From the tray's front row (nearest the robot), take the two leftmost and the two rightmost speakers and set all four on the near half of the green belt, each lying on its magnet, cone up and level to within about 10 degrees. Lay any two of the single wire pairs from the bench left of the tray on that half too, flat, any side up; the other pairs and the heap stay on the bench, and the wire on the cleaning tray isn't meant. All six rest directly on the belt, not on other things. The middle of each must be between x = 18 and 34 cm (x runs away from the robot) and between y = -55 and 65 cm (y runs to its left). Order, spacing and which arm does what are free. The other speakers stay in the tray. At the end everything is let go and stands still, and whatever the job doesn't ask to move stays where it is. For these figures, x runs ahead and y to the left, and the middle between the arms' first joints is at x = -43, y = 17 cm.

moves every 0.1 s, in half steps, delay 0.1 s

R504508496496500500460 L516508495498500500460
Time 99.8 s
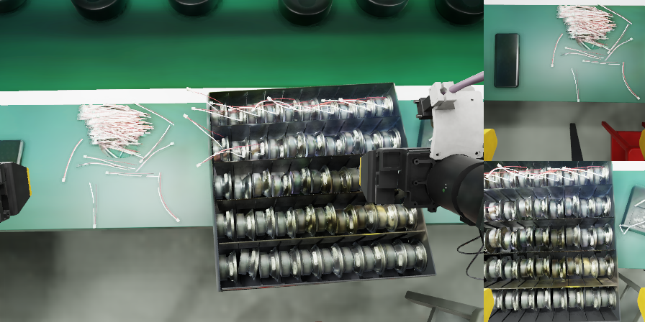C571 R554617292497588548600501504094 L417616287498587549600500504094

R508518492494500500460 L532516491494500500460
R510530488490498500460 L553526484492498500460
R515534481488498500474 L563526478492494502474
R513526484492496500486 L551520478494490502486
R511526484492496500500 L547518480494486502500
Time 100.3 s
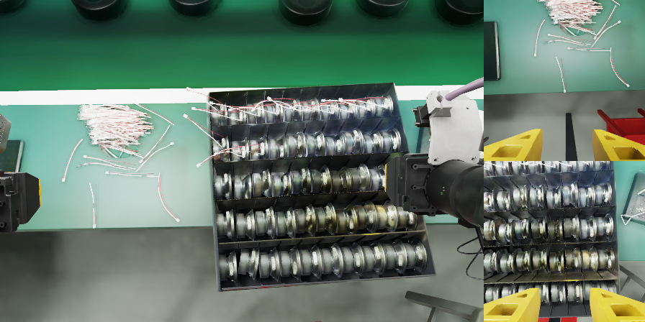C571 R556622290497591542600502503031 L427622285501591542600499499031

R509530482490494500500 L551524478492486502500
R511532478490494500500 L561530476492488502500
R509522482494494500500 L541520483496486502500
R509524482492494502500 L539518483496484502500
R511528478490494502500 L547522482496486502500
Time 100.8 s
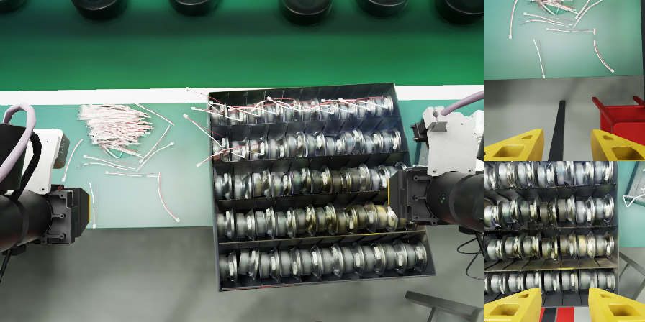C571 R559629287497594534600502503030 L440629281500594534600500500030

R515538473488494502500 L561530480492488502500
R509530480490494502500 L544524486494486502500
R509530480490494500500 L544528488492486502500
R511534480490494500500 L552532486490486504500
R517544475486494500500 L565538484488488504500
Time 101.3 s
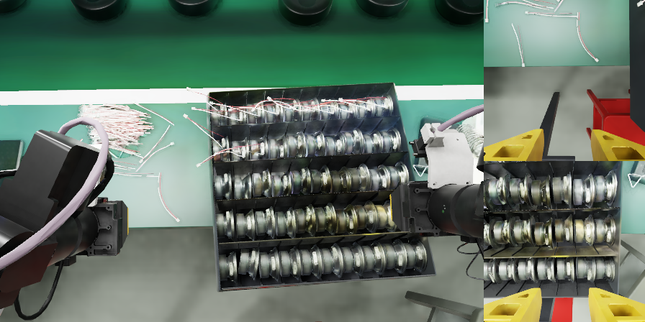C571 R562637283496597525600503504030 L452634277498596528600501501030

R515532483490496500500 L548530488492488502500
R518532485490494498500 L546530488492486502500
R521538483488494498500 L554530488492488502500
R525548481486496498500 L568538486490490502500
R522536487490496498500 L552530492494490502500
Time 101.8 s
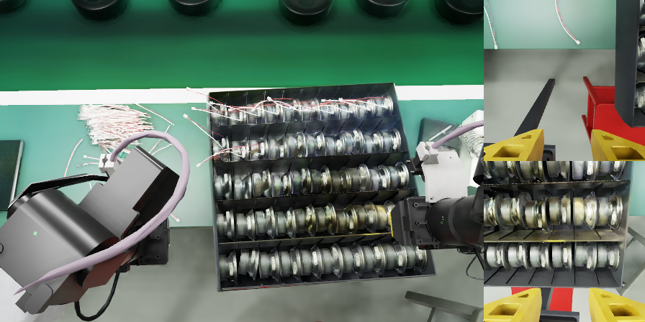C571 R564645278494599515600506504030 L465641273496598519600504503030

R522536485490494498500 L554526492494490500500
R522538485488494498500 L564528492494490498500
R525546481486494498500 L580534489492492496500
R522536485490496498500 L568520496496492494500
R520536485492496498500 L570516496496492492500
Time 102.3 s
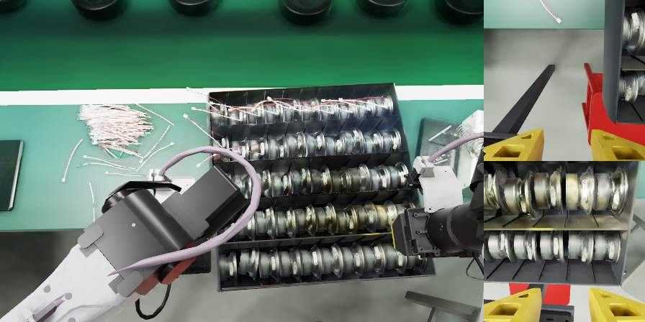C571 R567654274493600505600507505030 L476650269491599510600509504030

R520538487492496498500 L578514497498492492500
R519544483490496498500 L590522493494492492500
R518534487492496498500 L572518496496492492500
R516532487494496498500 L572522496496492492500
R518536491 L576526495496492492500
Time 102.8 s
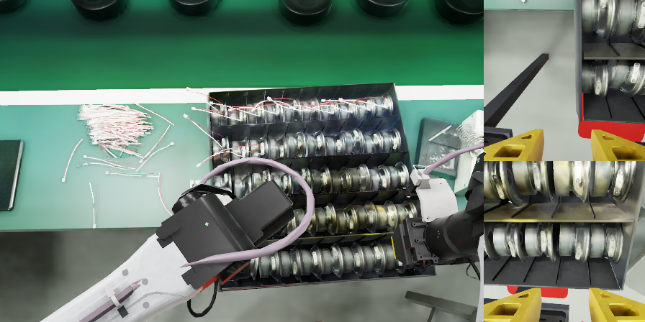C571 R570661271493600499600507505030 L488656266490599503599510505030

R516540487496496498500 L584534493494494492500
R512530490 L564524494496494494500
R512524492 L550524498498494492500
R512522496 L544522502502496490500
R510522494 L540528503502496492500
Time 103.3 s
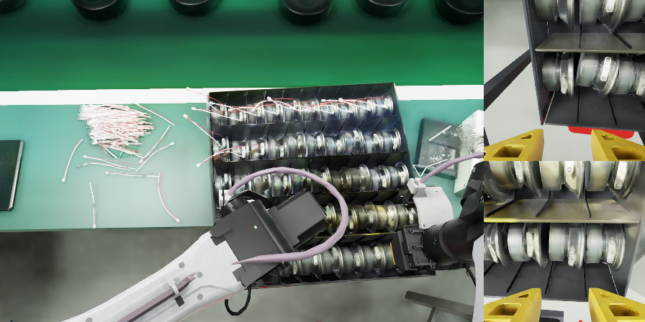C571 R572668269493600498600507506030 L498663264491600499599509507030

R508520494 L532532497
R508516496 L524532495
R508514498 L516530495
R508512498 L512526498
R508512498 L512524498
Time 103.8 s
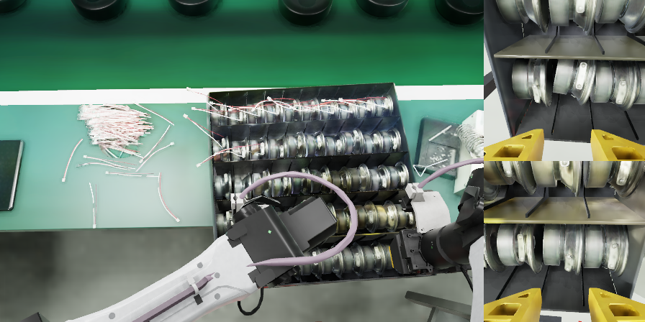C571 R572671268493600497600507506030 L503668264494600499600506507030

R508512498 L512526498
R508512498 L512526498
R508510498 L510524498
R508506500 L508516498
R506504500 L506512498
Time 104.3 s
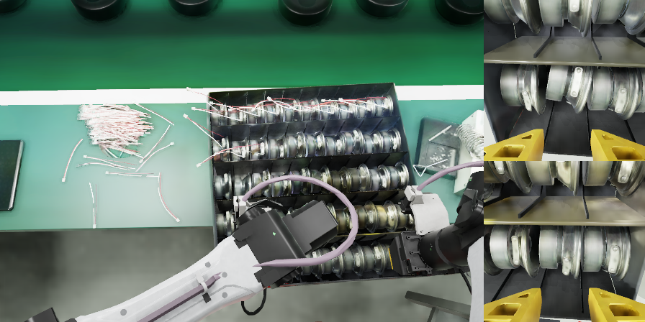C571 R573673268493600497600507506030 L504671264493600499599507508030

R506502500 L506510498
R506502500 L506510500
R506502500 L508508500
R504502500 L508508500
L506506498
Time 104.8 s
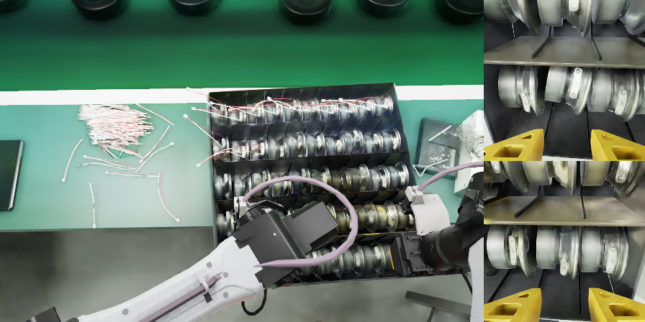C571 R573673268493600497600507506030 L504672264493600499599507508030

L502504500
hold
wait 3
R500508506 L500508508498504502500
R500518510 L501514516498510502500
R498524508 L503520522500514500500
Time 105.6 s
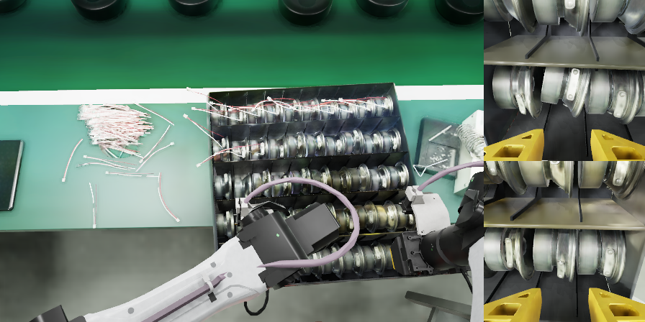C571 R574674268494600498600506507030 L504674264492600498599508508030

R494524506 L505514526502516498500
R494516504 L499506524502514498500
R494512502 L497508518500510500500
R496510502 L496510514500508500500
R496510502 L496514512
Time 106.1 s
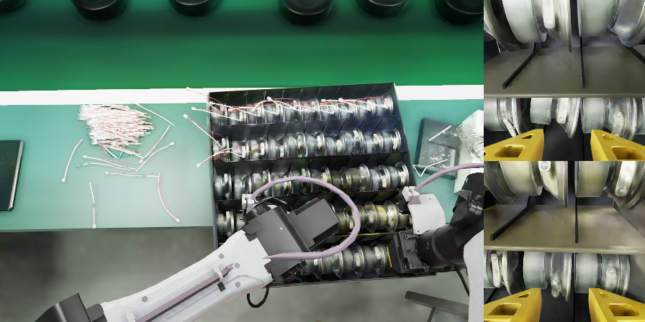C571 R574678269494600498600506507030 L506677266493600499600507501030

R494512502 L494516510
R494516502 L492516510
R496518500 L492514508
R496516500 L492510508
R498508500 L492510508
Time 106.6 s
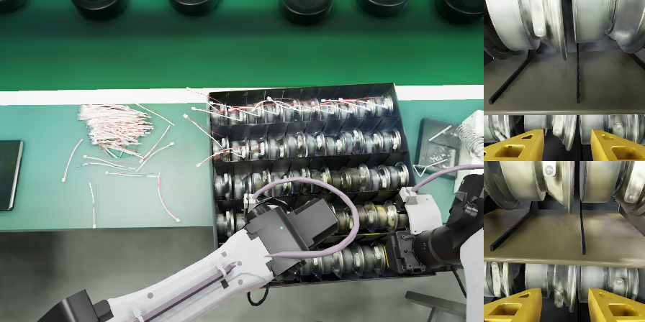C571 R573680270493600499599507507029 L506679266493600499600507500030

R498508500 L492510508
R500508500 L492510508
R500508500 L492510508
R500508498 L492510508
R500508498 L492510506
R500508498 L492510506
R500508498 L492510508
R500508498 L492510506
R498508498 L492510506
R498508500 L492510506
R500508498 L492510506
R500508498496500500471 L492510506500502502470
R500508498496500500471 L492510506500502502470
R494508498496500502488 L488510506500502504488
R494508498496500502488 L488510506500502504488
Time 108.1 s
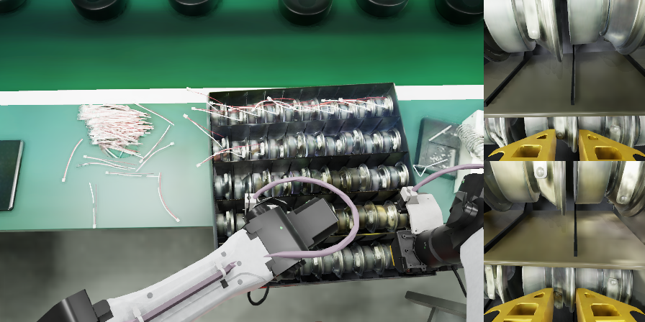C571 R574680270494600499600506507013 L507679266495600499600505500013

R494508498496500502488 L488510506500502504488
R494508496 L488510506
R494508498 L488510506
R494508498 L488510506
R494508498 L488510504
R494488496502500504490 L488490504504500504490
R494470496506500504490 L488472504510500504490
R494442494514500504490 L490444502516500505490
R496414498522498501490 L492414502524500505490
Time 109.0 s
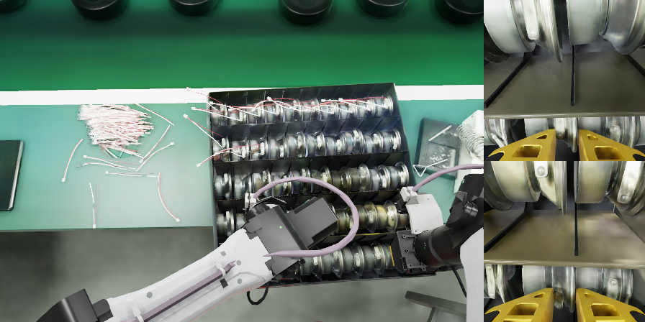C571 R574679269493600498600507506013 L506679266494600499600506499013

R502402510528498499490 L500400508528498499490
R506406512526498497490 L506392510530498495490
R506432512520498497490 L505408516526498491490
R504452512516498497490 L507428518522498491490
R502462512514498498490 L506442514518498491490
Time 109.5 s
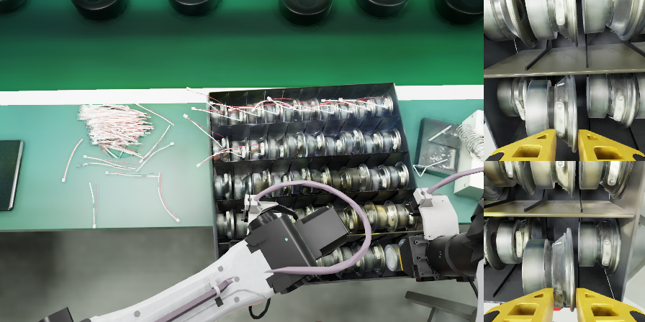C571 R573669268492600506599508507013 L504671265489599506599511499013

R502462514514498498490 L506444512516498491490
R502464514514498498490 L506446512514498492490
R502462514514500498490 L506446512514498490490
R502468512512500498490 L506452510512498492490
R500480510508500500490 L506466510510498494490
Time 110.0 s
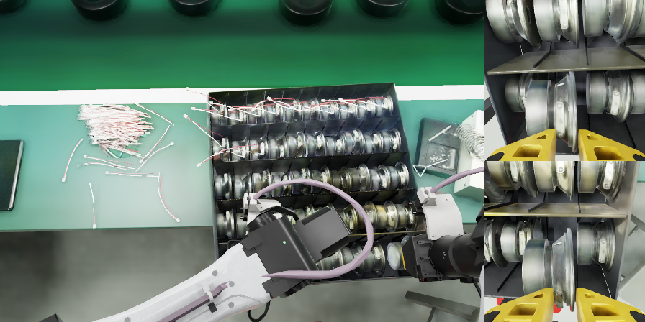C571 R574666268493599509600507507013 L504667266490599509599510500013

R500494504 L506484510508500496490
R498498502 L502498506
L502502504
L502502504
hold
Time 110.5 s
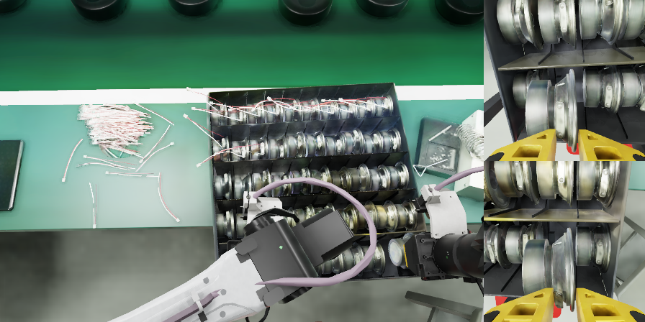C571 R574665269493599512599507508013 L505664266491599512600509500013

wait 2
R500488504506500500490 L502488506506500500490
R500476506512500500490 L500476508512500500490
R500452512522500501490 L500450514524500501490
R501436516530498501490 L499428520532498501490
R497432542538492497490 L488424544538490495490
R492436564540486493490 L476432557538486491490
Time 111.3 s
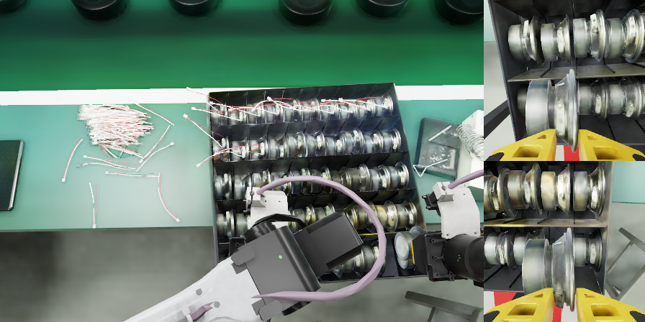C571 R574657271493597523600505507013 L506657270493596526600507501013

R489460580532480487490 L464460569528480487490
R487482590525476481490 L457488578517478483490
R485498581515478483490 L448514568506478488490
R491508578509482482490 L450530560500482488490
R497514580507484478490 L458530557500484486490
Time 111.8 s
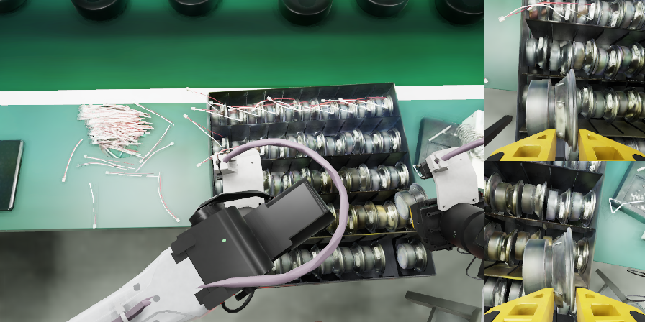C571 R572650287498590543597492522013 L501647286502589546598490516013

R501512578507486478490 L460528551498488486490
R501512578507486476490 L460528551497488484490
R501512582507486474490 L464530551497490480490
R501510580507484474490 L468532547495492480490
R501510580507484472490 L468534547493492480490
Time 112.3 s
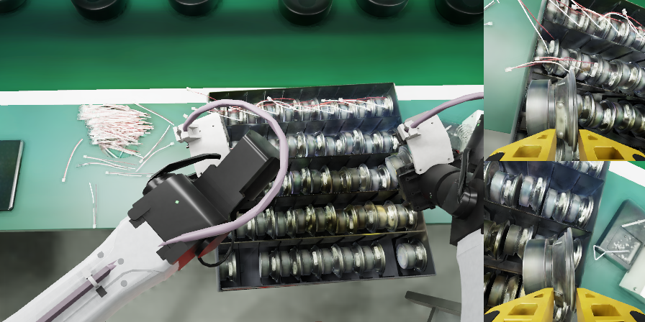C571 R571651304504586550592476533013 L494648303507583556592472529013

R503510584509482470490 L470534549495492478490
R501510580509482472490 L472534545495492478490
R501512580509482472490 L472536547493492478490
R499510584509480470490 L474536551495492476490
R499510582509482470490 L478540549495492476490
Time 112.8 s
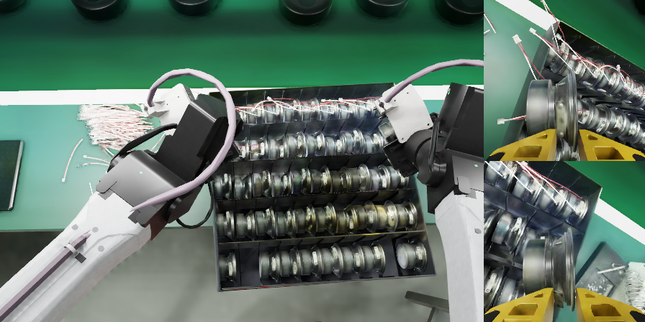C571 R570652320510580559582460541013 L486647318513576564582455536013

R497510582509482470490 L478552549491490476490
R499510584509482468490 L480562553489490474490
R499510582509482470490 L482568553489490476490
R497512584509480470490 L480570553487490474490
R495512586509480470490 L482570557489490472490
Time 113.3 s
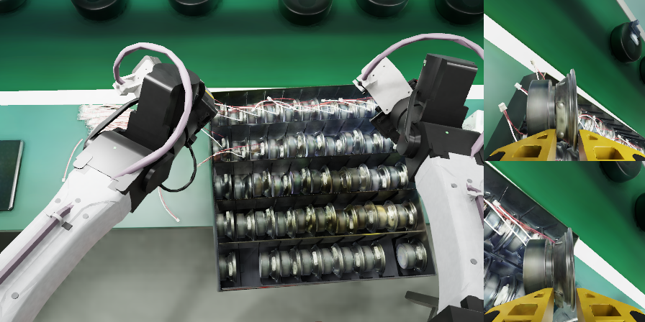C571 R569653338514573567568444547013 L479645333516566573568439540013

R495510582509482470490 L484566555489492474490
R493512582509482470490 L484564559491492472490
R493512586511480468490 L484556565493492470490
R493512584511482470490 L488546564497492470490
R493514582509480470490 L488540568497492468490
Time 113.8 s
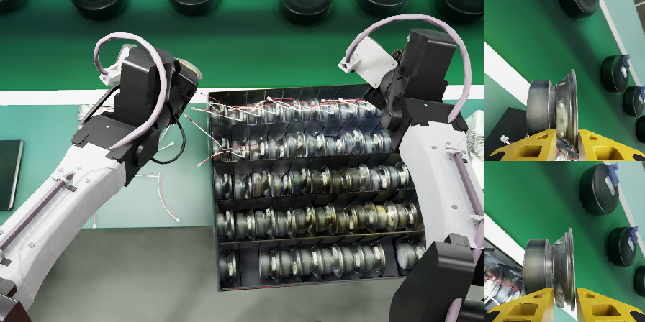C571 R568653355515564576551429550013 L472650347516560578551427545013

R491514586509480470490 L488534572499490468490
R491512584511480470490 L488534570499492468490
R489518584511480470490 L486540571501492468490
R487524586509480470490 L486548573501492468490
R485526585509480472490 L488552572499492470490
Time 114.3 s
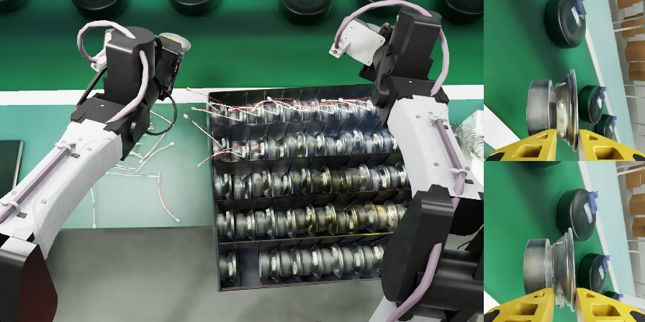C571 R567654372515555582531418549013 L466651362515550585532416544013

R483540581505480474490 L490568570497494472490
R481550579503482478490 L490578568497494472490
R481556577503482480490 L492586564497496474490
R480570567499484484490 L496600554495500478490
R480580559496486486490 L500608548493502482490
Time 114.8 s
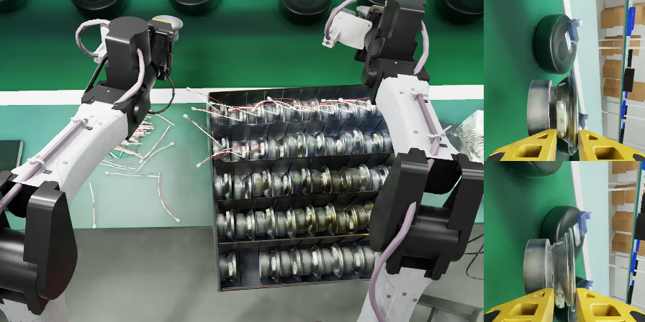C571 R567661387513550586514414548013 L461658377512542590514410541013

R482578551496490490490 L503608540492504486490
R481578537492492492490 L507604530492506490490
R483572527492494496490 L509592522492508492490
R485562521494496498490 L511582516494510494490
R485552517494498498490 L510572514494510494490
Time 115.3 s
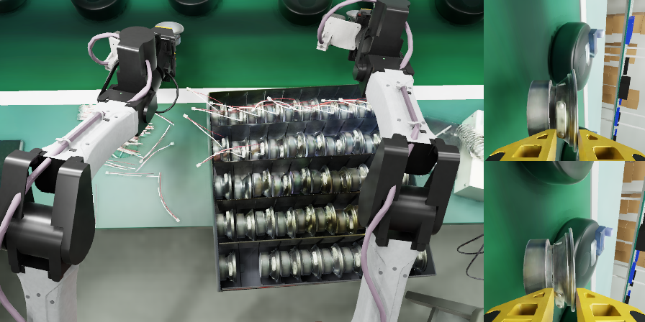C571 R566673395510552585508415552013 L460671383511541590508409541013

R484548513494498498490 L510568510494512494490
R484544513 L510564508492512494490
R484542511 L510562506492512496490
R484544509494498500490 L510560506492510496490
R484544507494498500490 L510560504492510496490
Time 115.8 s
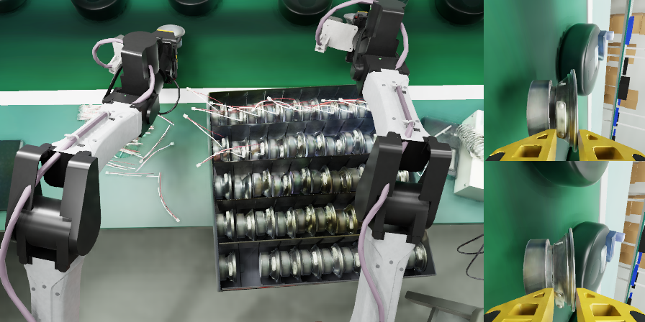C571 R566678397510554584507416553013 L459676385511541591507409540013

R484544507 L510562504492510496490
R484540507 L510560504492510496490
R484536507 L510554502492512496490
R484528505 L510548500492512496490
R486524504 L510544500494510496490
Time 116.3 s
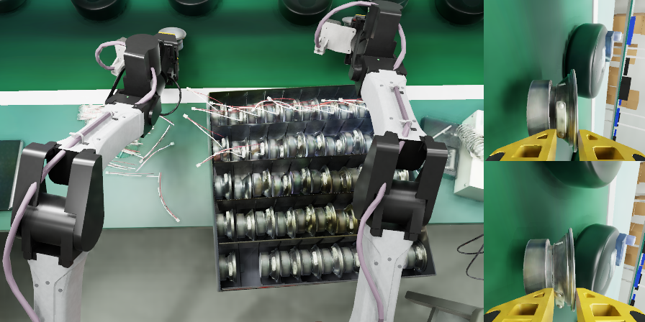C571 R566681398510555583507417555013 L459679386511541590507409541013

R484524505 L510544500494510496490
R484524505 L510546500492510496490
R486524502 L508544496492510496490
R492516500 L508530496494508498490
R500510500 L506510498498506498490
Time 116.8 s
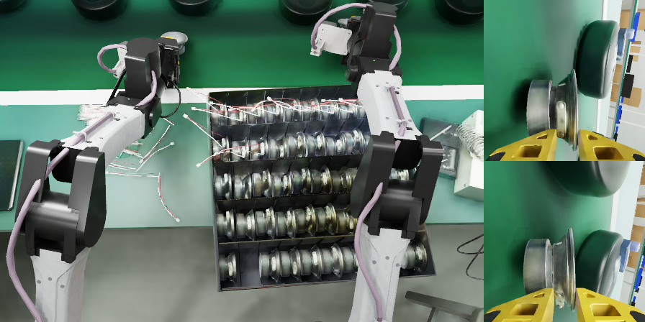C571 R564683398509555583506417555013 L460683386514543589507410542013

R502510498 L506506498
R502510498 L504506498
R502510498 L502506498
R502510498 L500506498
R502510498 L500506498
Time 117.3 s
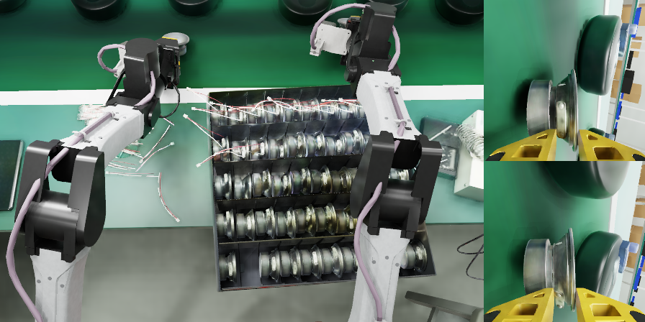C571 R564683399509555583506416554013 L460684386516543589507410542013

R502510498 L500506498
R502508498 L500506498
R500508498 L500506498
R500508498 L500504498
R500508498 L500506498
R500508498 L500506498
R500508498 L500504498
R500508498 L500504498
R500508498 L500504498
R500508498 L500504498
R500506498 L500504498
R500506498 L500504498
R500506498 L500504498
R500506498 L500504498
R500506498498500500530 L500504498498500500530
R500506496498500500530 L500504496498500500530
R500502494498500500521 L500502494498500500521
R500482492 L498500490
R499464478 L497490476
R497450466 L495476466
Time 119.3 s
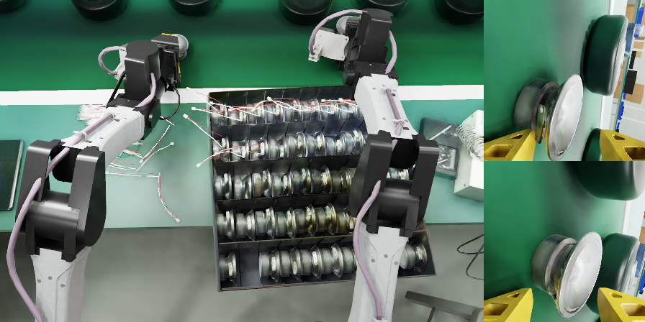C571 R564688397509557581506418557041 L460686385516544588507410544042

R497410468 L493436460
R499374480 L493408458502500502500
R501332474510504500500 L486382444502506510500
R502332486516504499500 L489382462508506508500
R502348496520504499500 L493394484512504504500
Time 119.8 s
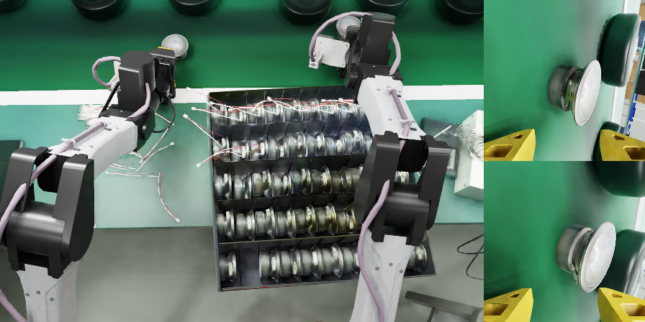C571 R563684390509563577507422563041 L458683375516550585511413549042

R501346482518506499500 L485402468506508510500
R504372452510514502500 L474430447499512518500
R508370430510520504500 L468428441501514522500
R511364422512526504500 L468424447505516522500
R512382444514522504500 L479436463507512518500
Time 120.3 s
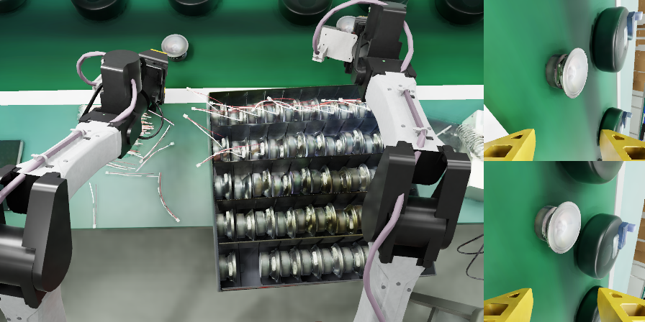C571 R564671383513563577510422562041 L455676367517554582522417551042

R514404439512526506500 L481448461505514518500
R517430423508530506500 L480458453501514520500
R519438409506534506500 L474460443499516522500
R516428435510528504500 L479450461505512518500
R516420437514530506500 L477448461505514518500
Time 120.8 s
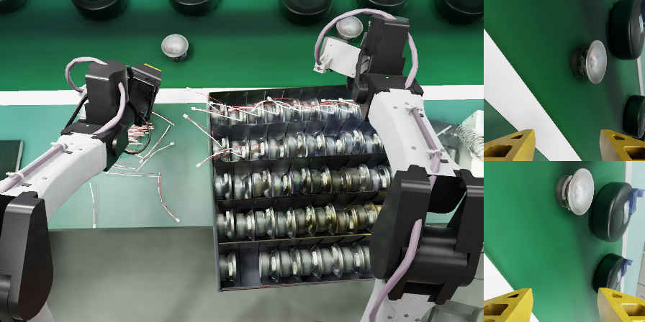C571 R565667368523566571521425563042 L452676357517561578537423552042

R517426425512532506500 L476454453503514520500
R521434409510536506500 L472460443501516524500
R518434433512528504500 L479456463505512518500
R518436433512530506500 L479456463505514518500
R517442421510532506500 L476460455501514520500
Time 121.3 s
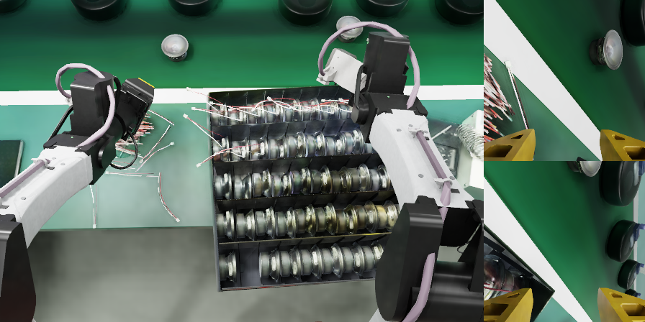C571 R568665355534568565532426559042 L448675348516566574550431551042

R519446405508536506500 L472464443499516524500
R516440433512528504500 L479458461505512518500
R518440433512530504500 L479460461505512518500
R517448423510532506500 L474466453501514520500
R519454405508536506500 L470470443499516524500
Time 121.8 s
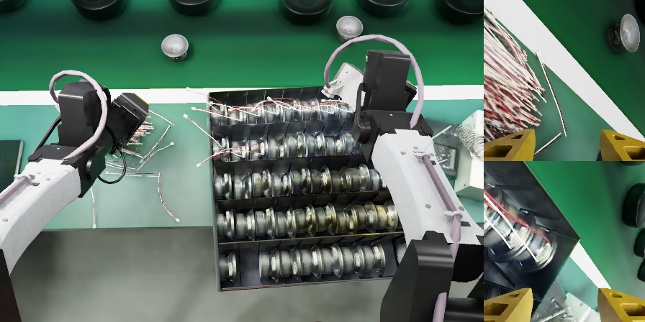C571 R570664341542571556543430556042 L444675339514571569563440550042

R516448433514530504500 L477464461505512520500
R516448433514530504500 L477464461505512520500
R517456423512532504500 L474472453501514522500
R519460405508536504500 L468474443499514524500
R516456433512530504500 L475470461503510520500
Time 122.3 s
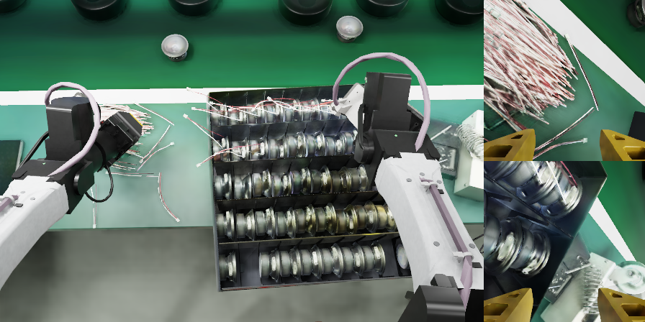C571 R572663325550574545554433551042 L441675329512577563574451545042

R516456433514530502500 L473470461503510522500
R517462423512532504500 L470474453501512524500
R519464405510536504500 L464478443499512526500
R516462433514530502500 L471474461503510522500
R518462433514532502500 L471476461503510522500
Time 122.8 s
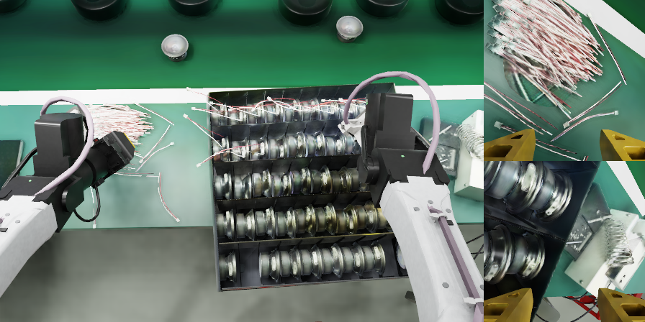C571 R574662310555577533564436543042 L437675319508580559584462540042

R519468421512534502500 L468480453499512524500
R523472405510538504500 L464482441497512528500
R520468433514530502500 L471478459503508522500
R522470433514532502500 L471478459503510524500
R523476419510536502500 L466482451499510524500
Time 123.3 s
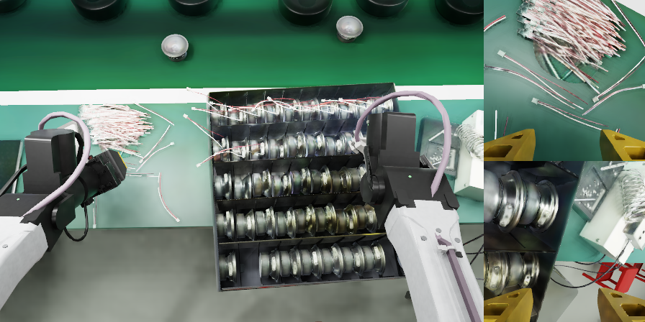C571 R575660297557579522571439534042 L433675311503583555591475533042

R527478403508540502500 L464486441497512528500
R524474431514532500500 L471482459501508522500
R522482433514532500500 L471490459501510522500
R521490421510532500500 L466500451499510524500
R523496409506534500500 L464508441497510526500
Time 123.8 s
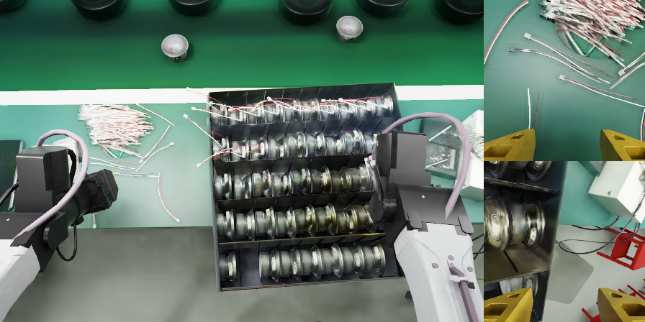C571 R577660283558581510578441522042 L429676302498586552596487525042

R520492433510528498500 L471500457499508522500
R516502453512520498500 L475506469501504516500
R515514459512516498500 L479514477502502512500
R513518462510514498500 L481518477504500508500
R511514468510512498500 L483512483504500508500
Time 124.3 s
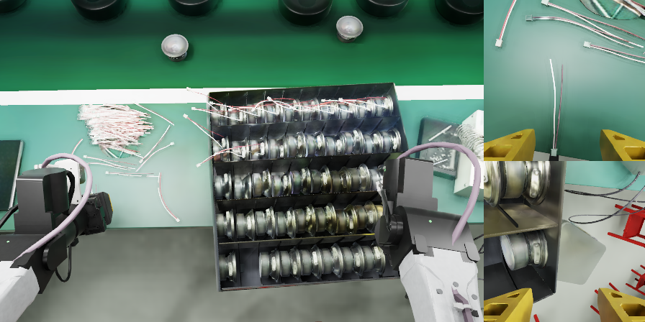C571 R579664271558582501581443514042 L426682294493587548598497520042

R511508476512510496500 L484506489506498506500
R511504482512510496500 L486500494508498506500
R510502486512508496500 L488500494506496504500
R510502486512508496500 L490502494506496504500
R510504486512506496500 L488502494506496504500
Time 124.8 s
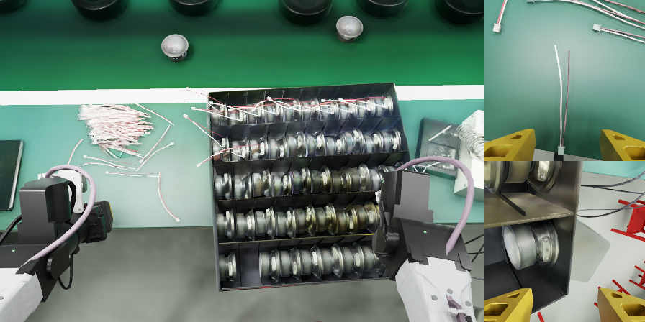C571 R579669268558582500581443513042 L425686291492587549598499518042

R510502488512506496500 L488504494504496504500
R510498488512506496500 L488502494504496504500
R510492490510506496500 L490498496504496502500
R510488492510506496500 L490498496
R510486494512506496500 L490496498
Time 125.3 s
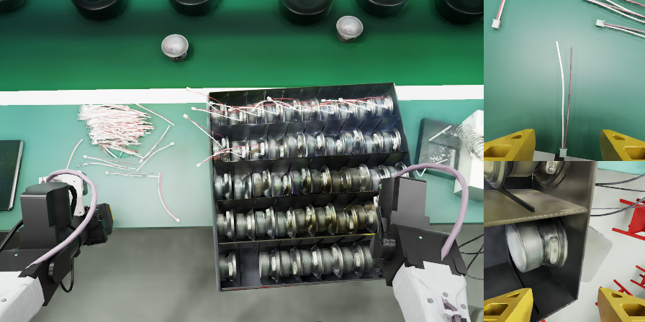C571 R579672267558582500581443512042 L425687291492586550598499518042

R510486494512506496500 L492494498
R510486494512506496500 L492496498
R508488496508504498500 L494494498
R506494498504504498500 L494492500
R504498498 L496492502
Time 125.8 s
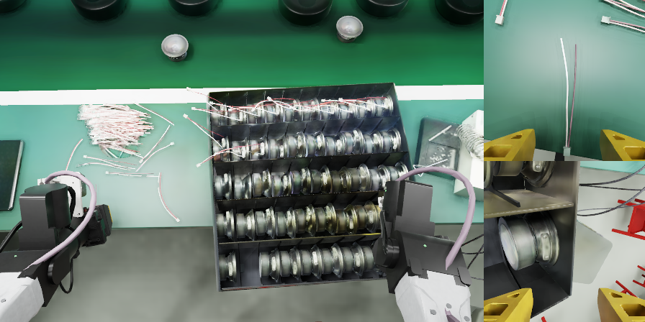C571 R580670267558581502581442508042 L424688290491587549598499519042

L498492502
L498496502
hold
hold
hold
R498510508500500500478 L502506504500504500483
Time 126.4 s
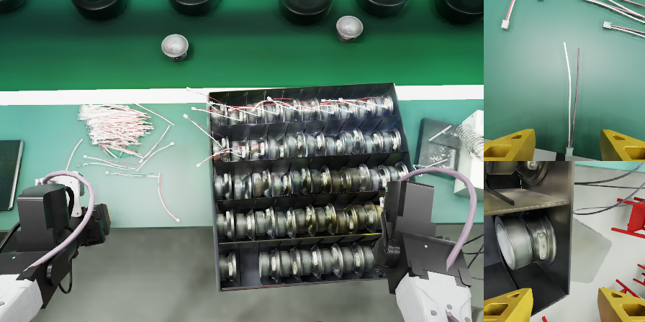C571 R580670266559581502581441507042 L423687291490586550598500520042

R497520516500500500478 L502514508500508500483
R495528520498498500489 L502526508498512500491
R491532516 L506536504494514500500
R490528512 L508536498492514498500
R490524508 L510532496492512498500
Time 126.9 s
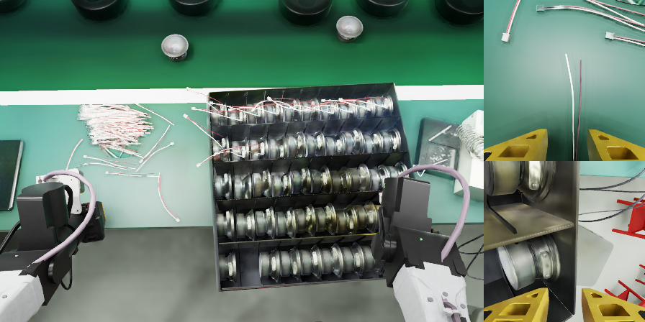C571 R581673269559580503580441505020 L422688293490584553598501517025

R492524504 L508530496494508496500
R492522502 L510530496494506496500
R492524502 L510530494494506496500
R494524502 L508530494494506496500
R494522500 L508530494494506496500
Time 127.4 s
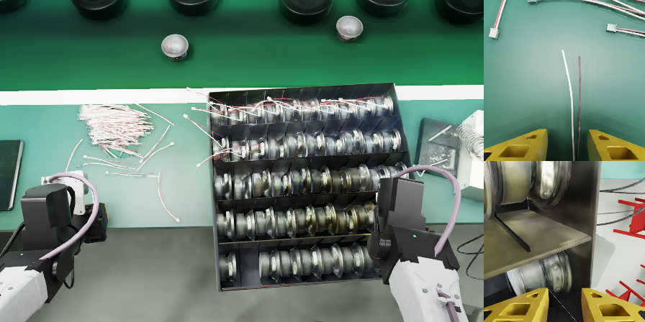C571 R581676270560580503580440504020 L422692293491584553599501515025

R492516500494496502500 L508524494494504498500
R492512500494496502500 L510518492494504498500
R492510502 L510514494494504498500
R492510502496496502500 L510512496496504496500
R492510502496496502500 L510512496496504496500
R494510500494496502500 L510512496496504496500
R494510500494496502500 L508512496496504498500
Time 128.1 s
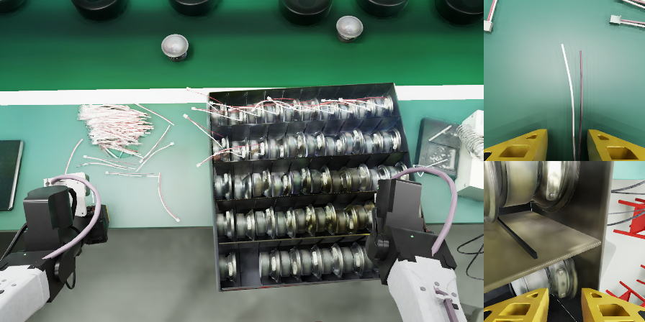C571 R581678270560580503580440504020 L422694293491584553599501515025

R494510500 L508512496496504498500
R494510500 L506510494494504498500
R494510500 L504510492494502498500
R494510500 L504510492494502498500
R494510500 L504510492
R494510500 L504510494
R494510500 L504510492
R494510500 L504510492
R494510500 L504510492
R492508500498498508515 L504510492
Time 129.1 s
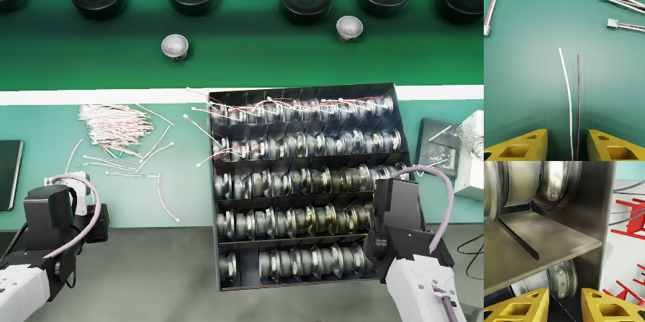C571 R581678270561579502579439506020 L423694294492584553599500514025

R490508500498498510515 L504510492
R486510500497498516509 L504510492
R500500500500500500500 L504510492
L504510492
L504510492
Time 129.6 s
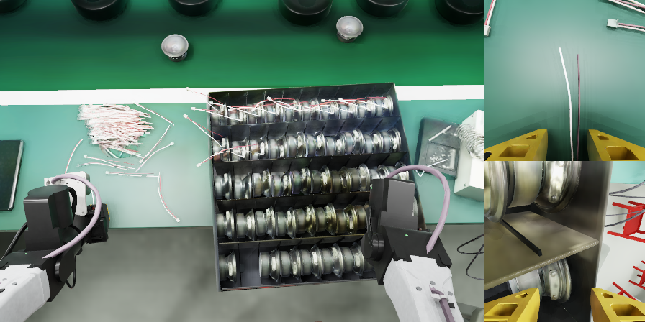C571 R580676270562578504578438507032 L423694294492584553599500514025

L504510492
R500504496498502504500 L504510492
R500506496498502506500 L504510492
R498508496498502508500 L504510492
R496510496496502510500 L504510492
R494510496496502514500 L504510492
R492510496497502518500 L504510492
R492510496497502520500 L504510492
R490512498497502520500 L504510492
R488512498497502520500 L504510492
R488512498497500522500 L504510492
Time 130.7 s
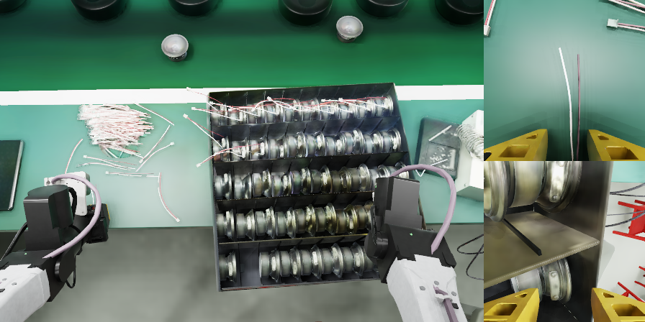C571 R580677270559581503580441506033 L423694294492584553599500514025

R486512498499500524500 L502510492
R484512499497500524500 L502510492
R482514497497500524500 L504510492
R482514499497498524500 L504510492
R482514499497498528500 L504510492
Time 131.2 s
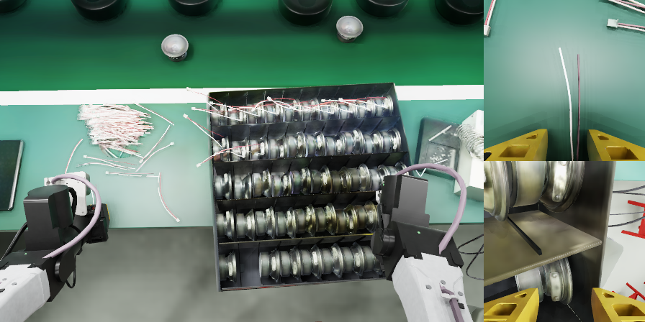C571 R580677270554584502584446505033 L423694294492584553599500514025

R482516499497498532500 L504510492
R480516499495498536500 L504510492
R482518499495496538500 L504510492
R482518501495496538500 L502510492
R484518499495496534500 L502510492
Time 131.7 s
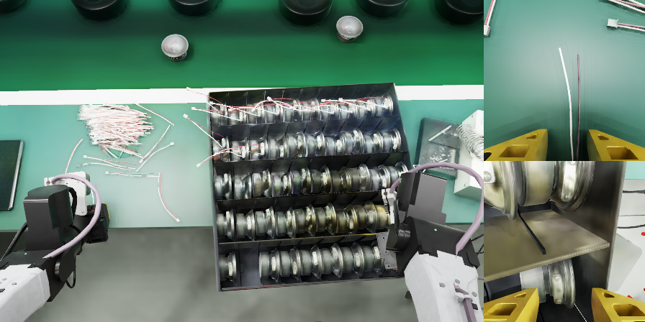C571 R579678270542591501590458505033 L423694294492584553599500514025

R486516496495496526500 L504510492
R488514496497496520500 L504510492
R488514494496498514500 L504510492
R490512494496498512500 L504510492
R490512494494498512500 L504510492
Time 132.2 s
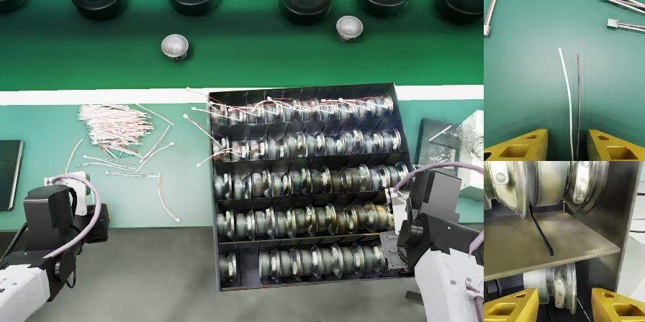C571 R578678270535594501594465506034 L423694294492584553599500514025

R490512494496498512500 L504510492
R490512494496500512500 L504510492
R490512494496500512500 L504510492
R490512494496500512500 L502510492
R490512494496500512500 L502510492
R490512494496500512500 L504510492
R490512494496500512500 L504510492
R490512494496500512500 L504510492
R490510494496500512466 L504510492494502498476
R490508494496500512466 L504510492494502498476
R492508494496500510488 L500510490494500500493
R492508494496498508488 L498508490
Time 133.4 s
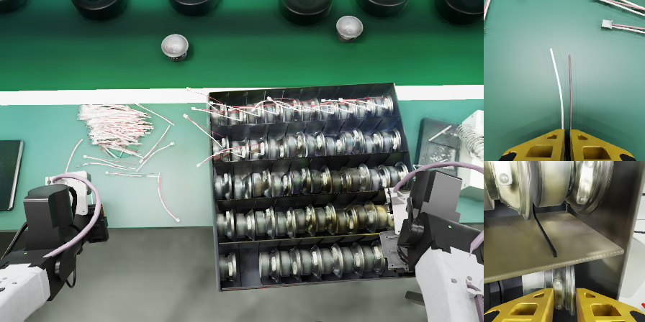C571 R578678270533594501594467506013 L423694294494584554599499513002

R494508494496498508488 L498508490
R492508494496500508490 L498508492
R494494494498498512490 L498496492
R494482494502498514490 L498486492
R496462496509498520490 L498466494
R498438506517496517490 L498448496
R502422506521496517490 L496434506506498502499
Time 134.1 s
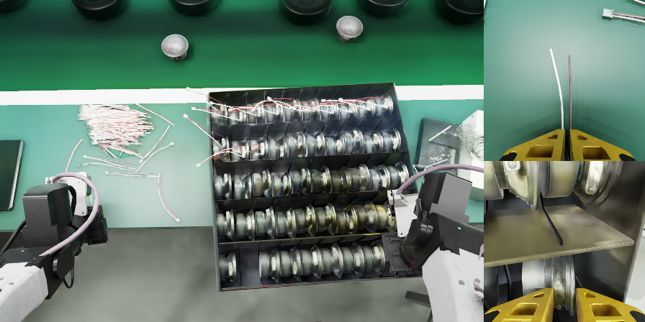C571 R577678269525597501597475506013 L424693291494587548599500513002

R506414506522496513490 L495422520512498502499
R510424506520496509490 L495416534520498501500
R510432508518496505490 L496412544524500503500
R508448508514496502490 L495428542522500503500
R508458510512498498490 L495440538520498503500
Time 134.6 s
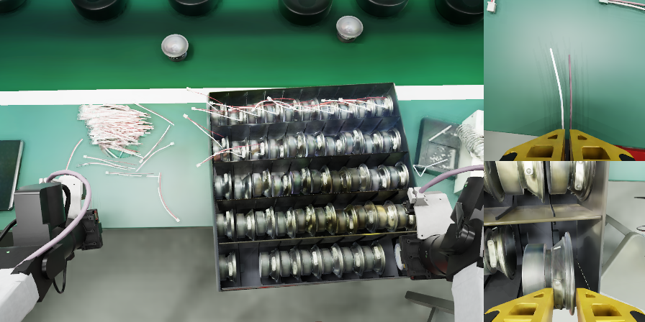C571 R576668269513599508599487504013 L424687288494590544599500513002

R508464510510498494490 L495450534520498503500
R510466508510498494490 L495452532520498501500
R510466508510500494490 L495452532520498501500
R510466508510500494490 L495452534520498501500
R508472510508500494490 L495458530516498501500
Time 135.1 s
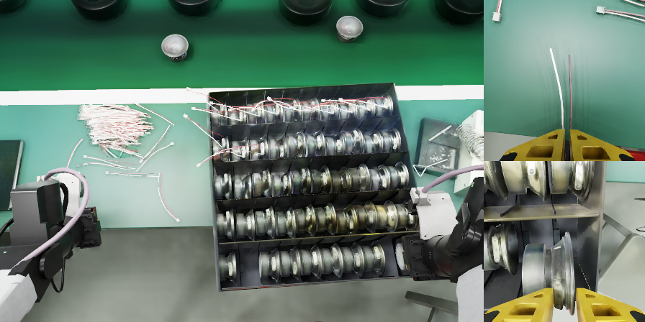C571 R576666268512599510599487505013 L424685289494589546599500513002

R506484506506500496490 L497474520510498502500
R504494504 L498488510
L498494504
L498496504
L498496504
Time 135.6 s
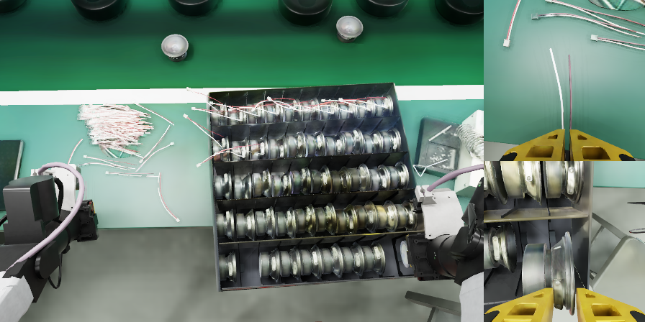C571 R577664269514598512599485504013 L423681292494586550599500513002

hold
hold
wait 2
R500486504506500500490 L500494504
R500474508512500500490 L500486510
R500452514524498501490 L503478520
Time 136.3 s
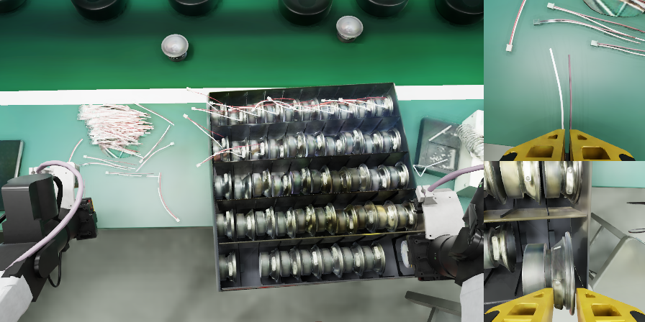C571 R577663269515598513599485504013 L423680294493585552599500514002

R497440518532498503490 L505478522
R477442539534490503490 L507484530496502500500
R460448557536482501490 L509492534494504500500
R464468553526482501490 L509502522492502500500
R454484558520478499490 L509510526492504500500
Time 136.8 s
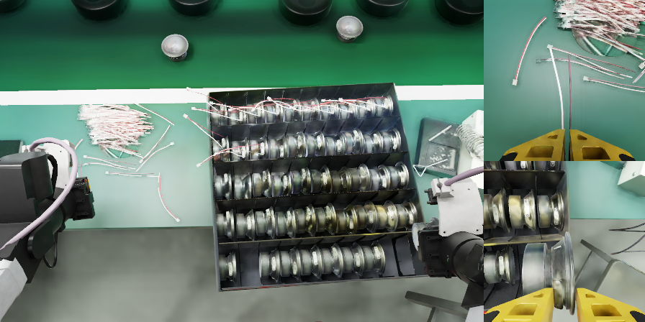C571 R577652275518592533598480503013 L424672302493583555599499513002

R446496566514476496490 L509514532492504500500
R440504570512476492490 L511516538492504500500
R442514566508478490490 L514516544494504500499
R446524564504480488490 L512516548496504500500
R450534558500480488490 L512518550
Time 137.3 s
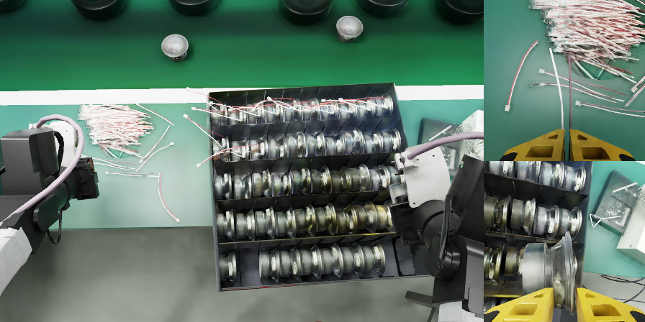C571 R567647290517584551594470518013 L425671310494583555599500511002

R450540556500480486490 L512518550498504500500
R448542556500480486490 L512518552
R448544552497480484490 L512518550498506500500
R448544552495478482490 L512520550496506500500
R450544554497476480490 L514520552496506500499
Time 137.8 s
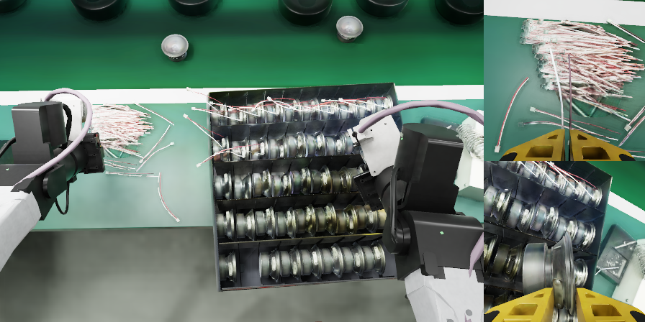C571 R557647305516577561586459529013 L426671322495582557599500510002

R450542556499476480490 L516522549496508500499
R450538558499474480490 L516524549496508500499
R448536558499474478490 L516524549496508500499
R448532560501474478490 L518524549496508500499
R444520564505472478490 L518524551496508500499
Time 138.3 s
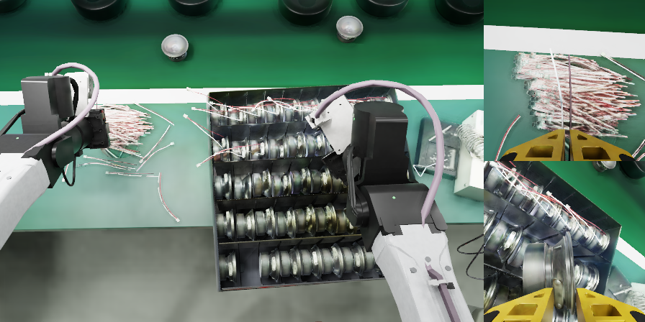C571 R547651319514572567575448541013 L427671334495581559600499509002

R444512570507472478490 L518526551496510500499
R444508570507472478490 L518528547496510500499
R442510570507472478490 L518532545494510500499
R440512570507470478490 L520532547494510500499
R440514570507470478490 L520532545492510500499
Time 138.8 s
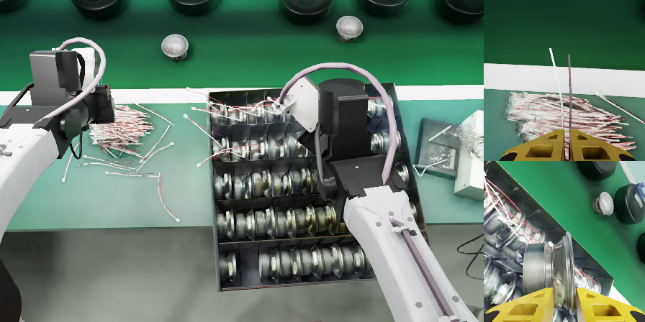C571 R537652333510566575560436548013 L429670347496578562600499507002

R440514570507470478490 L520536543492510500499
R436516570509470478490 L520536545492512500499
R434516568509470480490 L520538543492512500499
R432518568507468480490 L521538543492512500499
R430518568507468478490 L521540543492512500499
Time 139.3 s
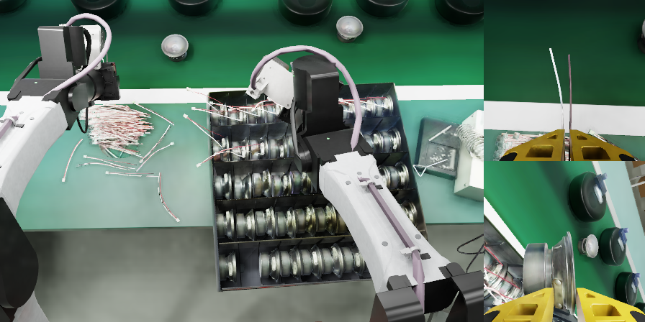C571 R528653348505558581542425551013 L430670359497577564600500505002

R430516568507468480490 L523540543492512500499
R426518569507466480490 L521544543492512500499
R424518569507464480490 L521548543492510500499
R424520567509464480490 L519552539492510500499
R422524567507464480490 L519560535490510500499
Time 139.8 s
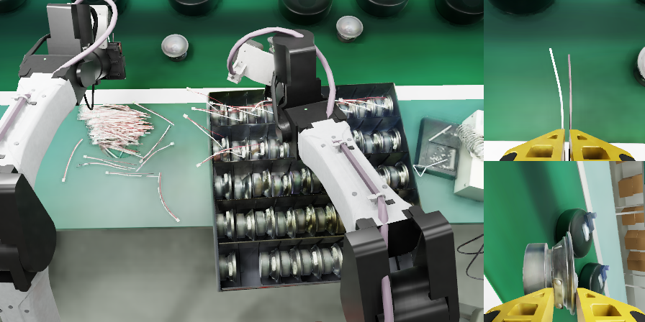C571 R519653363498552586523417551013 L431670371498575566600500503002

R420528567507464480490 L517566531490510500499
R420530567507464482490 L517570529490510500499
R424544565505466482490 L517576521490510500499
R426556563501468482490 L517580517490510500499
R430566558499470484490 L516580513488510500499
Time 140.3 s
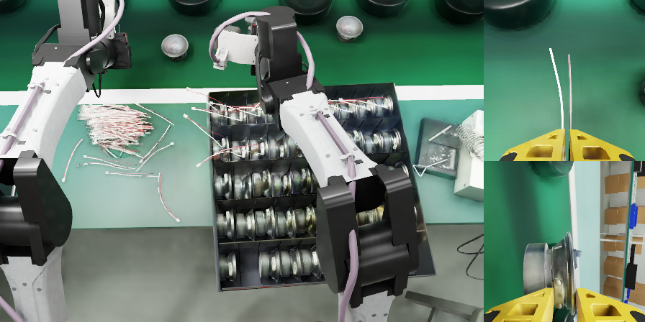C571 R509656379488546588504412547013 L432675379499575566600500502002

R438582548496472486490 L516580513490508500499
R443594540492476488490 L514580510490508500499
R449596532490480488490 L514580506490508500499
R457592523488484492490 L514574506490508500499
R462582513488488494490 L514566504492508500499
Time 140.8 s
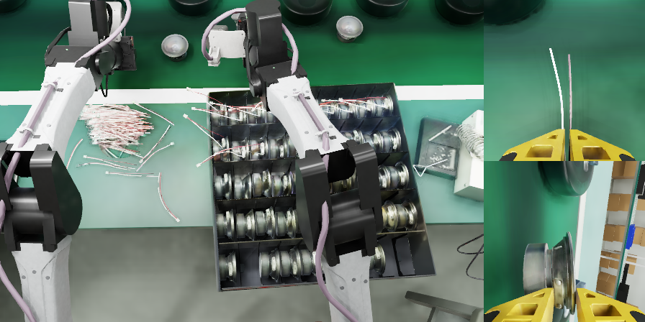C571 R503668390482549585491413548013 L432683383499576565600500501002

R466570509490490498490 L512560502492508500499
R470562505492490498490 L512556500492508500499
R470556503492492500490 L512554500492508500499
R474550497492492500490 L512552496492508500499
R476548497492494500490 L512552496492508500499
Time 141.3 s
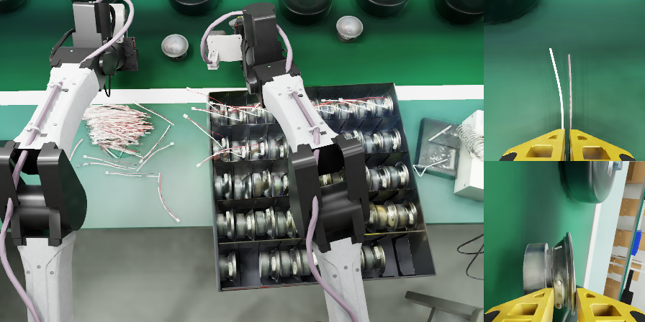C571 R501675393482552583488415551013 L432686385499576565600500501002

R476548497492494500490 L512552496492508500499
R476552497490494500490 L512554496492508500499
R476556497490494500490 L512556496490506498499
R478558497490494500490 L512554496492506498499
R478552495492494500490 L512552494490506498499
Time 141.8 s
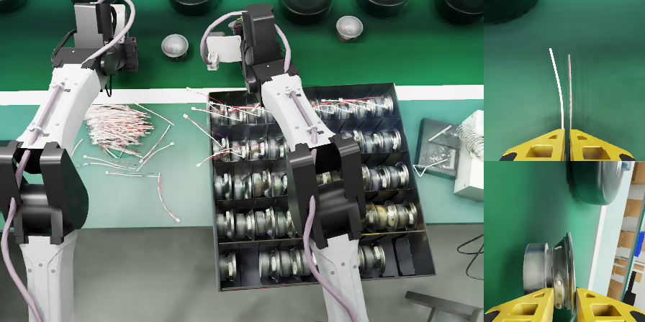C571 R501678394482553583488415552013 L432688386499575566600500501002

R478546493492494500490 L512552490490506498499
R478538493492494500490 L512552490490506498499
R478536493494494500490 L512552488490506500499
R478536493494494502490 L512554488488506500499
R478538493494494502490 L512548490490506500499
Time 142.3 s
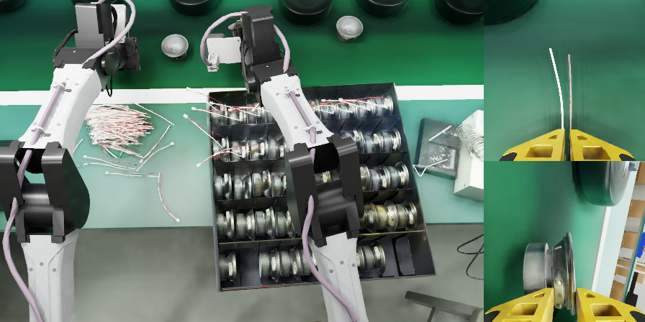C571 R501680394482554582487416553013 L433689386500576565600500501002

R480532493494494500490 L510532492492506500499
R482520495 L506510496
R486512494 L504504496
R492510494 L502504498
R496510496 L502504498
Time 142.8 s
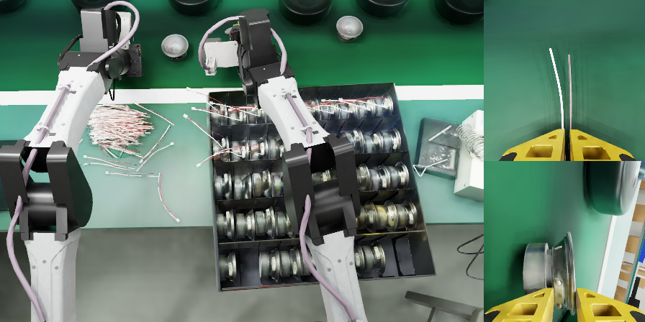C571 R499683394480555581486417553013 L433693385501578563600500498002

R498510496 L502504498
R498510496 L502504498
R498510496 L502504498
R498510496 L502504498
R498510496 L502504498
R498510496 L502504498
R498510496 L502504498
R498508498 L502504498
R498508496 L502504498
R498508498 L502504498
R498508496
R500508498
R500508498
R500508496498500500530 L500502498500500500523
R500506496498500500530 L500502498500500500523
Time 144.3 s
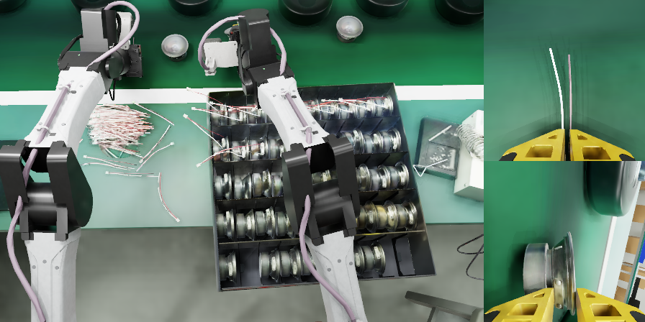C571 R499683394479556580486417554017 L434693385501578563600500498005

R502504494500500500521 L498494496500500500515
R512492496 L492484496
R524474487504506500500 L488474492
R527450477508506502500 L488464488
R527414479508506502500 L487452484
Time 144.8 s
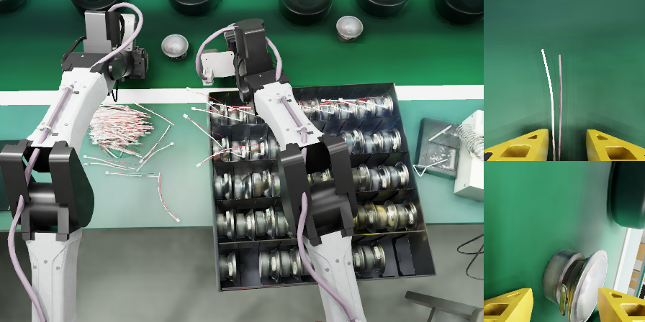C571 R496689391477559578484419556041 L435694384502578562600500497024

R526386487506506502500 L488440486
R522376501510506502500 L488438490
R520346501516508505500 L486426490506496500500
R518354507520508505500 L486428496508496500500
R520340499518508505500 L486416496510496500500
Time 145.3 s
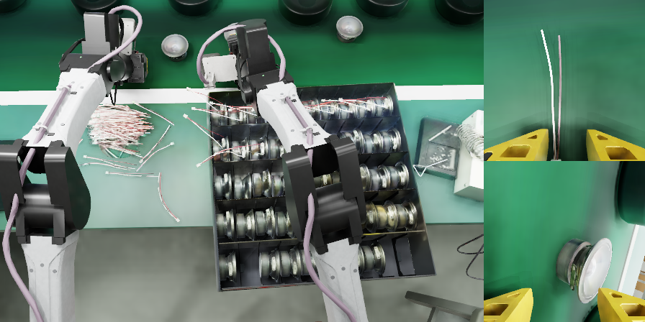C571 R498685385478563574483422561041 L435694381502581559600500496024

R522340489514510506500 L486406496512496500500
R522360491514510506500 L486406498512496500500
R521364475510518512500 L484394495514498500500
R522376451502524514500 L480388487514498502500
R522386443498528514500 L479388485514498502500
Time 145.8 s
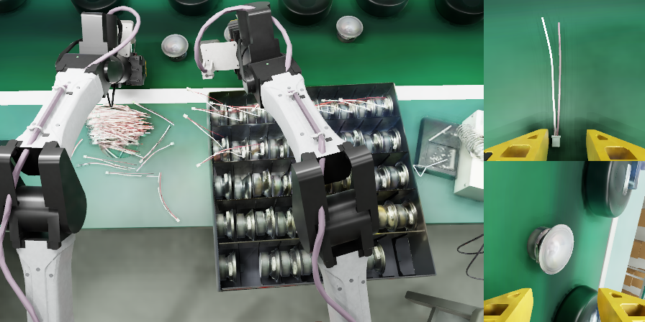C571 R498672381478564574486423563041 L435692377503582557600499496024

R520394439497534518500 L473386477516498501500
R524408431493540520500 L469392467514498502500
R526422453499536516500 L471402479514498502500
R526428451499538518500 L463410479516498501500
R528434439493542520500 L453418468514498502500
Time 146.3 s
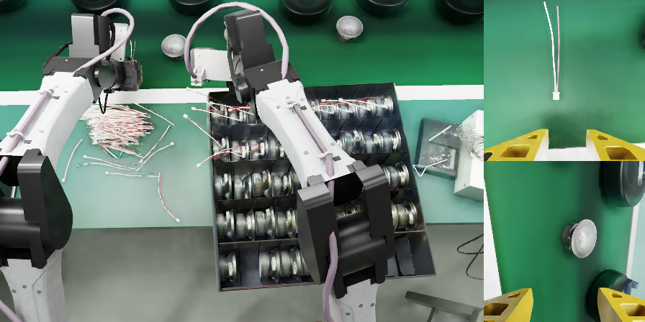C571 R497667367483572567501432574041 L435685369504583555600499495024

R527434421487546522500 L446426454512498502500
R523426421489548524500 L444422454514498502500
R522422453501538520500 L457422475516498503500
R522428453501540520500 L459424475514500504500
R526440441495542520500 L459430467514500504500
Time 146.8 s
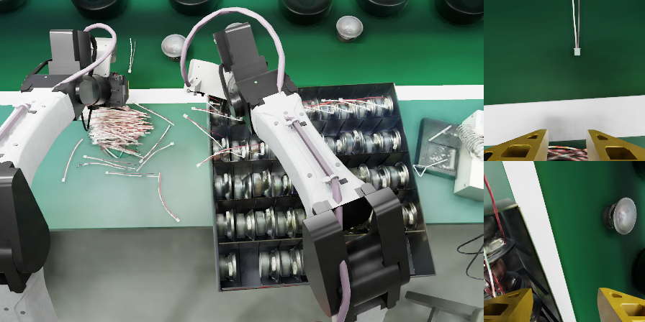C571 R498666352488582556522447582041 L430684359504584553600498496024

R524444451497534516500 L461434473514500504500
R518438451499536518500 L457430473516498503500
R520440441495540520500 L457430467514500504500
R519446421489544522500 L452434454512500502500
R515444421489546524500 L448434452514500504500
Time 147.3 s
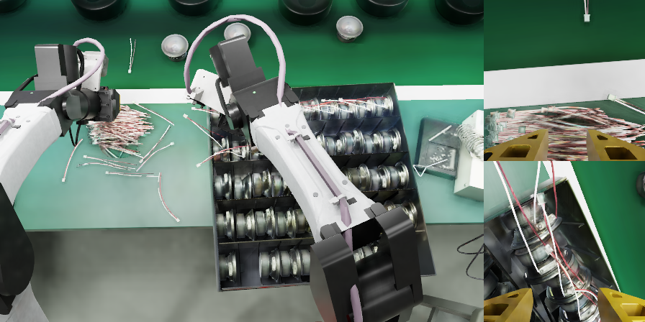C571 R499667338492589544541462583041 L426683349504586552600498494024

R514444451499536518500 L459436473514500504500
R512448452497536520500 L463438471514500504500
R512454438491538522500 L461442463512502504500
R511458418485542525500 L454444450512500504500
R507454418487544528500 L450442452512500504500
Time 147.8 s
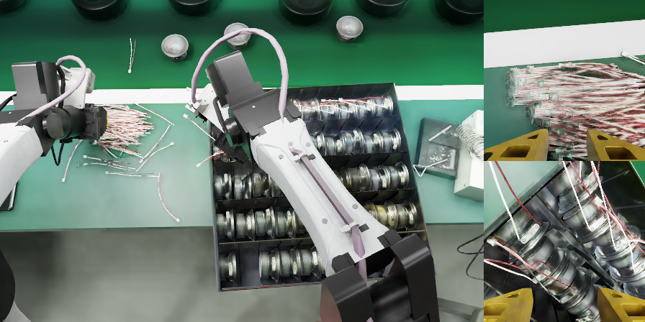C571 R500666323493595532561479577041 L421682339505586550600497494024

R506454448497534522500 L461442471514500504500
R506458448495536522500 L463446471514502504500
R508464436489538522500 L463450461512502504500
R509468416483540525500 L456452449510502504500
R505464416483542527500 L454450448512500506500
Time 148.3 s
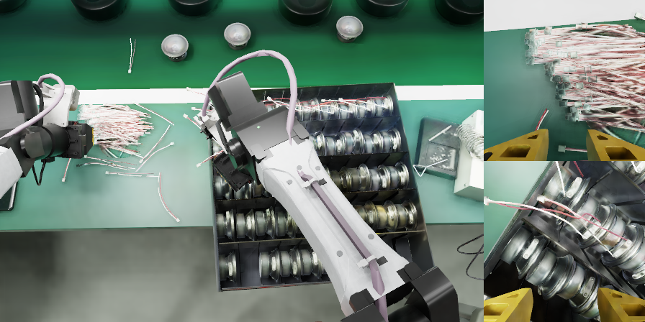C571 R501665308489597519577496564041 L416681329506587549600497493024

R503464416483544529500 L456452445510502506500
R501468414483544529500 L458458443508502506500
R502470442491534520500 L467460465510502506500
R500472442489534520500 L469472467510502504500
R502476436487536522500 L471480463508502504500
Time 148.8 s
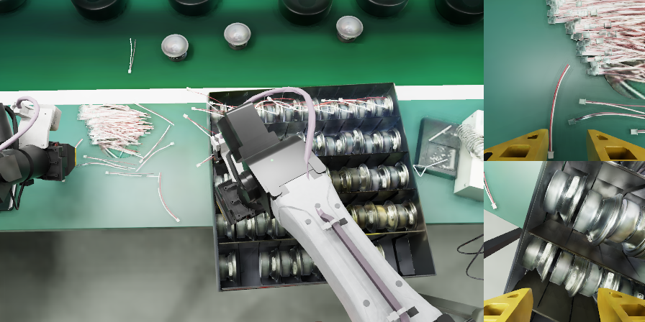C571 R500664291479598507588516544041 L410679319506587548600497493024

R505478418481540525500 L467490461508500504500
R503474412479542525500 L469492469512500506500
R500474442489532520500 L475484485514502506500
R500486444489530518500 L478484491512502506500
R502496440487530518500 L478484497514500506500
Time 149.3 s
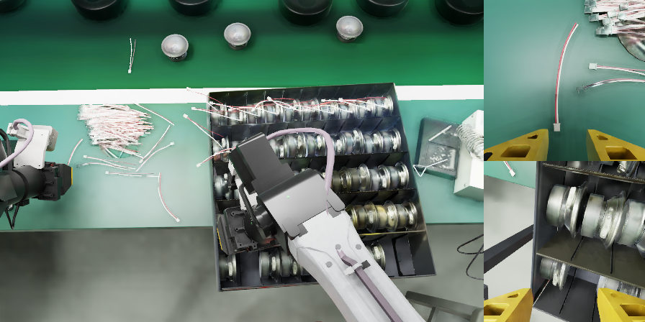C571 R500664276469595496593531522041 L407685311508588546600496492024

R502496448491526516500 L478484499514500506500
R499502466499522516500 L482486497510498506500
R497512480504516512500 L482482501510498506500
R501520480504512508500 L482482501510498506500
R504516486504510506500 L480484501510498506500
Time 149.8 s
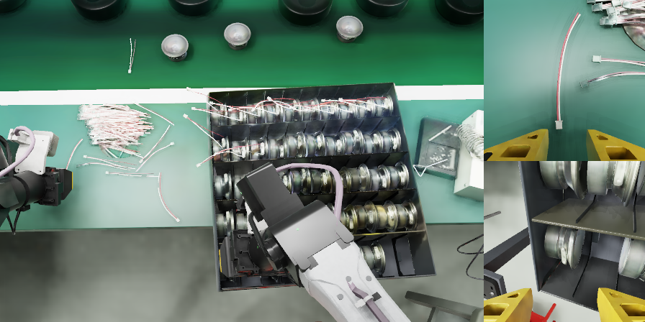C571 R500668266463592491592538507041 L407687310508588547600496491024

R504508492506508506500 L480484501510498506500
R502504498510506506500 L480484503510498506500
R502502500510506506500 L482484503510498504500
R504502502510506506500 L482484503508498504500
R504502504512504506500 L482486501508496504500
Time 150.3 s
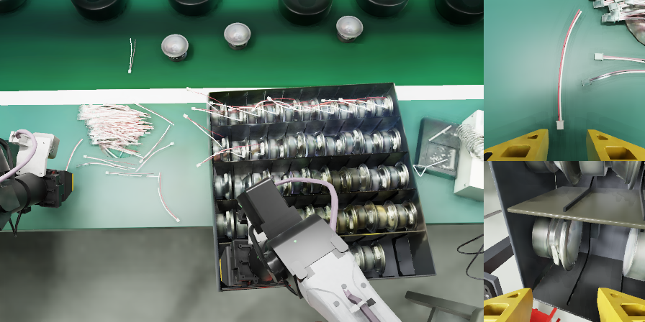C571 R500673262462592489592539504041 L407688309507587548599497490024

R504502504512504504500 L482486501508498504500
R502496504512504504500 L482486501508498504500
R502492508512504504500 L482484503508496504500
R504488510512504504500 L482484503508496504500
R504488512512504504500 L482484503506496504500
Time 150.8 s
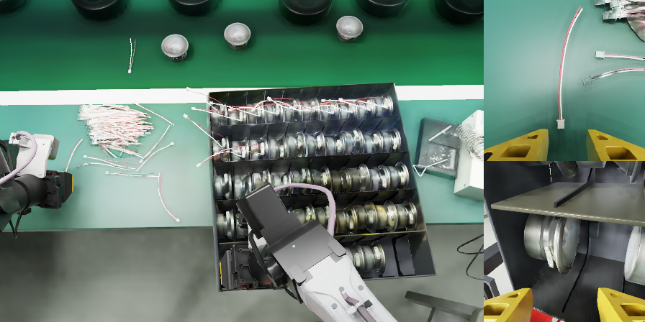C571 R500675261462592489592539504041 L406688309507587549599497490024

R504488512512504504500 L482484503506496504500
R504488512512504504500 L486482504506498504500
R504490510510504504500 L490484504506500504500
R506496508506502500500 L494484504506500504500
R506500506 L496486502
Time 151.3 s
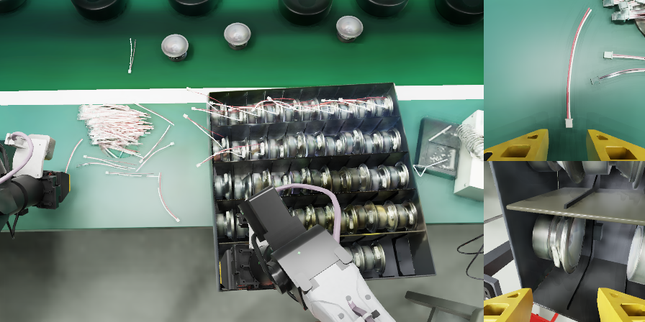C571 R500674262459591493591541505041 L405688309506586550600498492024

R504502504 L498492502
R504500504
hold
hold
hold
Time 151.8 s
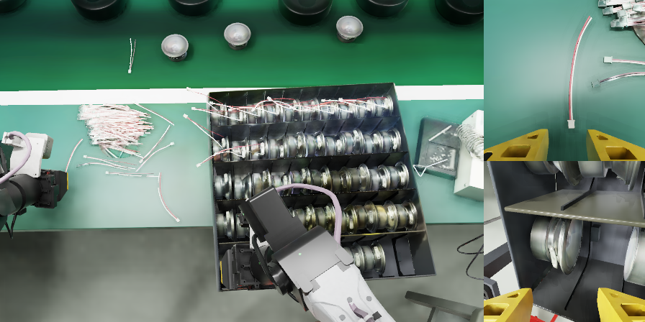C571 R500674262460592494591540505041 L404686310505585552600499491024

R496508504502500500484 L502508502
R490516506502500500484 L504516506
R488524506502500500492 L506526506
R488532500 L510538504
R494528496494500496500 L510540498492500496500
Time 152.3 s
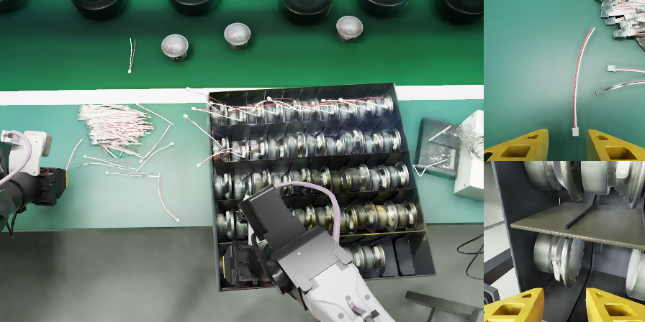C571 R499675264459591498591541506026 L404686311504584555600501491024

R492524494494500496500 L510542494488500496500
R488520496 L510538496490500496500
R488518494 L510534496492500496500
R490520494 L510534498494500496500
R490522494 L510536496494500496500
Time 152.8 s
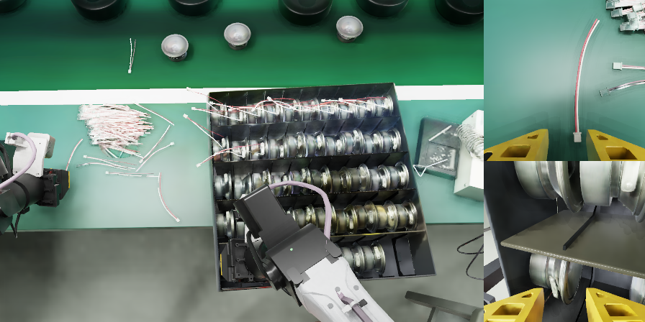C571 R498678266459591498591541505026 L404689311504584554600501492024

R490524494 L510540494492500496500
R492528492 L512540492492500496500
R494524492 L510536494492500496500
R496518490 L510530494492500496500
R496512490 L510526494492500496500
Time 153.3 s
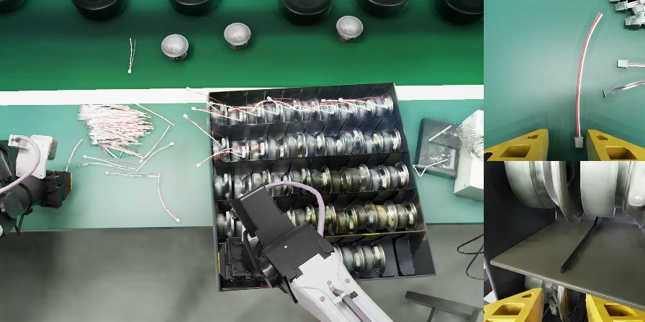C571 R497681266460591498591541505026 L404692311504584554600501492024

R496510490 L510524496494500496500
R496510490 L510524496494500496500
R496510490 L510524494492500496500
R498508492 L510520494494500496500
R498506496 L508510498
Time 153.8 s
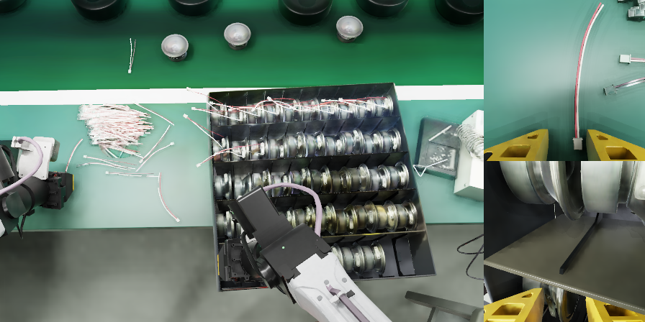C571 R496682266460592496592540505026 L404694311505585553600500491024

L506510498
L506510498
L504510496
L504508496
L504510496
L504508496
L504508496
L504508496
L504508496
L504508496
L504508496
R502502498500500500492 L504508496496500500492
R502502498500500500492 L504508496496500500492
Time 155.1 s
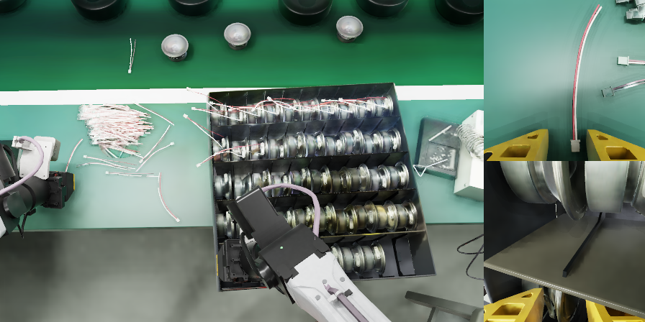C571 R496682265459591496591541505025 L404694311505585553600500492022

R504502498500500498486 L502508496496500500487
R506502498500500496487 L500508494496500500489
R506504498500500496489 L500508494496498500492
R506504500500500496493 L500508492496498500495
R506504498500500496493 L500508492
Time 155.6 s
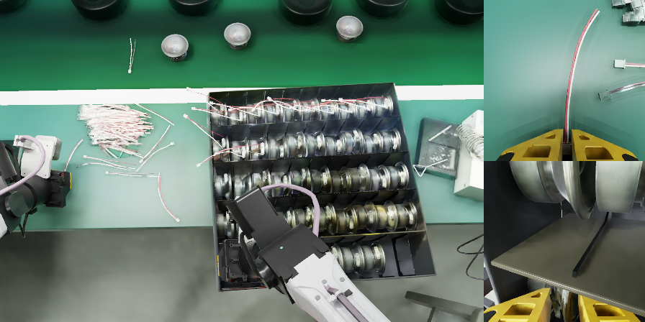C571 R495682265458591496591542505016 L405694312505584553600500491004

R506504498500500496493 L500508492
R506504498 L500508494
R506504500 L502508494
R506504500 L502508494
R506502500 L500508494
R510494500500500490490 L500496494
R514486502501500484490 L502484494
R518468503505500478490 L500464496
R516452509511502476490 L498446498
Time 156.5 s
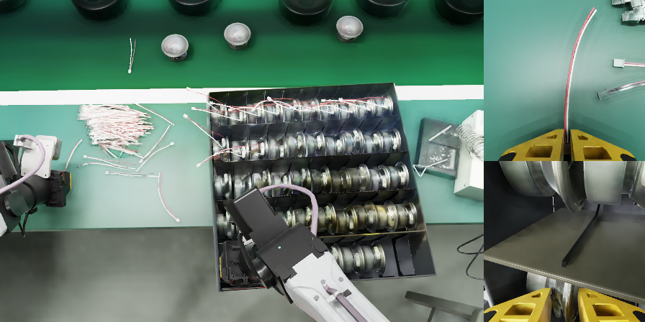C571 R497682264464593494593536505016 L405694311506585552600498492003

R510428514521504481490 L494430502
R508412514530504487490 L490414514510500504499
R506408514532506493490 L487408524516500507498
R498410514530506501490 L483404535522500509498
R488430514520504507490 L481410541526502509498
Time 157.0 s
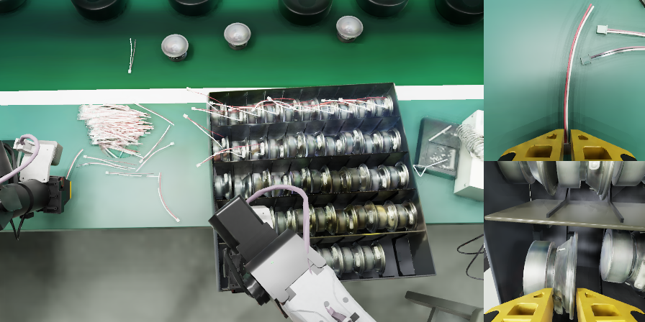C571 R502674263483598504598517509014 L407691306508590542600494493003

R483444517514504512490 L481420541524502509498
R481452517511502516490 L483430537522502507498
R478454515511502516490 L483432537522502507498
R476454515511500516490 L485432537522502507498
R478454515511502516490 L485434537522502507498
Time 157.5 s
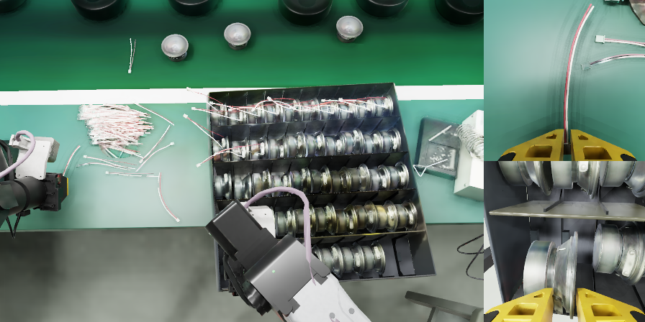C571 R503671263485599507599514509014 L407688307508590543600495493003

R480460513509500516490 L489442528520502507498
R484474509504500512490 L493462518514502504498
R490488504502500506490 L498484510506502502498
R496496502 L500494506
L500498504
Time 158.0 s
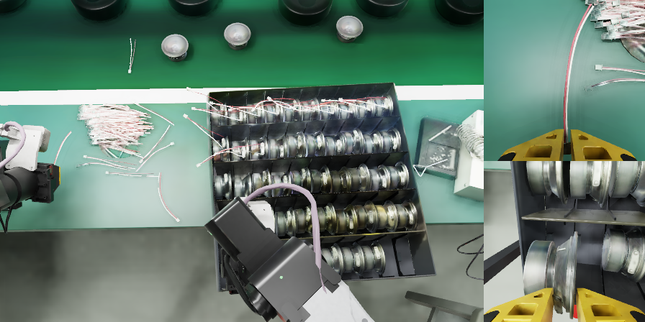C571 R501666265480597511598519509014 L405681311505586550600499492003

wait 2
R498484504506500502490 L500494506
R498470508512500502490 L500490510
R500444514524500501490 L503484516
R503428516532500501490 L504484514
R509430540540496493490 L509486518
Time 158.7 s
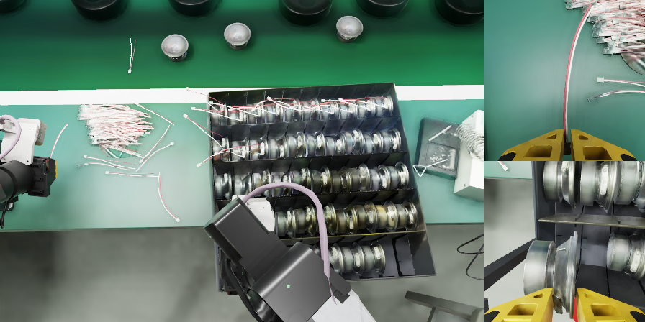C571 R500660265476596517597522511014 L405677313505585553600500491003

R516438561542492487490 L511488524
R518466551531492483490 L509500516494496498499
R522488563525484475490 L507512518492492496499
R525502579525480471490 L507520520490492496499
R523506583523480471490 L507520522490492496499
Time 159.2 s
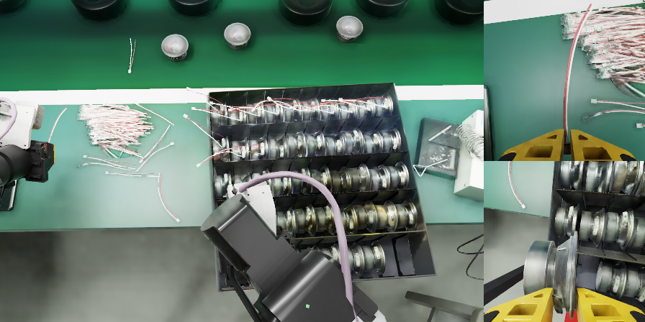C571 R500650274477591534597516521014 L406671319505583556599501490003

R525510583521476467490 L507522528490490498499
R525510589521474465490 L509524534490488498499
R523508583521476467490 L507528532490488498498
R525512583521476465490 L507530532490488498498
R527510587521474463490 L505532536490488498498
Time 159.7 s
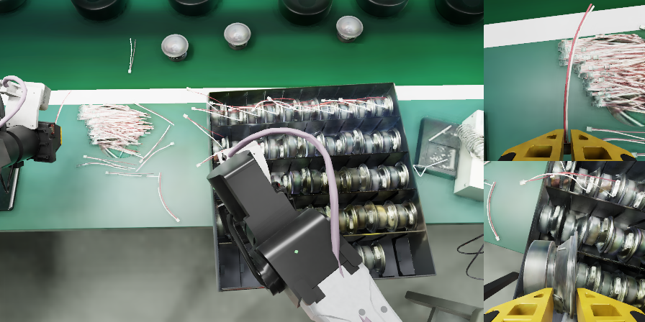C571 R502650290485589544594499534014 L408670328505582556600500491003

R527510581519476467490 L505530534490488498498
R529512581519476465490 L507532536490488498498
R529512585519474463490 L507532538490488498498
R527512579517478465490 L505534534490488498498
R529514581517476463490 L505536532490488498498
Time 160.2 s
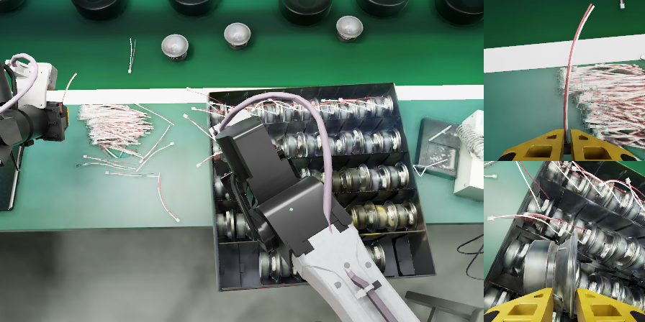C571 R505651306490584554586481546014 L410670338503582558600500494003

R527512585517476463490 L505536536490486498498
R527512579515478465490 L507534532490488500498
R529514579515478465490 L507536534490488500498
R529514585517476463490 L507536536490488500498
R527514579515480467490 L505538534490488500498
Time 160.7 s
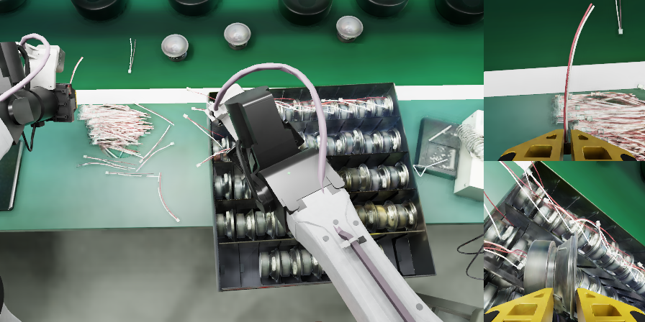C571 R507651321494578563575462555013 L412670347502581559600500497003

R529516577515478465490 L505540534490486498498
R529516581515478463490 L505540536490486498498
R527516577515480465490 L505538532490488500498
R527520577513478466490 L505540534490488500498
R527520581515478463490 L507542538490488500498
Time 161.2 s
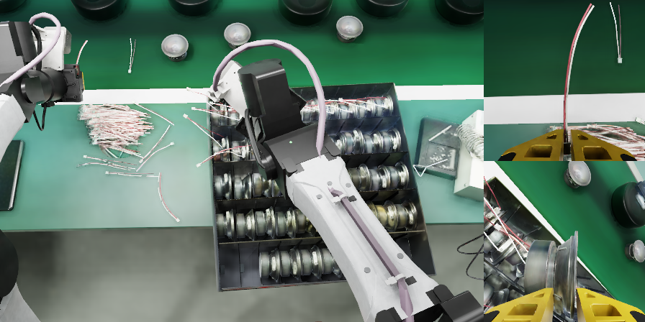C571 R510652337496570571559444558013 L414670357501580559600499500003

R527518575513480468490 L505542534492488500498
R525520575513478468490 L505550532490488500498
R523520581513476468490 L503554532490488500498
R519520575511478470490 L503554530490488500498
R521524575511476470490 L503560524488490500498
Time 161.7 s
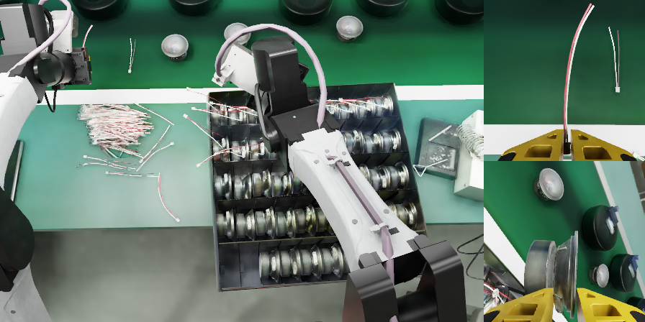C571 R514652353497561579541428556013 L416671366499579561600499503003

R519524581513474468490 L503564524490490500498
R517522575513476472490 L501564522490490500498
R519528575511476470490 L499570516488490500498
R517532577511474470490 L499572516488492500498
R517532575511476472490 L498572510490492502498
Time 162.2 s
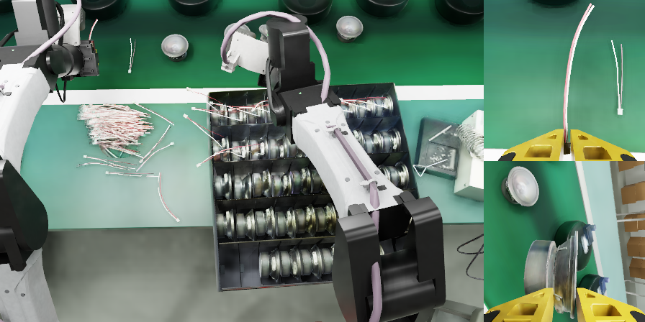C571 R516652369494552585521418552013 L417675373498579561600498505003

R516548571507478474490 L498574506488492502498
R514560572503480474490 L498574506490492502498
R513570574501480476490 L498572510490494500498
R512584566497482478490 L498574508490494500498
R514594556493486482490 L498572508492494500498
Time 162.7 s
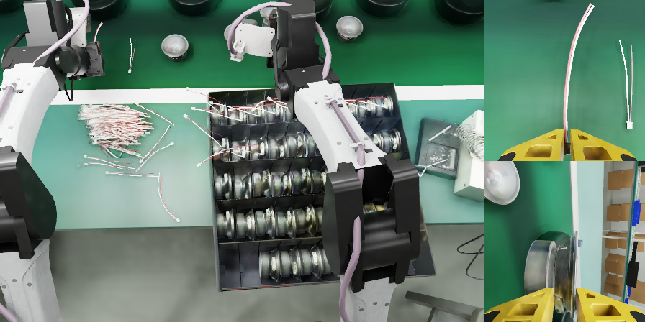C571 R518659384490548587503413549013 L417681376498580560600499505003

R512596546489488484490 L498570504492494500498
R509594532488492488490 L498566504492494500498
R509586524488494492490 L498560502492494500498
R511576516488496494490 L498556500492494502498
R512566514490498494490 L500554498492494502498
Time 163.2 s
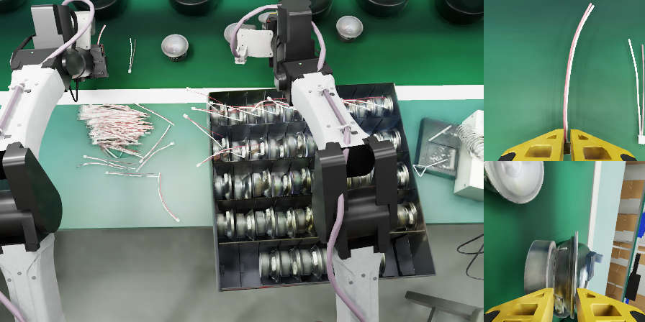C571 R518672392488553584494415553013 L417686378498580560600499506003

R514558512490500496490 L500552498492494502498
R512556510490500496490 L500550498492494500498
R512554508492500496490 L498552498492494500498
R514554506492500496490 L498552496492494500498
R514556504490500496490 L498554494492494500498
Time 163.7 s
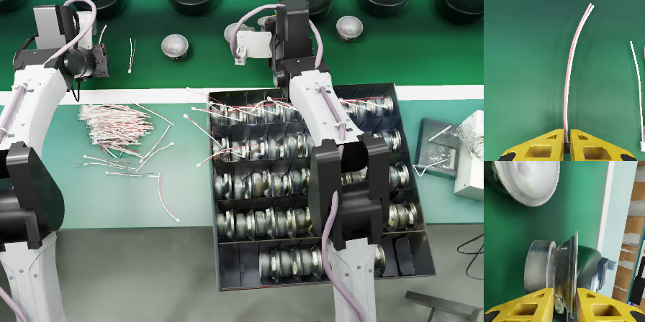C571 R518677394488556582493417555013 L417687379498580560600499505003

R514556504490500496490 L498552496492494500498
R514552504492500498490 L498554494490494500498
R514548502494500498490 L498554492490494500498
R514542500494502498490 L498552490490494500498
R514540500494502498490 L498550490490494500498
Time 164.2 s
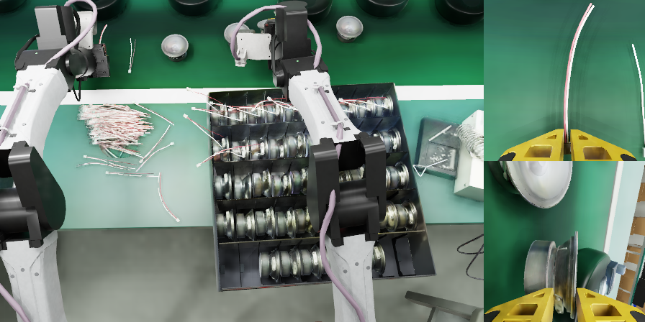C571 R518679394488558581492418557013 L417688380498580561600499506003

R514538500494502498490 L498550488490494500498
R514538500494502498490 L498550490490494500498
R512534500494502498490 L498544490490494502498
R508524500 L500528492494496502498
R504508500 L500510496
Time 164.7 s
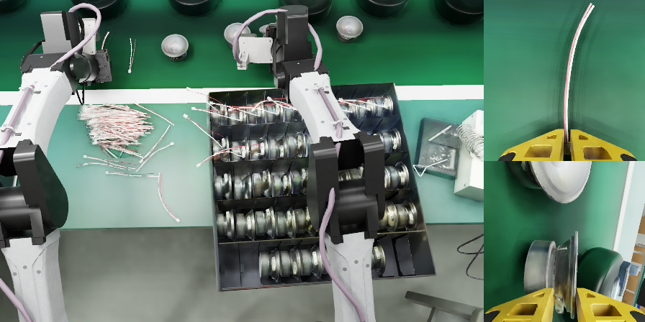C571 R519684394489559580492420559013 L417694379496582557600499508003

hold
hold
hold
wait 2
R500502498500500498530 L500496498500500500522
R502502498500500498530 L502496498500500500522
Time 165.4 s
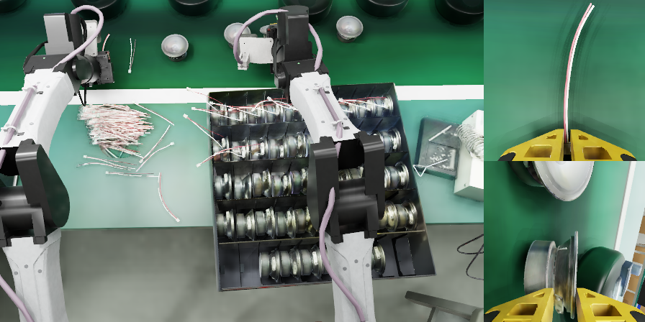C571 R519684394489559580492420559018 L417694379495582557600500508006

R502506492498500498520 L502484494500500500514
R503518484 L502474488
R505510470 L503454480
R506502454 L503434476
R507464458 L503408468
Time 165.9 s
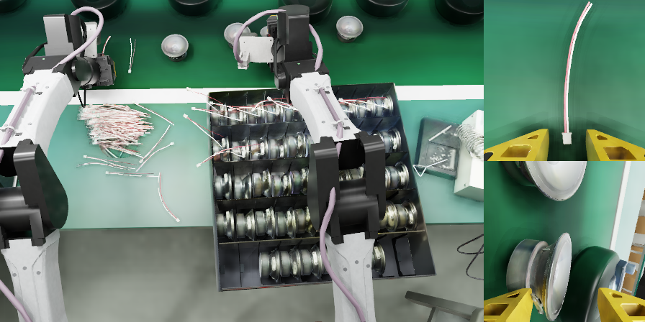C571 R519685393489560579492420559042 L417694377495583555600500509023

R503400478 L505382466506502500500
R503336480512500502500 L504370450508502500500
R504352488516500501500 L503396466510500500500
R503346480514500502500 L504408454508502500500
R507378458508500502500 L506432446
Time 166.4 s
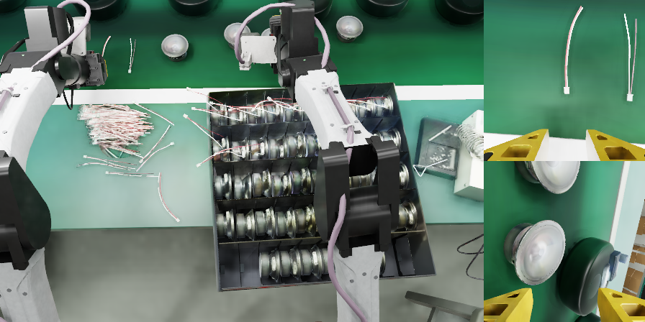C571 R520674388489562578491421561042 L418680368495583555600500509023

R510392444 L506440436
R510392436506500502500 L506434442508502500500
R508414454506500502500 L505440464508502500500
R508426446506500502500 L505442464508502500500
R510442430 L504448454508502500500
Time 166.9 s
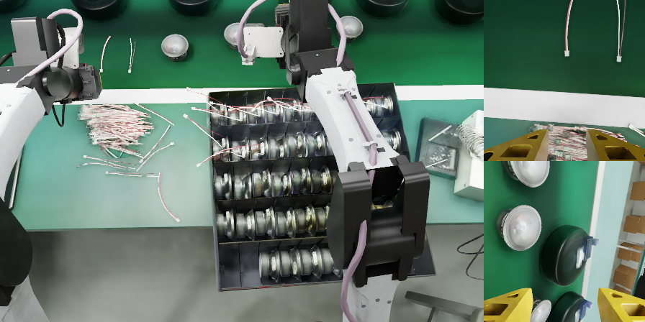C571 R521658380489561579491421560042 L418673356495584554600500509023

R511442416 L506448440506502500500
R508436440508500502500 L505448460508502500500
R508430440510500502500 L505446466510502500500
R510436430508500502500 L505452458508502500500
R511444418506500502500 L506456450
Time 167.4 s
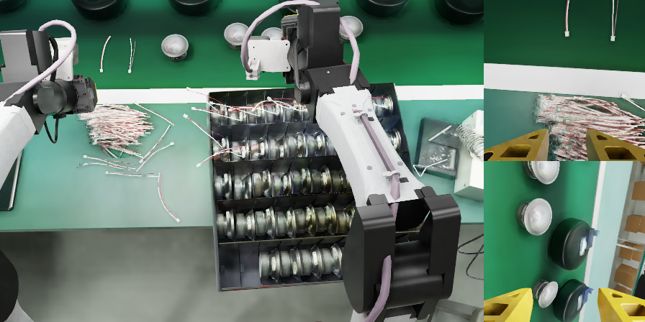C571 R523652367489562578491422561042 L419669347495584554600500509023

R510448440508500502500 L505456466508502500500
R508452448508500502500 L503458474508502500500
R506462450 L503466474506502500500
R508468450 L505470474
R506464454 L503468476
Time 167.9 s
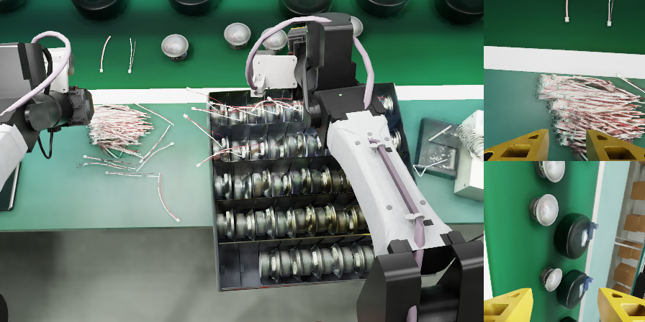C571 R525647357489561578491421561042 L420665340495584555600500509023

R507468460 L503468480
R505474464 L503472482
R505478466 L503474484
R505480466 L503476484
R505480464 L503476484
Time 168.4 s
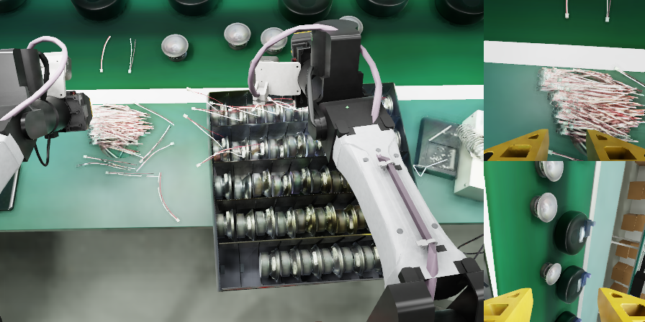C571 R526644352489560579491420560042 L420663337495583556600500509023

R505478464 L503476482
R505480470 L503476484
R503484476 L504478488
R503488480 L502480492
R503490480 L502484492
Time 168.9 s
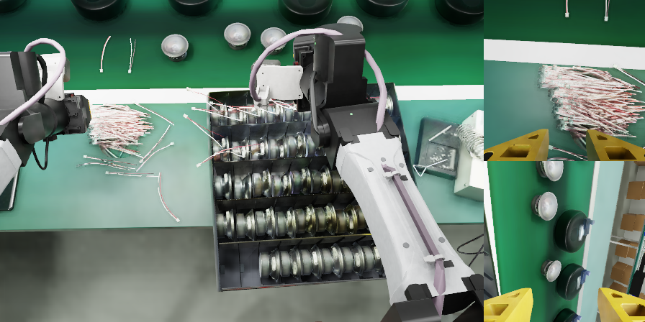C571 R526642350489560579491420559042 L420662335495583556600500509023

R503490482 L502484492
R501490482 L502486494
R502488486 L502490496
R500490492
R500496496
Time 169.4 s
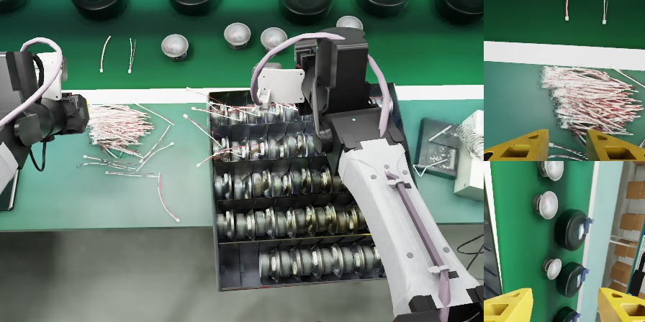C571 R526641348489559580492419559042 L420660334495582557600500509023

hold
R500504498
hold
hold
hold
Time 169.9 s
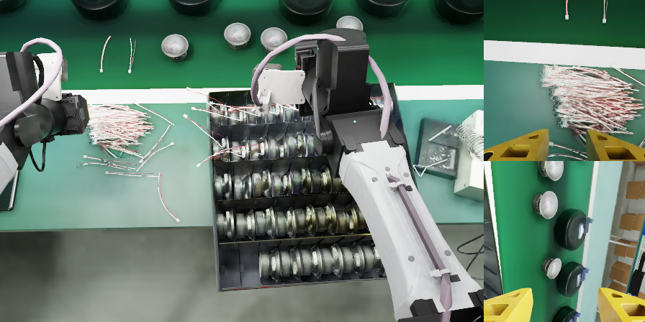C571 R526641347489559580492420559042 L420660334495582557600500509023

hold
hold
hold
hold
hold
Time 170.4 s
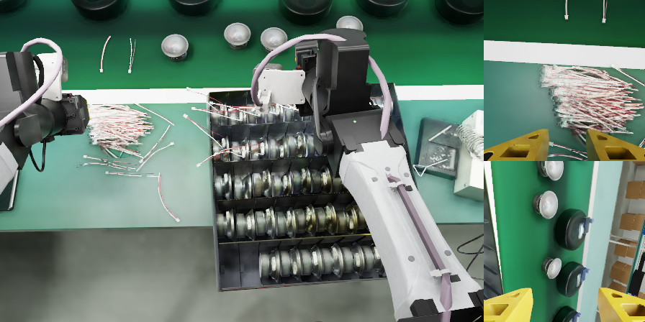C571 R526641347489559580492420559042 L420660334495582557600500508023

hold
hold
hold
hold
hold
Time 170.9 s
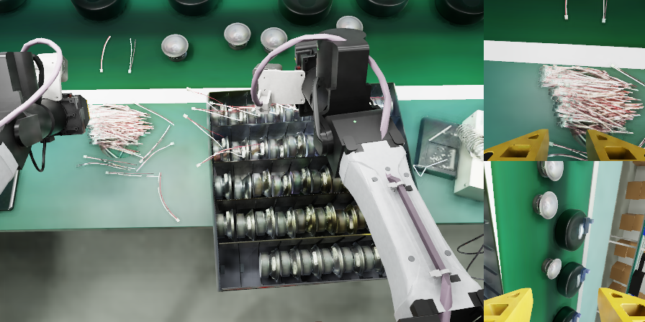C571 R526641347489559580492420559042 L420660334495582557600500508023

done
